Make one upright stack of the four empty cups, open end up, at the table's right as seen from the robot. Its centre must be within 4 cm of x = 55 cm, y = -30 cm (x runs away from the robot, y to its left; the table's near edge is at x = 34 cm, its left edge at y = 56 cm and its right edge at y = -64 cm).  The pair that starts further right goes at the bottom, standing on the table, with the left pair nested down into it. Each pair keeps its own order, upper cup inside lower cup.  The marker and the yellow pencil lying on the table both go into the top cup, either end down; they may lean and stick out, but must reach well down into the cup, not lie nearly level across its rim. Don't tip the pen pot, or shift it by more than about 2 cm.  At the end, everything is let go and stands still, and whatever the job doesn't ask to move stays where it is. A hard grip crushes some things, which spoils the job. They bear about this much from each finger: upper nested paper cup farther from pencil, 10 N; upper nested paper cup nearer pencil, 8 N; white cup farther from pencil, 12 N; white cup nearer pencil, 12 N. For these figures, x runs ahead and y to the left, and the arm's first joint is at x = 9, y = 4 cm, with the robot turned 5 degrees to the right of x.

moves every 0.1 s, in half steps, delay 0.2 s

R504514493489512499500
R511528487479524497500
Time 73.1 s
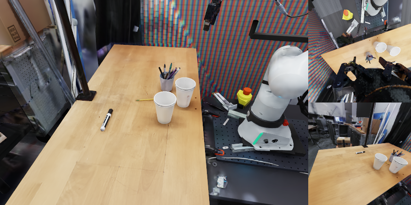C541 R558577449489599502455496411084e658521372

R516540480470534495500
R517546477464540495500
R517546475462542495500
R514546474462542495500
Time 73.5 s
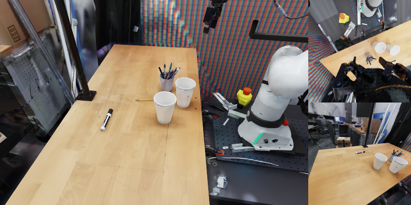C541 R559582448490599493444489418084e656520373

R510546473461544493500
R507544471459544494500
R505544470459544494500
R503544470459544494500
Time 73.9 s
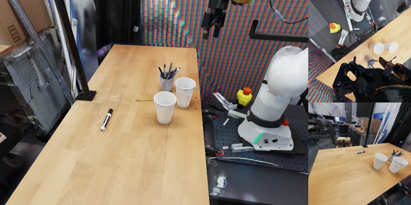C541 R561590445490597478429477433084e652518374

R501544471461544493500
R499542471461544493500
R497542472462544495500
R493542473460544496500
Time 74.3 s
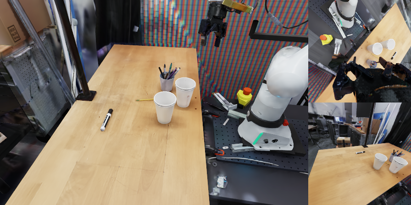C541 R561597441487592463417470454084e648516377

R489542474460544496500
R488542476462544495500
R483542480462544495500
R481544480464544495500
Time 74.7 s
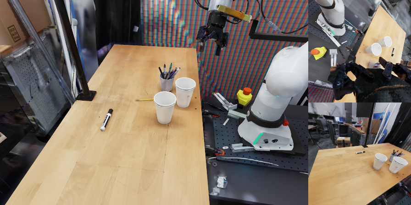C541 R561604437480584450409465477084e644514379

R477544483464546495500
R475544483464546495500
R473544484463546493500
R474544486463546493500
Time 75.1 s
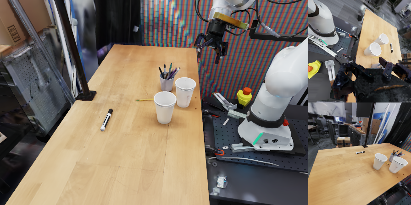C541 R559611434472575440406466502084e639512383

R472542486463546493500
R470542487464546495500
R470542487464546495500
R470542489463546493500
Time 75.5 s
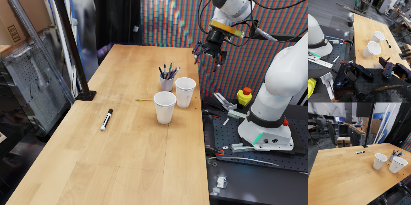C541 R555617431461565435408472526084e634510388

R468540489461546493500
R467540490461546493500
R476528496472534495500
R476526496476532494500
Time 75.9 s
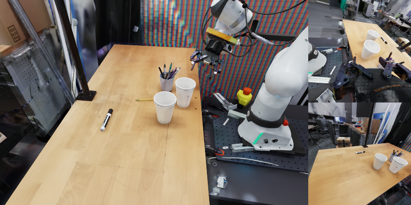C541 R551624428449554433415480549084e629509392

R477522498478530493500
R474520496476530496500
R481514499483522496500
R484512500484520496500
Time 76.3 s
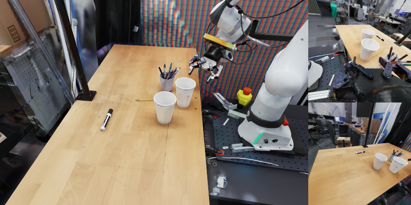C541 R548628427441548435422489562084e625509396

R482512500484520496500
R479510499484520496500
R481512499484520496500
R481514499484520496500
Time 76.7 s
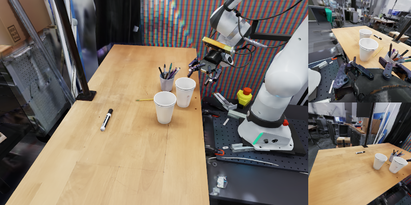C541 R547630426437544436427494568084e622509398

R484510500487518497500
R488506501489514499500
R490502502493510498500
R491498504496508499500
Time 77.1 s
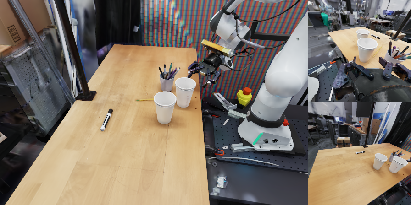C541 R545632425434542438431498572084e620509400

R491496504496506499500
R491496504496506499500
R495498503
R496498501
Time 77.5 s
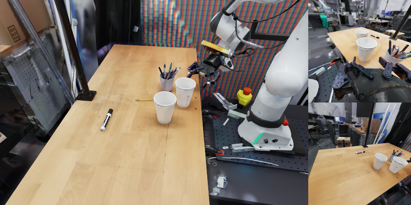C541 R545632425433541439432499574084e619509400

hold
hold
hold
hold
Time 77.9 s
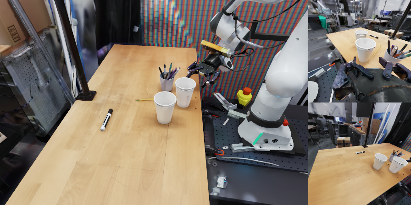C541 R544632426432541439433501575084e619509401

hold
R488516486
R479532472
R468540461
R464546453
R461536452504494501500
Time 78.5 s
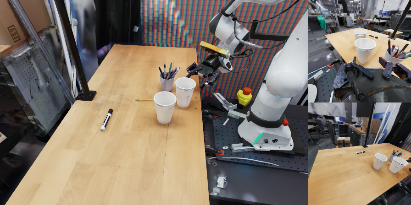C541 R542634423431540440435502576084e618509401

R460528456504494501500
R466516463505494503500
R472510470505496503500
R480506478507496502500
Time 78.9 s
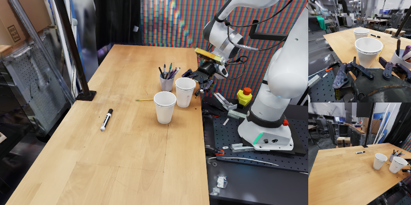C541 R536638417432540439435503576084e613509402

R484504483507498502500
R486502487505498505500
R488500486505498505500
R491500490505496505494
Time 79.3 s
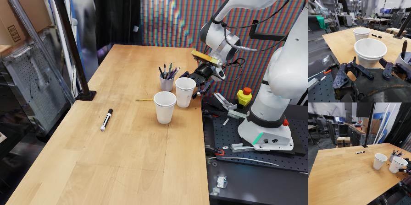C541 R533638414432541439435503576084e612509402

R496500491505496505494
R497500495505496505495
R497500497505496505500
R499500496505496505500
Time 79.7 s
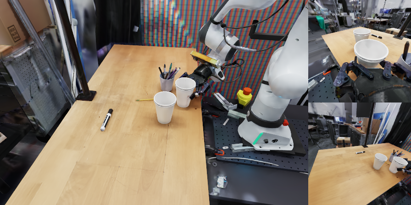C541 R532638413432541439435503575078e612509402

R499500496505496505500
hold
hold
hold
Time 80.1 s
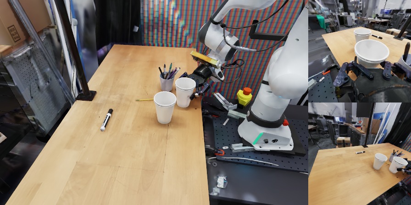C541 R532638413432541439433501574078e612509402

hold
R502490501
R500478502
R503464495
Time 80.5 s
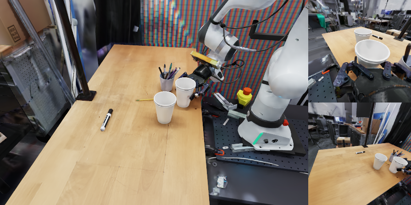C541 R532638413432541439433500574078e612509401

R508450490
R515428484
R520408481
R518386483
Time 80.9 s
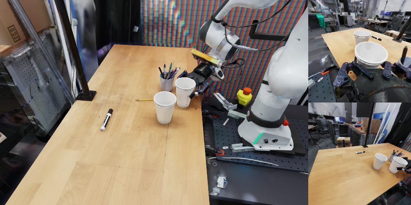C541 R531635413432540439433499574078e618509398

R515370486
R512398489
R511432487
R513468486
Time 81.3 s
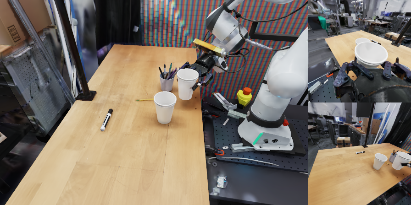C541 R532620412431540439433498574078e632510389

R513492486496500493500
R512502491496498493500
R509502494498498492500
R505500497499498494500
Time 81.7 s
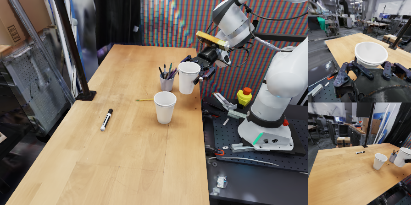C541 R533616411431539440434498575078e640512383

R504496499
R500494500
R500494500
R498496500
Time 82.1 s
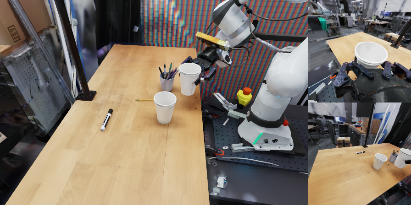C541 R534616411432541439433500574078e640512383

hold
hold
hold
hold
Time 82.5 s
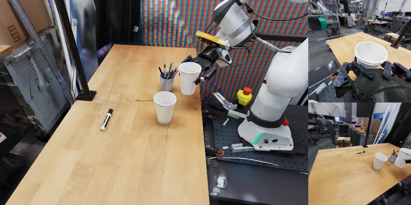C541 R534616411432541439433500575078e641512383

R494476516500498500500
R487450532500494500500
R479414557500490500500
R473386573498488500500
R468378588496486501500
R468380596496484499500
R465396608496482499500
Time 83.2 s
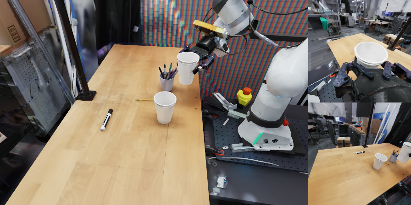C541 R531604418434542438431499573078e640512383

R461412617495482497500
R457442616495482495500
R458470611497482495500
R457488608497482495500
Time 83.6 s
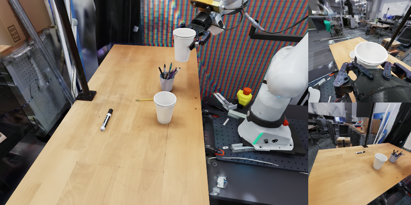C541 R526584434436540434427497569078e633510390

R466502579497486495500
R465518577498486499500
R464528579499486502500
R462534588497484505500
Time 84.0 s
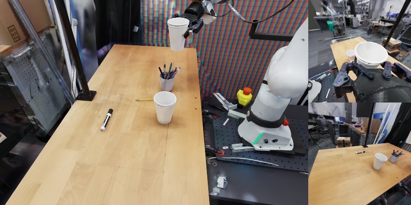C541 R522582446441543431424501565078e619509399

R466530572497488505500
R464546573497488505500
R466558570498486507500
R467566576498486507500
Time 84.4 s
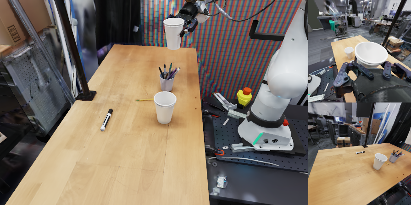C541 R519586456445543429422502562078e606511407

R472554563498488507500
R474562562498488507500
R473566558498488509500
R472574563498488509500
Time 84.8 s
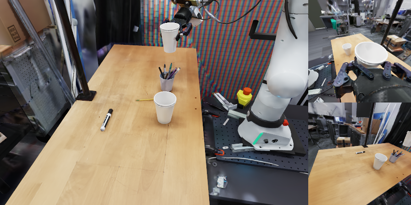C541 R516595463448544426419503559078e594516415

R475560549498490509500
R475568547496488509500
R475572547496486509500
R474582552496486509500
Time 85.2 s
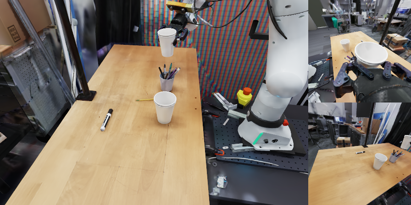C541 R514604470450544425417503556078e585522423

R478566543496488509500
R480572542496488509500
R480576542496488509500
R478580545497488511500
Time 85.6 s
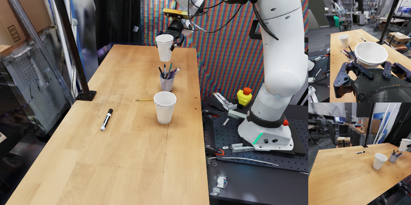C541 R512614475454544423415503553078e578530430

R479586540497488511500
R482590533495488512500
R485586524494490510500
R488580517494492510500
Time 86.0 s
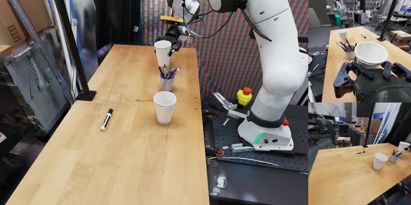C541 R510625480456544422413503550078e574538436

R489560513495494512500
R490544509497496511500
R490532509497498511500
R491526506497498511500
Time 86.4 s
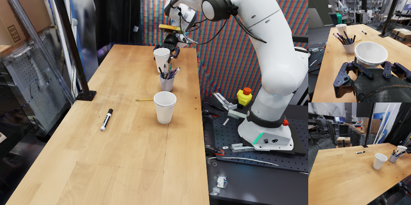C541 R510635482458544420412504548078e571545440

R491520506497498511506
R491516506497498511506
R491514504499498511505
R491512504499498511500
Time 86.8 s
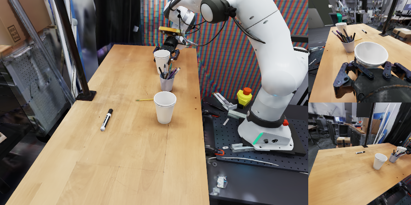C541 R510637482459544420412504548084e571547441

R491512504499498511500
R491512504497498511500
R492512502496500509500
R496510501498500507500
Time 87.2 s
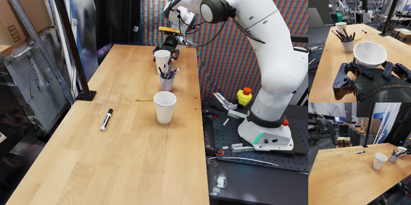C541 R509637482458543420412502548084e571547442

R500504500
hold
R508492515
R515492529
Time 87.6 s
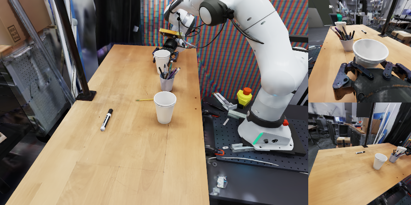C541 R509639483457541420412500548084e571550443

R526494547
R533498560
R536486563
R536472563
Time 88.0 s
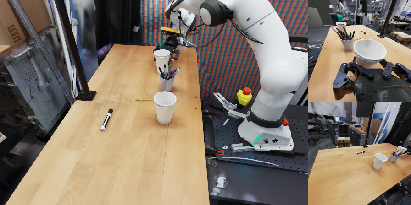C541 R511637488456540420412498548084e572551446

R534444562499498494500
R529420561498498492500
R519436543500498492500
R511462526500500490500
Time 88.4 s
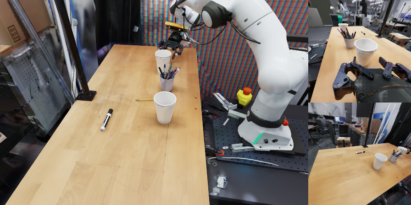C541 R517630497455539420412497548084e576554451

R502490510500500490500
R498506499498500490500
R497510495498500490500
R499508496498500490500
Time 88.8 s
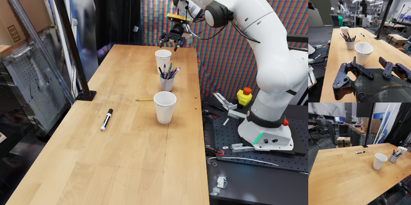C541 R518625501455539420412496548084e579555453

R502504500500500492500
R504502501500500494500
hold
hold
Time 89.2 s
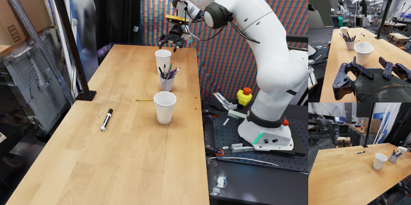C541 R518626500456540419412500548084e578556453

hold
hold
hold
hold
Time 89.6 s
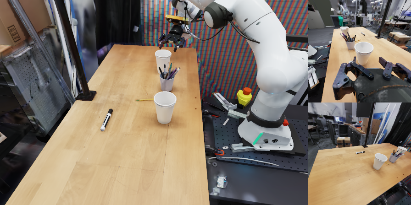C541 R518626500457540419412501547084e579556453

R500470500502492501500
R500442502502486501500
R499404486500474502500
R497380472500468500500
R491386440500464500500
R485400415502464500500
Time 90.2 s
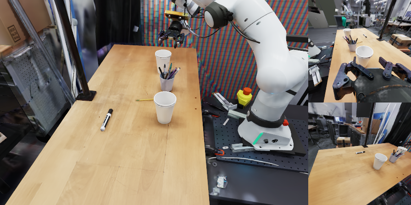C541 R518615498465540415408500539084e579555452

R481430400502466500500
R480452394500470500500
R482466393499472502500
R487480390497474505500
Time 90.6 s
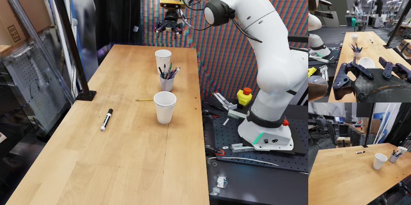C541 R515603487481542411402502522084e576551449

R493484388496474507500
R495488388496476507500
R493490388496476507500
R490492387496476507500
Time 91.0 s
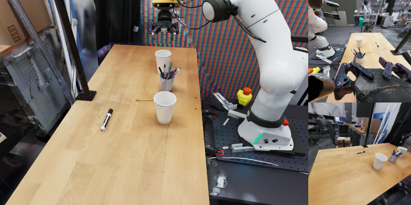C541 R512601473495542410400504508084e572546441

R489496389498478509500
R489500389498478509500
R489504389498478509500
R490504391498478509500
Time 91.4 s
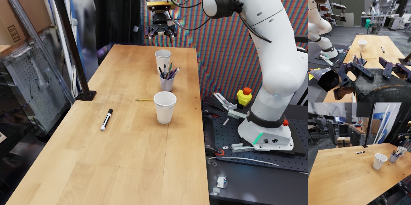C541 R510599458507541409400504494084e569540434

R490510391500478508500
R492514393500476508500
R492516395500476508500
R492522395498476509500
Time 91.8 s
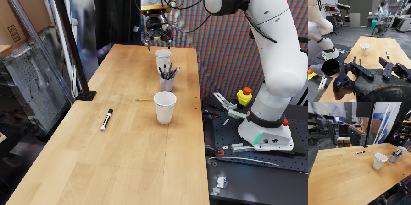C541 R507600444518540410402504482084e567537427

R493530397498476509500
R496534400498478509500
R497544404498476509500
R498550408498476509500
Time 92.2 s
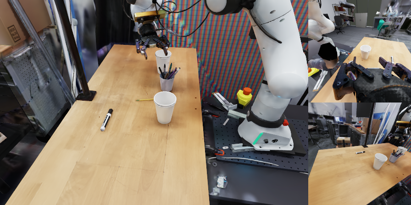C541 R505603430530540413405504469084e564535421

R497554412498476509500
R498562418498476509500
R498570426498476509500
R499574436498476507500
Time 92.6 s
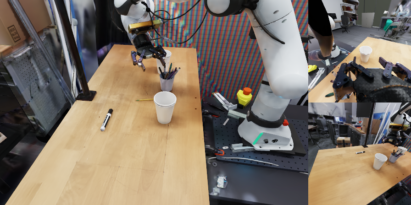C541 R503610417540540417409504458084e561535416

R499562455498482507500
R500560467498484507500
R500556475498486507500
R501552481498488507500
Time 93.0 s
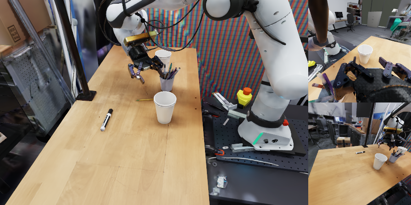C541 R502618409548540422414503449084e558537413

R500546484498488507500
R500542484497490505500
R499536486497490505500
R497532488498492507500
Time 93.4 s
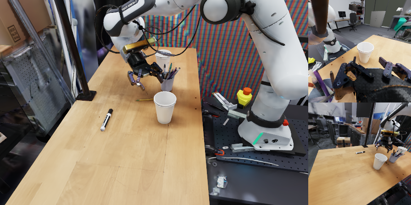C541 R502624406552540424417503445084e556539412

R496532491498492507500
R496530491498492507500
R496530491498492507500
R496524493498492507500
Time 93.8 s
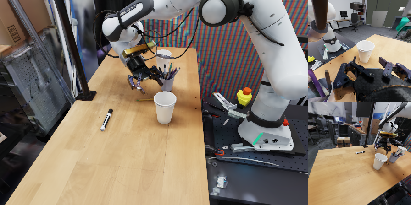C541 R503626405553540425418503443084e555540412

R495520495498494507500
R495516497498494507500
R496514499498496507500
R496512499498496507500
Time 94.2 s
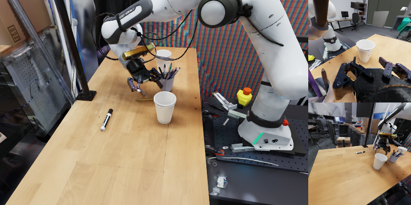C541 R502628404555540426419503442084e554541412

R496512499498496507500
R498512499
R498508499
R500506498
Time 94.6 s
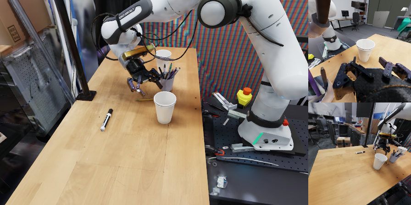C541 R502629404554540427419501441084e554541411

hold
hold
hold
hold
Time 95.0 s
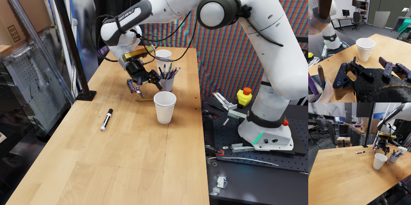C541 R502630404555541427420500440084e553542411

R515514486
R528532470
R544546452
R557550438
R562534433
R562514433
R555494439
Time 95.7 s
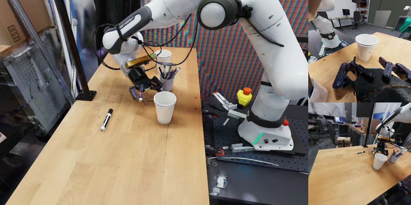C541 R506639398556540428421501439084e553541409

R550482444
R540480455
R534480463500506502500
R529484468499506502500
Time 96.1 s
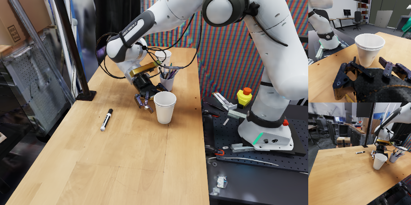C541 R511640392557541429422501438084e555538406

R526486471498506500500
R520488474498506500494
R515490478498506500494
R512488481498506500500
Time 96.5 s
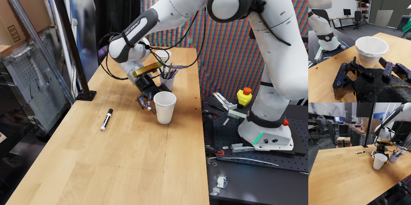C541 R514640390557541429421501438082e557535405

R510488481499506502500
R510488483499506502500
R510488483499506502500
R508488484498506500500
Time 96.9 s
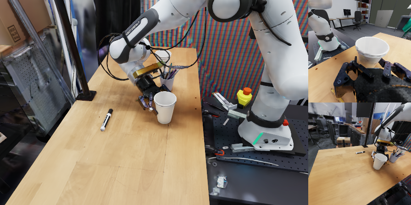C541 R514640389557541429421501438077e558534404

R505490486
R502494491
hold
R498488500
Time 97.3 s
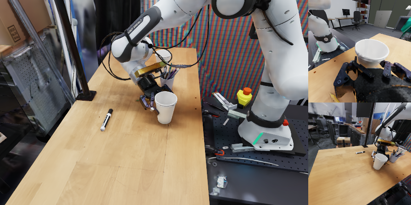C541 R516638387555541427420500440077e559532404

R498478500
R497456503
R499436502
R500402502
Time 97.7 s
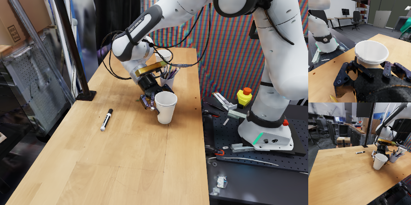C541 R515637387554541427420499440077e561531403

R502376501
R503400503
R501432506
R504466507
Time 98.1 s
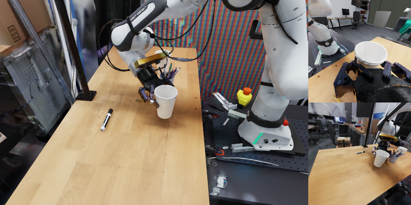C541 R515624386554542427420498440077e565527403

R506488507498500492500
R506496507498500490500
R506496507498500492500
R502498508498500492500
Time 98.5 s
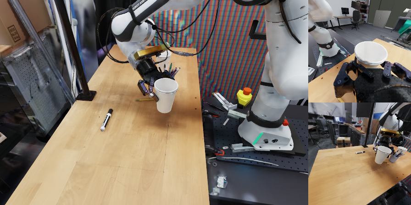C541 R515620386553543427420498440077e568524402

R498500507
R495500505
R491500506
R491500504
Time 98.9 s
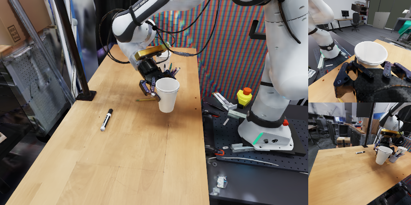C541 R516619387554540426419500441077e568525402

R493498504
R497500503
hold
hold
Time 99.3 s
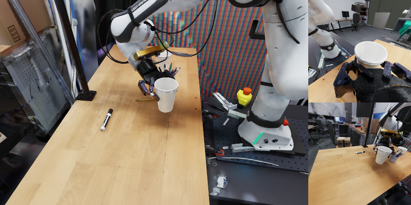C541 R515619387555540426420500440077e567525403

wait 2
R502472510502508501500
R501442520502518501500
R500404543500530502500
R498374558500540502500
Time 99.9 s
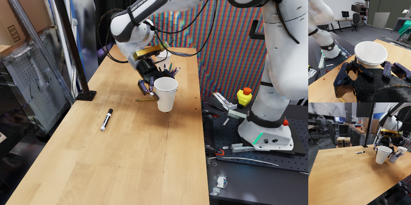C541 R515618389554540426419501442077e569524403

R497366581499546504500
R499372595501550504500
R498400593501544504500
R499428587499540502500
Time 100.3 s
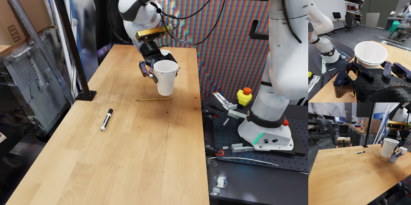C541 R514601401538540417409502459077e576521406

R495450578499534502500
R494470549498524500500
R490480552498522500500
R490484560498524500500
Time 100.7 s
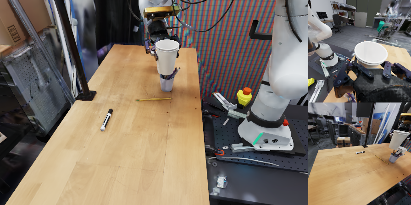C541 R515592415522541411403501477077e582518409

R488486577498526500500
R489490564498522500500
R489494571498524500500
R486500576498524500500
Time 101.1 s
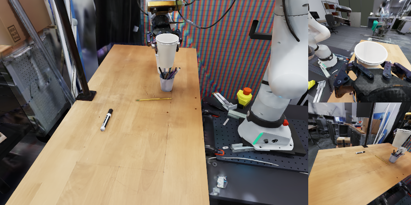C541 R515590425512542410401501487077e583518412

R484502586498528500500
R486502567498522500500
R487504573496522501500
R486506578498524500500
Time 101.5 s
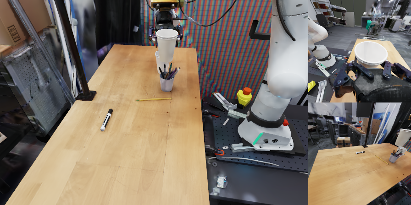C541 R515590436501542409400501500077e583520416

R485508588498526500500
R487506571499522502500
R488510575499522502500
R487512580498524500500
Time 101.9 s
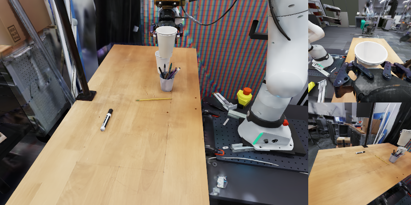C541 R514591447490542410401501511077e582522420

R485516590498528500500
R485514574498522500500
R486518578499524502500
R485522582500524502500
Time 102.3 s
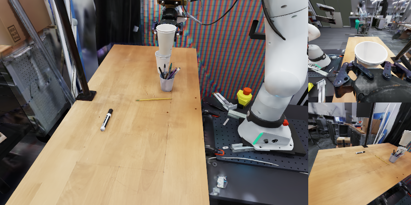C541 R514592457481541411402501521077e581525425

R483524589500526502500
R484522576502524500500
R483524572502522500500
R482524562502520500500
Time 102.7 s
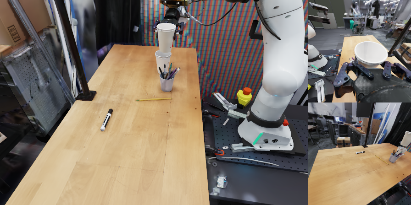C541 R514595469471540413405501532077e581529430

R481522558502518501500
R482520552502518501500
R483518548502516501500
R485516541504514501500
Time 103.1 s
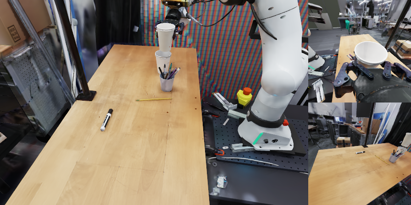C541 R514598475465540415408501539077e581531434

R484514537504512501500
R486512534504512501500
R486512534502512501500
R486512536502512501500
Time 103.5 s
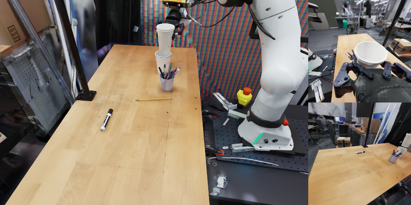C541 R513599479462540417409501542077e581533435

R487512530502512501500
R488510526502510501500
R488508519502508501500
R488506517502506501500
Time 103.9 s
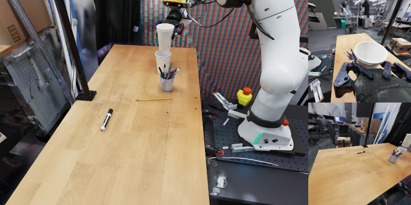C541 R513600481459540418411501545077e581534436

R487504516502506501500
R487504516502506501500
R491504513502506500500
R494504510
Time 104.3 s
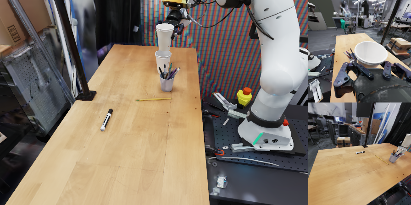C541 R512600482458540418411501546077e581534437

R497502505
hold
hold
hold
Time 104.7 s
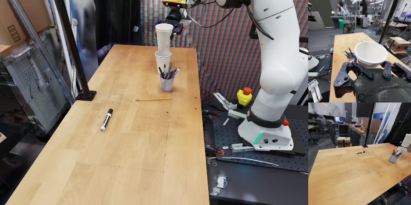C541 R512601484457541419412501547077e580534437

hold
R500520498
R497540497
R499560496
R500574494
R504576493
R506574490501498506500
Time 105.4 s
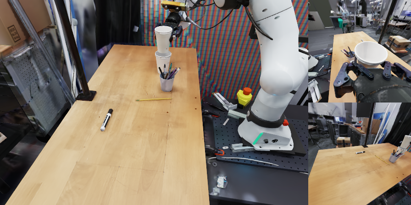C541 R511607484457541420412503548077e579536438

R508558490501498506500
R508544490501498506500
R508530490501498506500
R508522492502498508500
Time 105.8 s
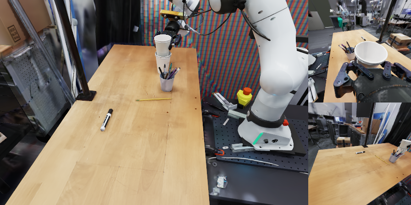C541 R511617484457541420412503548077e577539440

R508514492502498508506
R508508490501498506506
R508504490501498506505
R506504490501498506500
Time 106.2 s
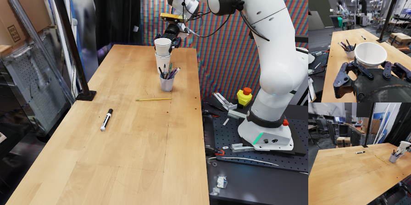C541 R511619484457541420412503548083e577541441

R506502490501498506500
R506502490501498506500
R506502490
R506500492
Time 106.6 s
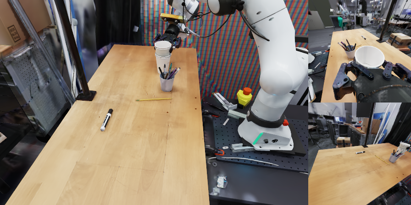C541 R511620484457541419412502548083e577541441

R505498495
R503494495
R501494498515500492500
R501496498529500485500
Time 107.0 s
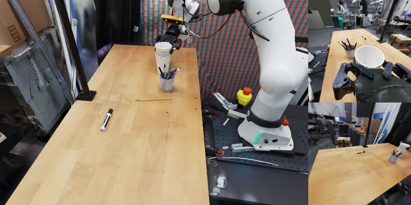C541 R512621483457540419412501547083e577540440

R505500495542498477500
R506498490547498472500
R511498493548498470500
R514500497548500470500
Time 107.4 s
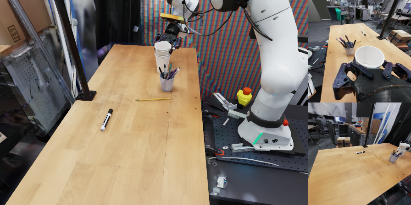C541 R511621485459553426412498548083e577536436

R520502505546502468500
R526506512546504468500
R527506516546504470500
R527506518546504470500
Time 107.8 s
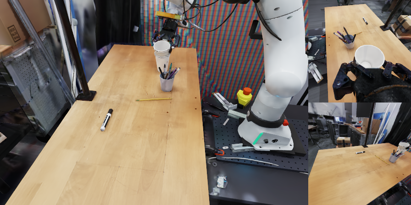C541 R511622486469577444411498546083e579526424

R527504518546504470500
R525504518546504470500
R526502520546506470500
R524500521547506472500
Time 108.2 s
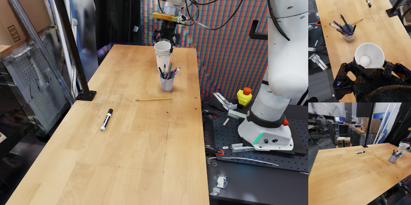C541 R514623489481592465411499545083e582520415

R524496523547504472500
R524494523547504474500
R524496523549504473500
R523498525549504473500
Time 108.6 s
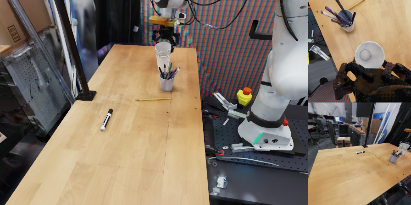C541 R516624493494599488411500545083e585517409

R522500523547504474500
R521502526547504474500
R523504525547506474500
R523508527549506473500
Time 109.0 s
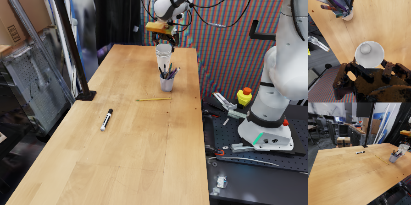C541 R517624495505599510411500545083e587515405

R525500535535506483500
R525492543522504490500
R527468543509504496500
R527448543507504496500
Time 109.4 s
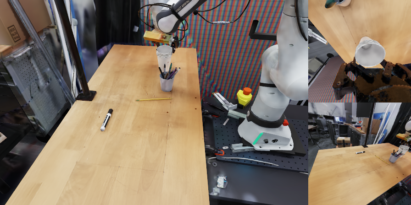C541 R519626498516594531411500545084e588514403

R519412536505504497500
R514380530505502497500
R512396522503502495500
R513424517502502493500
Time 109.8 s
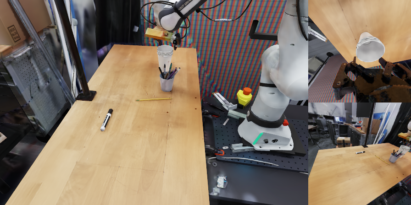C541 R522619502515593532412498547083e590513403

R514458513502500491500
R511478512501500489500
R509486512501500489500
R509486512501500489500
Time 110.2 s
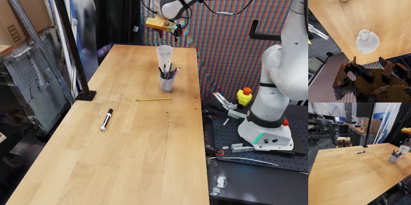C541 R522611502514594532412496547083e595512403

R508486515502500491500
R504490516502500493500
R501496514
R500500508
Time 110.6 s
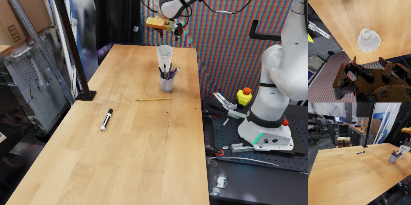C541 R523610503517593533412500547083e594512403

R499502504
hold
hold
hold
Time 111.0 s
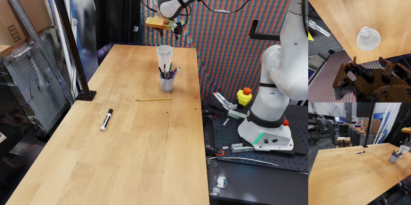C541 R523610504518592533412501547083e593512403

hold
hold
R483500471493498504469
R464502447487496505469
R464502447487496505472
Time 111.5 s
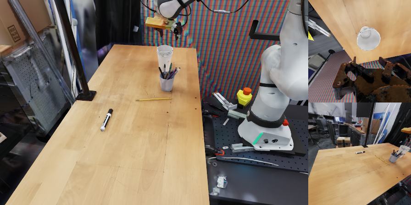C541 R523610504519592533412501547081e592512403

R455504433483494508482
R451508426480494509491
R444510415476494510500
R458506432482496509500
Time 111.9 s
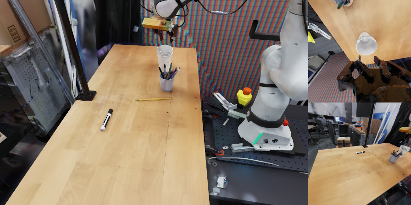C541 R517611497516594529410502544052e592513402

R456508433482494509500
R454512429480494509500
R447514418475494508500
R457510434481496507500
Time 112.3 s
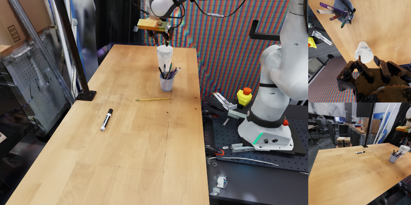C541 R511612487513597521409503541052e591513401

R453512435481494507500
R448518432481494507500
R442522424477494508500
R454520441483496506500
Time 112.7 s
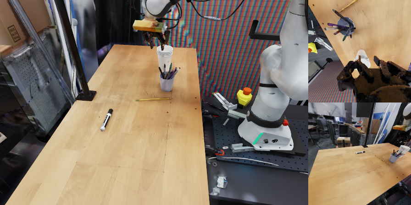C541 R504613477509599513407504537052e590513400

R452520440483496506500
R449522436481496505500
R443524428477494506500
R453518444483496504500
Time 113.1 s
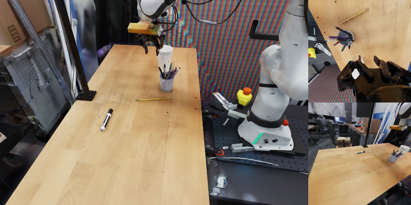C541 R498616467506600505406504533052e587514399

R451520444483496506500
R450522438481496507500
R443524428477496508500
R455520445483498504500
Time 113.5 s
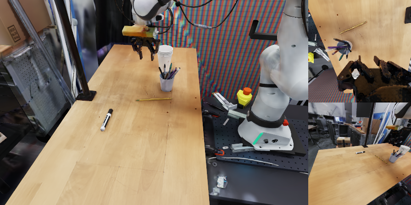C541 R491619458504600497405505529052e584515398

R453522444483496504500
R448522441481496505500
R441524430477496508500
R452520448483498506500
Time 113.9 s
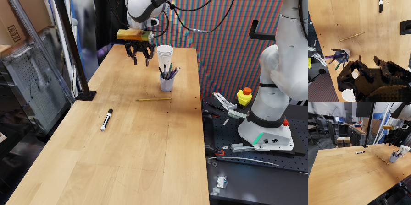C541 R485621448502599489403505526052e580516397

R452522446483498506500
R451524442481496505500
R444524432477496506500
R453520450481498505500
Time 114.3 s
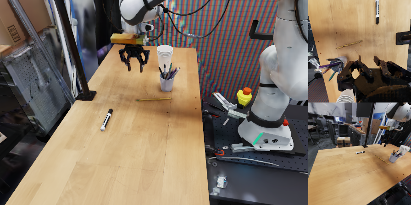C541 R478624439500598481403504522052e576518397

R450522449481498505500
R447524445479498507500
R440524434477496508500
R453520452481498505500
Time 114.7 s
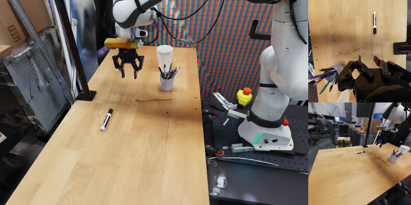C541 R471627429499596473402504518052e572521396

R453520450481498505500
R448522447479498505500
R444522440477498506500
R451520452481500505500
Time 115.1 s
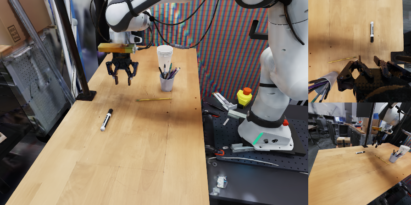C541 R465629420498594465401503514052e568524396

R455520460483500504500
R461516466484500504500
R464512470484500504500
R467510473486502503500
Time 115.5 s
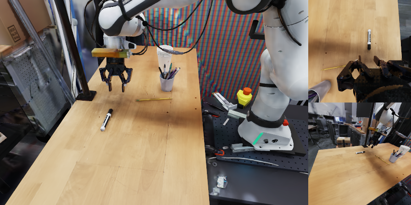C541 R459632412497591459401502511052e564527396

R470510479486502503500
R475508483488504503500
R478508487488504503500
R479506489488504503500
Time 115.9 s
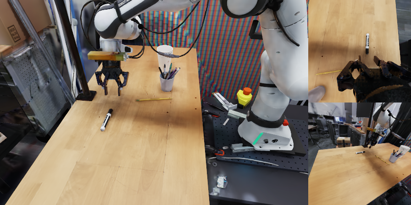C541 R456633407497589455400501509052e561529396

R479506489488504503500
R478506487490504502500
R484506492490504502500
R486504495492504500500
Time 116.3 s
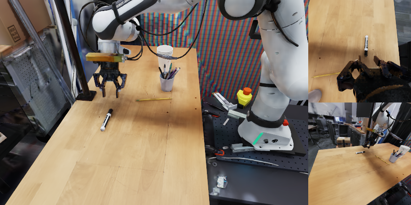C541 R454634405497588453400500508052e560530396

R490504500492506500500
R490502502494506500500
R491502504494506501500
R492502502494506501500
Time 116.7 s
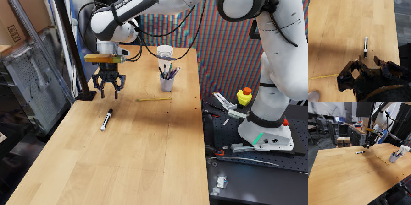C541 R453634404497588453400500507052e559531396

R493502504494506501500
R495502503
R496502501
hold
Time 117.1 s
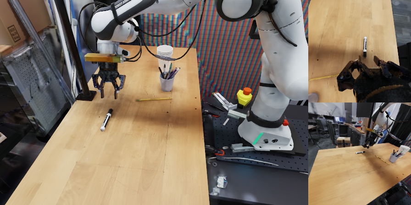C541 R453635405495587450400500509052e559531397

hold
hold
hold
hold
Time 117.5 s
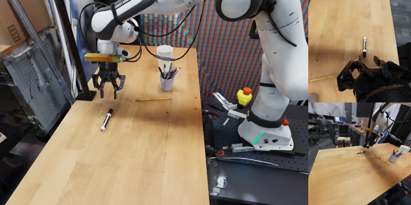C541 R452635404495586450400500510052e559532397

hold
R501522489502504500500
R503546479502508500500
R502564468502508500500
R505576464502510500500
R506570466502508500500
R505560470
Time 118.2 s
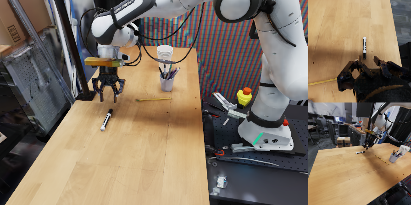C541 R452641401494586450401500512052e557533397

R505542478
R504528484
R504518491
R504514493
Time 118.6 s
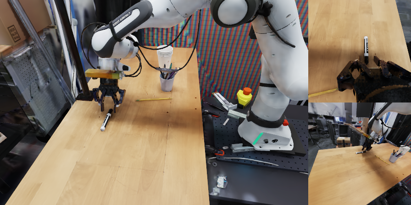C541 R452649397494586450401501514052e555535395

R505512495
R507510496
R508508498502500501460
R508506498502500501460
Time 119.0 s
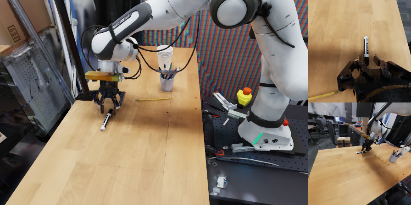C541 R451650396494586450401501514052e555535395

R508506498502500501460
R508506498502500501461
R508504498502500501471
R506502499500500502481
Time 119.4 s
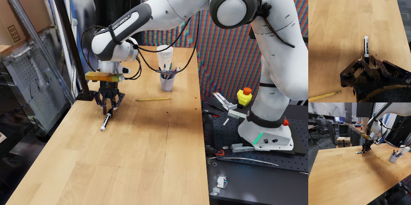C541 R452651396493586450401501514019e555535395

R508502498500500500482
R508502498500500500482
R508502498500500500482
R506502499
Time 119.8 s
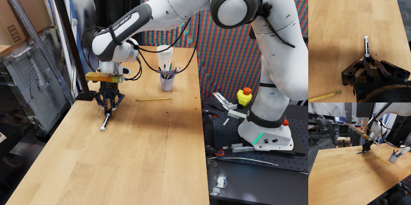C541 R451651396493587450401500515018e555535395

R506502499
R504502499
hold
R500484502
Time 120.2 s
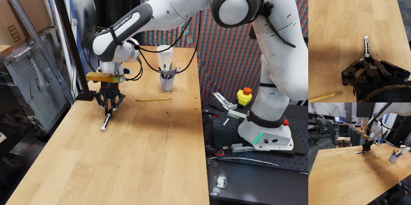C541 R452651396493586450401500515018e555534395

R500466502
R500436502
R500406502
R502376501
R505360505
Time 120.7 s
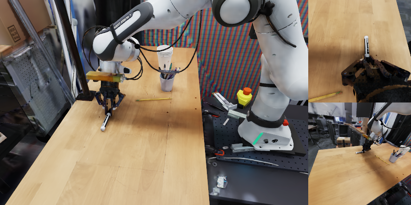C541 R452647395491586450401498514018e557533395

R508390506502502493490
R506426509502502493490
R504462509502502491490
R504486509504502491490
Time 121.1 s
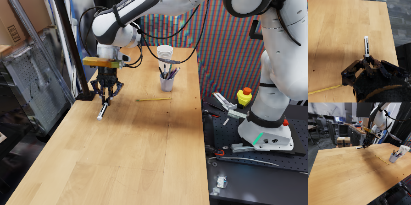C541 R452631395490586449401497514018e562528394

R504492509504502491490
R502492510504502491490
R498490509502502493490
R494488508
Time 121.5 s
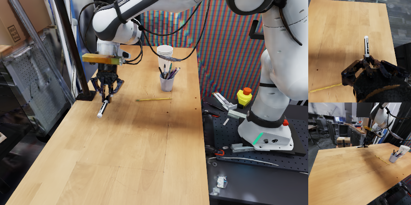C541 R453631395492586450401499514018e563527394

R491492504
R492496502
R494502501
R496506501
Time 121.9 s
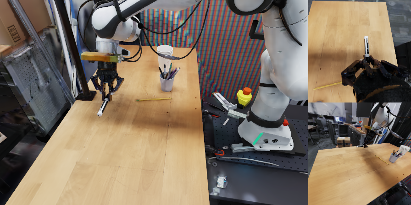C541 R453629396493587451401500515018e563527394

R498506500
R498504500
hold
hold
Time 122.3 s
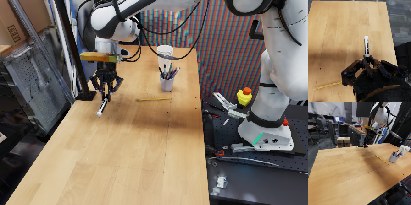C541 R452630396493587451401501515018e563527394

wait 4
R518488522508502498490
R532478546516504496490
R547466565521506495490
R557456570523508492490
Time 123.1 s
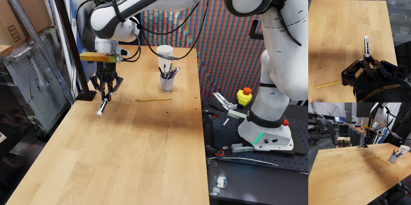C541 R453630399494588454401501515018e563527394

R564452569523508492490
R570452565523508492490
R571456563523508492490
R573458562523508492490
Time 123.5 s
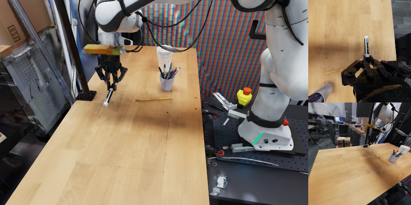C541 R458624412496594466402503518018e567524395

R559470539517506494490
R559470537517506494490
R560470543519506493490
R564466552521506493490
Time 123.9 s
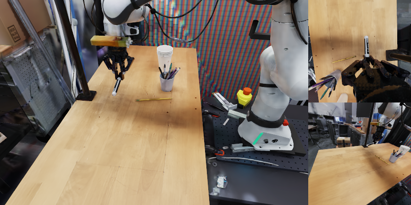C541 R465618422499597477402504521018e573520395

R552474536514506497490
R555470538516506496490
R558470543517506496490
R562466552521506493490
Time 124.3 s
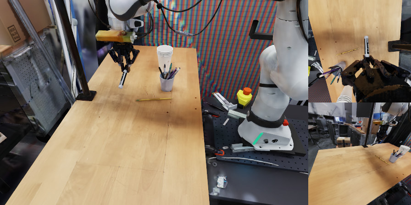C541 R471614431502599487403505525018e577518395

R551474533514504497490
R552472535516504496490
R555472540517504496490
R560468549521504493490
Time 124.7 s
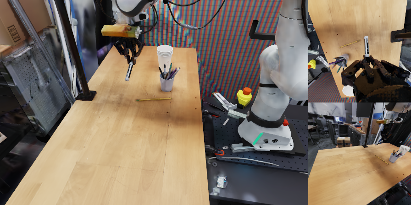C541 R478610441505600497404506529018e581516395

R549476531514504497490
R549474533514504497490
R553474538517504496490
R558472550521504495490
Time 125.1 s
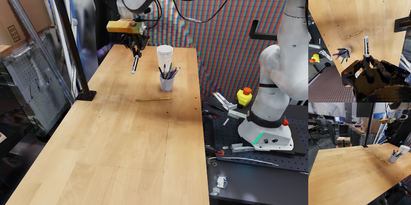C541 R484605450509599508406506532018e584514396

R547480532514502497490
R547480534514502497490
R551478539516502496490
R558476552521502495490
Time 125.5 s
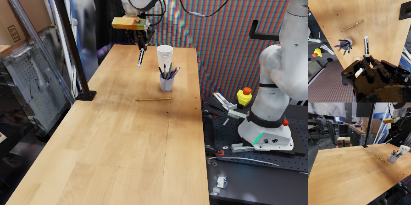C541 R490601459513598517407506536018e588513396

R545484532514502497490
R547484534514502497490
R549484541516502496490
R557480554521502495490
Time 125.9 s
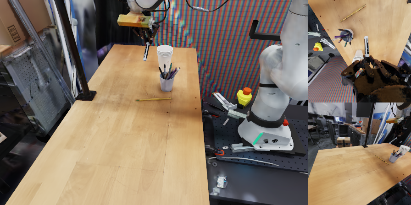C541 R496598468517595527408505539018e590512397

R544488536514500497490
R546488536514500497490
R547488540516502496490
R554486552519502495490
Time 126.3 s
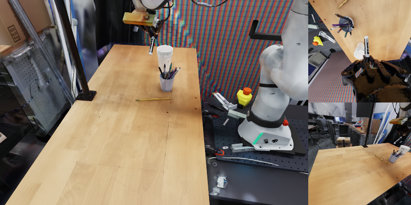C541 R503594478521591536409504542018e592512398

R542492535514500497490
R544494536514500497490
R544492543516500496490
R550492553519500495490
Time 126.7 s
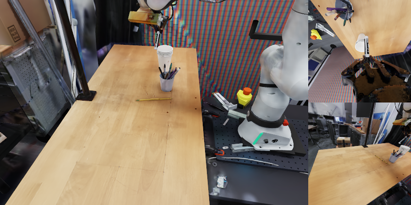C541 R509591487526586545411503545018e594511399

R538498536514498499490
R538512536514498499490
R537522542516498498490
R527526533513496501490
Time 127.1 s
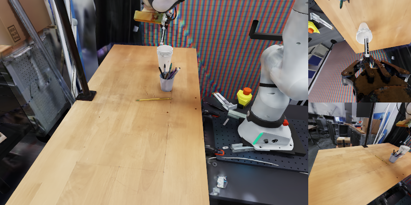C541 R517589497531579552413503549018e595511399

R512556514507494502490
R496582493501492504490
R488574484499490504490
R485586481499490502490
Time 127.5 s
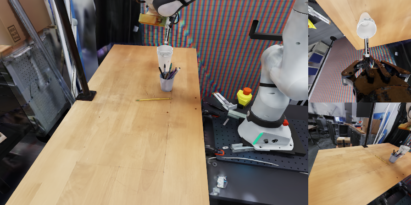C541 R521593502534576556414501551018e595511400

R483594482497492503490
R484578483497492505490
R484584483497492505490
R484588483497492505490
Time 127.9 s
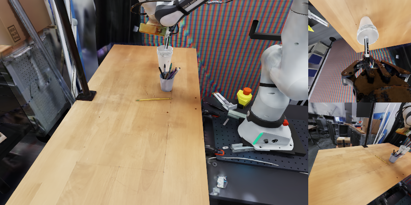C541 R521603500534575556413501550018e592512400

R486582485497492503490
R488572484499492502490
R486560487499492502490
R486550485497492505490
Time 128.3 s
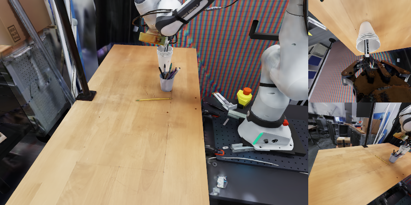C541 R520613499534575556413501550018e588514400

R488538486497492505514
R488528486497492505511
R491522488497492505511
R491520488497492505500
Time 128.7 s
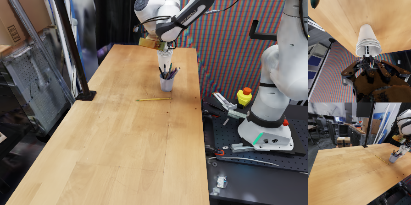C541 R520617499534575557413501550025e586514401

R491520488495492505500
R490520486495492505500
R495516487497494503500
R497510488
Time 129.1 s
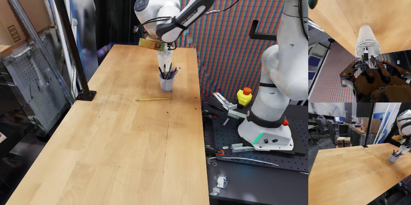C541 R519618499532576557413500549029e586515401

R498502492
R499498496
R501494498
R498482490
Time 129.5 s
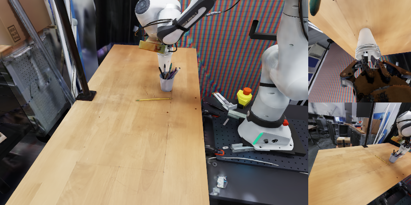C541 R518620498531576557412500547029e586514401

R493472481
R489458472500500500519
R489448466500502498519
R491428463499502496516
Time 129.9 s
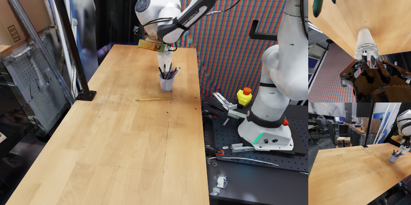C541 R516617496528577557411498546032e588514400

R491414463499502496507
R489392464
R487378464499502494500
R491408473496502493500
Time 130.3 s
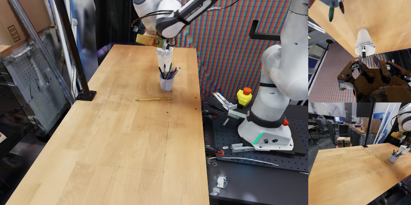C541 R514607492528577558412497546048e593512399

R495444481496502493500
R501480487494502493500
R501500489494502491500
R502504491494502491500
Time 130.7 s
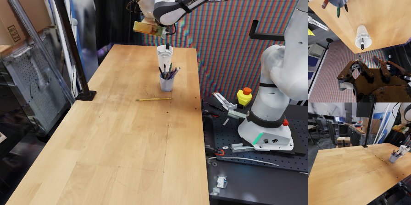C541 R513595489527576559412495546048e597510398

R500504492494502491500
R496504493494502493500
R493502498
R494500501
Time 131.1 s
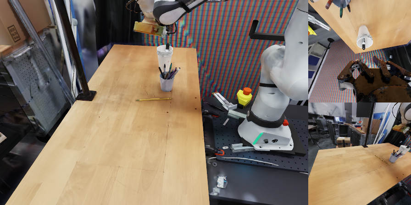C541 R514595488529576557412499547048e597511398

R497500505
R500500506
hold
hold
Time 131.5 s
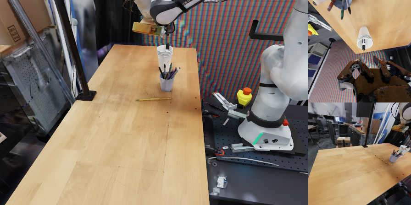C541 R513595488531576557412501547048e595511398

hold
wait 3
R493508481491488496500
R487518464484474492500
R482524451478464487500
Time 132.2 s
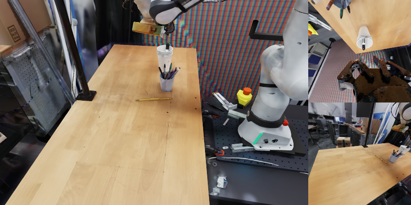C541 R513596488531577556411502546048e595511398

R480530443474460486500
R479534439472458486500
R479534439472456486500
R479534441472454486500
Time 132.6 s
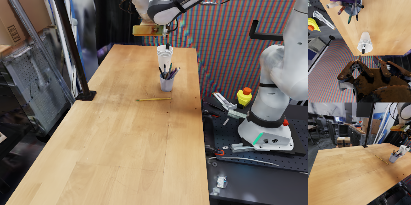C541 R510599481529581552406515530048e594511397

R479534441472454486500
R479536441472456486500
R479536441472456486500
R480536443472456486500
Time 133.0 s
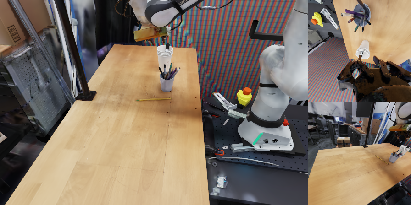C541 R507603473526585545404526506048e594511396

R478538444472456486500
R476538446472456486500
R477540448474456486500
R475540449474456486500
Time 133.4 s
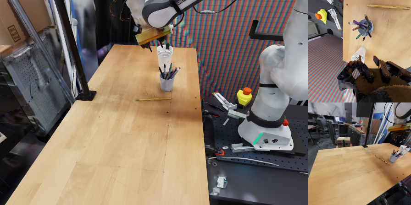C541 R504607464525590537408534481048e593511396

R473540451474456486500
R471538451476458485500
R470536454476458485500
R470536454475458483500
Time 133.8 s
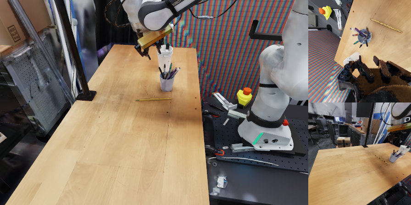C541 R501612455525592529418536456048e590512395

R472534453475458482500
R474534455475460482500
R474532455475460482500
R475534457474460480500
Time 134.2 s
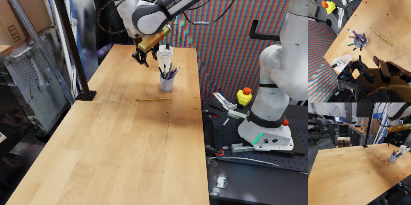C541 R497617446527594521433534434048e586514394

R477534456474460480500
R477534458476460479500
R475534459476460479500
R476536461474460480500
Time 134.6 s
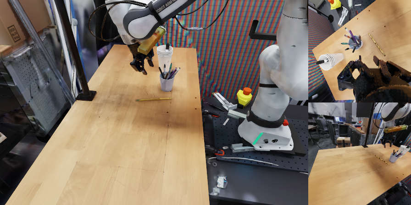C541 R494622438532594515452529417048e580516393

R476536461474462480500
R476536463475462482500
R474536463475462482500
R480526478482474486500
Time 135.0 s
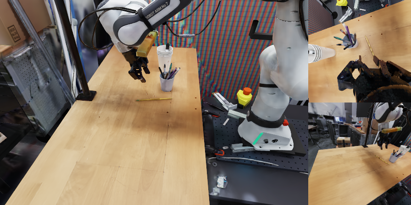C541 R491627430538592510474520406048e573520392

R483526482484476487500
R484524485484478487500
R485522483484478487500
R487516491489486490500
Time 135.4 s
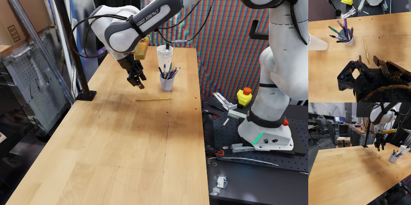C541 R489631424543590507491512401048e567524392

R488514493490488492500
R491514496492490494500
R491512496492490494500
R493514496492490494500
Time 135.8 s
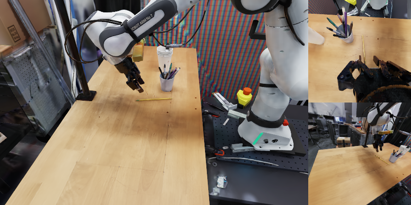C541 R488633421546588506501506400048e564526392

R490514494492492494500
R490514494492492494500
R492512500495494495500
R495508503
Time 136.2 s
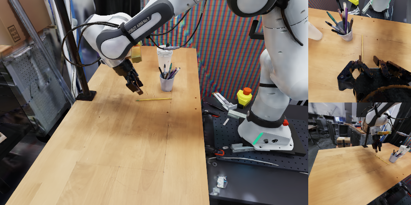C541 R487635419548587505508502400048e562528392

R498506507
R498502509
R499502511
R499502511
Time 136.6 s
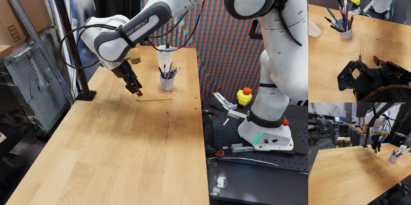C541 R486635418549587505510500401048e561529392

R500502508
R500502506
hold
hold
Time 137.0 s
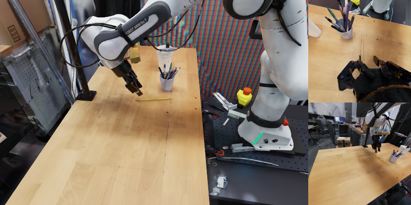C541 R486636419549587504509499400048e560529393

hold
hold
hold
R501498504
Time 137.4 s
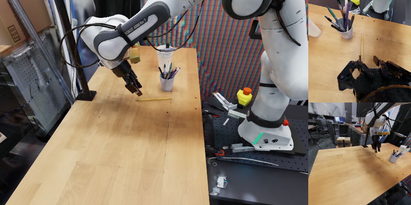C541 R486636419549587504509499400048e560530393

R501498504
R513522511
R523544519502502500500
R535564524
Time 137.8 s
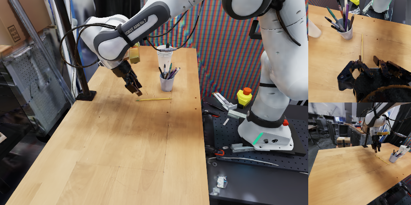C541 R486636419550587504509500400048e560530393

R538576528
R538572521
R534564514
R527546508
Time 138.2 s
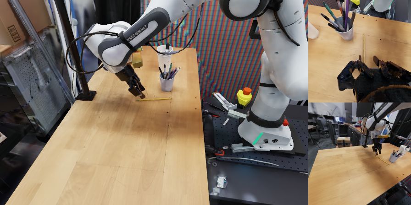C541 R491644422552585504507500400048e559531394

R522534505
R516524504
R514520505
R512514505
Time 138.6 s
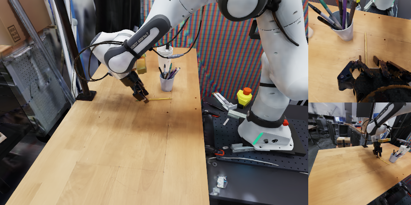C541 R494650423552585504507500400048e559531395

R510512506
R508508506500500506460
R505506505500500506460
R505506505500500506460
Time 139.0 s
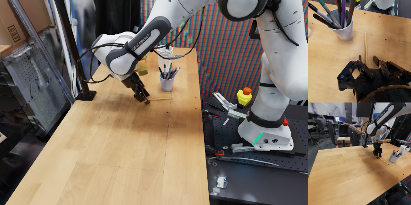C541 R494651423552585504507500400045e559531395

R507502504499500504465e512488499
R507502504499500504474
R509504502499500504484
R509504502499500504493
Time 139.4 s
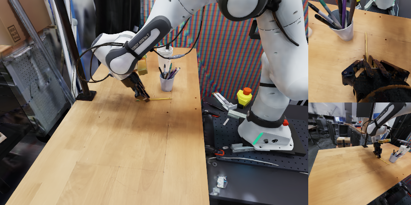C541 R494651423552585504507500400007e559531395

R508504500499498504494
R508504500499498504494
R508504500
R508504500
R506504500
R506504500
R504486501
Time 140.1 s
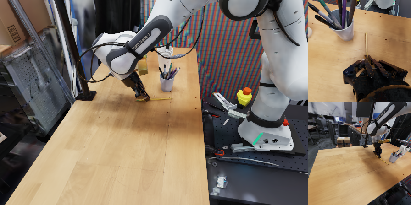C541 R494651423551586504507500400006e560530395

R502470501
R500438500
R498410499
R500380498
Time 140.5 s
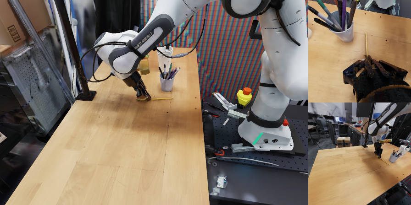C541 R495649423550587504507501400006e562528394

R501362498
R500390500
R499426502
R499462502
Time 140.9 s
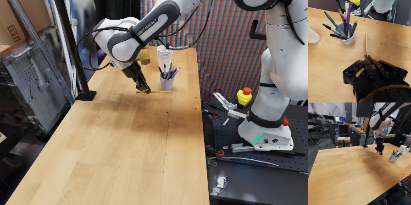C541 R495635423548588504507500400006e567524394

R499482504500498494494
R497490503500498494494
R492494502
R490496502
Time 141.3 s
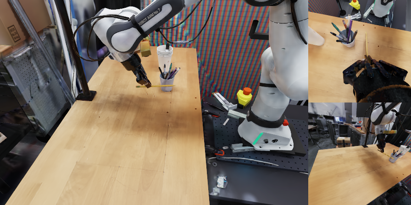C541 R496630423549587504508500400006e569522394

R492500502
R495502503
hold
hold
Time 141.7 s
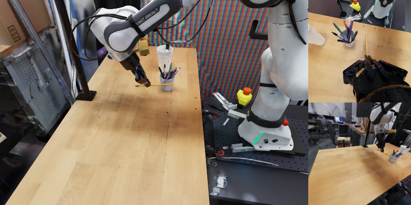C541 R495630423550586504508500400006e568523394

hold
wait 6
R501470496500502510494
R500440494500504518494
R500398492500506533494
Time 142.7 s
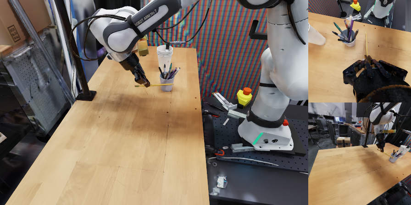C541 R494630424550586504508500400006e569523394

R504368491501508545494
R509352494501510553494
R516348496501512555494
R519356510499514556494
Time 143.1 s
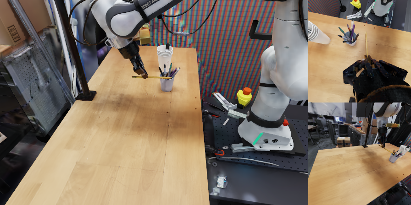C541 R492613424536593504507502400006e580517393

R518366522499514556494
R517388551499514556494
R516404574499514556494
R515440587498512550494
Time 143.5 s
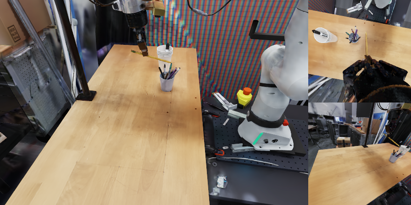C541 R493589429511599504502504400006e600510393

R514470589499508546494
R509490584498506542494
R502504551495504530494
R500508549495504530494
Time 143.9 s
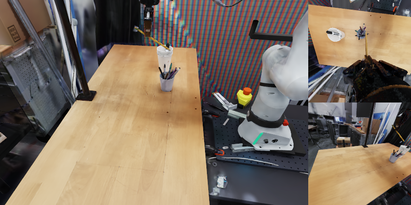C541 R495579445489599506495506400006e613508394

R496508557496504532494
R497506571497504538494
R501506555497502530494
R504504559497504530494
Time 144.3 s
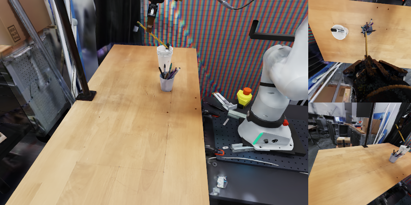C541 R495579455477597506493505400006e617508395

R501500562498504533494
R498498575499504537494
R501500555499504529494
R505500561499504529494
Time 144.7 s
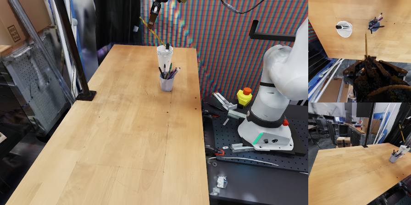C541 R496579467464593507491504400006e619508396

R499496564500504533494
R499494579499504537494
R500498560499504529494
R502500565501504529494
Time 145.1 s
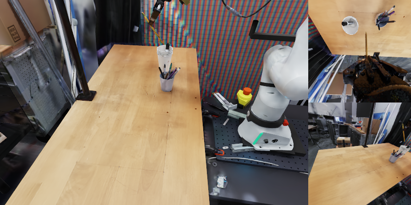C541 R497578477453588507489502401006e621509398

R495502571502506533494
R494504574502506533494
R506536556501506522494
R515564535503504514494
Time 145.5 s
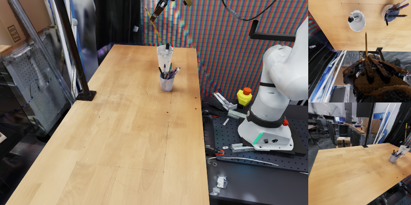C541 R498577488441580507487500401006e621509400

R510560516502504508494
R514572505501504506494
R519578501503504505494
R517562502503504505494
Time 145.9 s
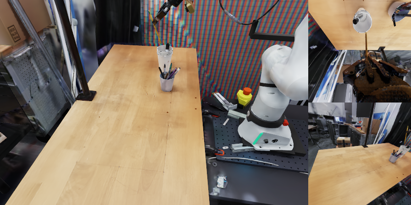C541 R501585491438578507487499401006e620509402

R523572502503506503494
R525576502503506503494
R519562503503506503494
R521566503503506503494
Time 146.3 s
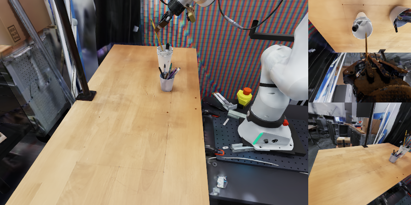C541 R504595491437577507488499401006e619509403

R524566504503506503494
R522560505503504503494
R520554507502506501494
R516544508504506501494
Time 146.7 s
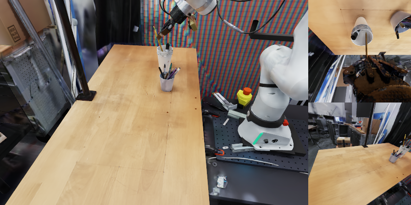C541 R507604490436577506488498401006e618509403

R515538509504506501494
R510528508504506501516
R510520508504506501516
R509512510504506501515
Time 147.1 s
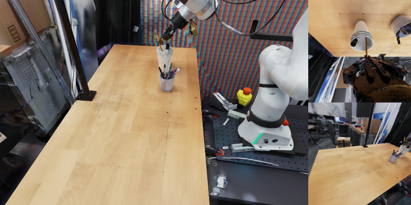C541 R508609489436577506488498401007e617509404

R507510511504506501506
R507508511502508501500
R506508509502508501500
R506508507502506500500
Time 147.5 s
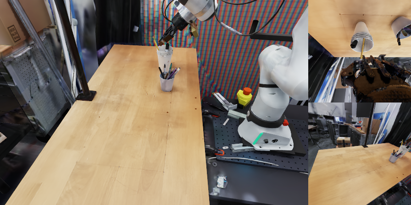C541 R509609490436577507488499401022e616509404

R505508503
R502504501
hold
hold
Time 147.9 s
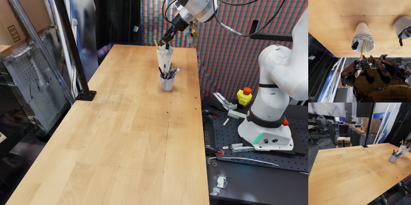C541 R509611491436577509485500401022e616509404

R510486498
R520474497
R530458495500500500540
R539442490499500502540
R541420484497500503540
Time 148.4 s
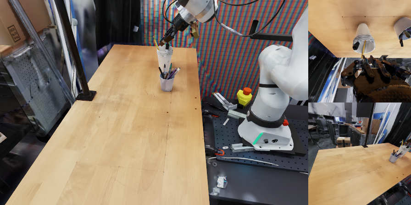C541 R511610492437577510485501401025e618509404

R542406477495500503540
R543386473493498504540
R545374472493498504531
R537404474494500501522
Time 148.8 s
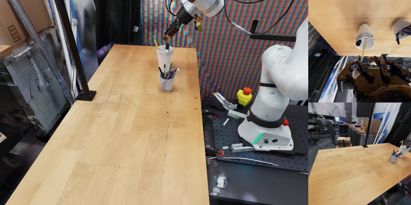C541 R515599492437577511485502401061e627510401

R528436481496500499513
R518470483495500497500
R511492487494500493500
R509502487494500493500
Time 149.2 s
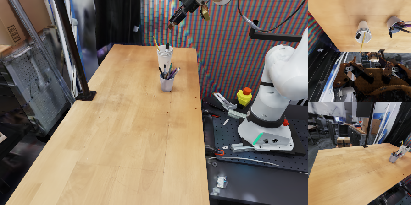C541 R519587491434574511486502401084e635511397

R510502489494502493500
R509498494497502495500
R507496496
R506496499
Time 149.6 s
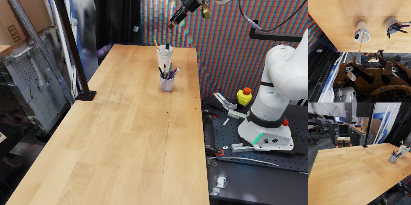C541 R519587489436576510486500401084e636511396

R502496500
R500496500
R500496500
hold
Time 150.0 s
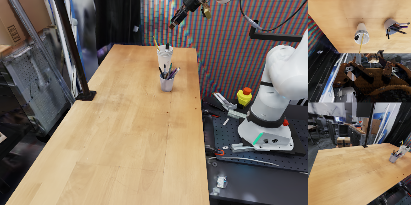C541 R520587489437577510485500401084e636511396

hold
hold
hold
hold
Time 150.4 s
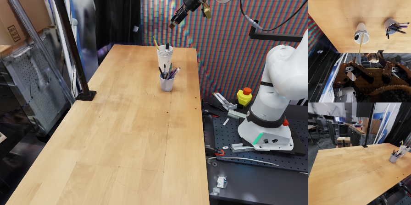C541 R520587489436577509485500401084e636511395

hold
hold
hold
hold
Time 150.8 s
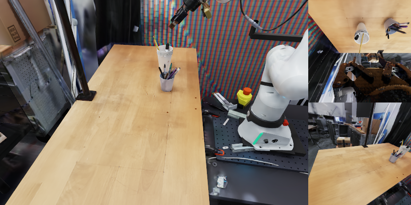C541 R520587489436577509485500401084e636511395

hold
hold
hold
hold
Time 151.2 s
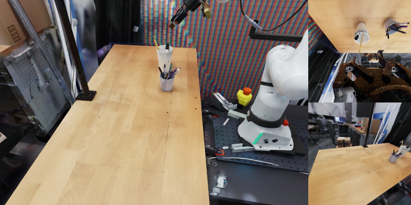C541 R520587489436577509485500401084e636511395

hold
hold
hold
hold
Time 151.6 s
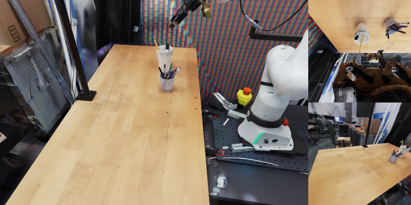C541 R520587489436577509485500401084e636511395

done
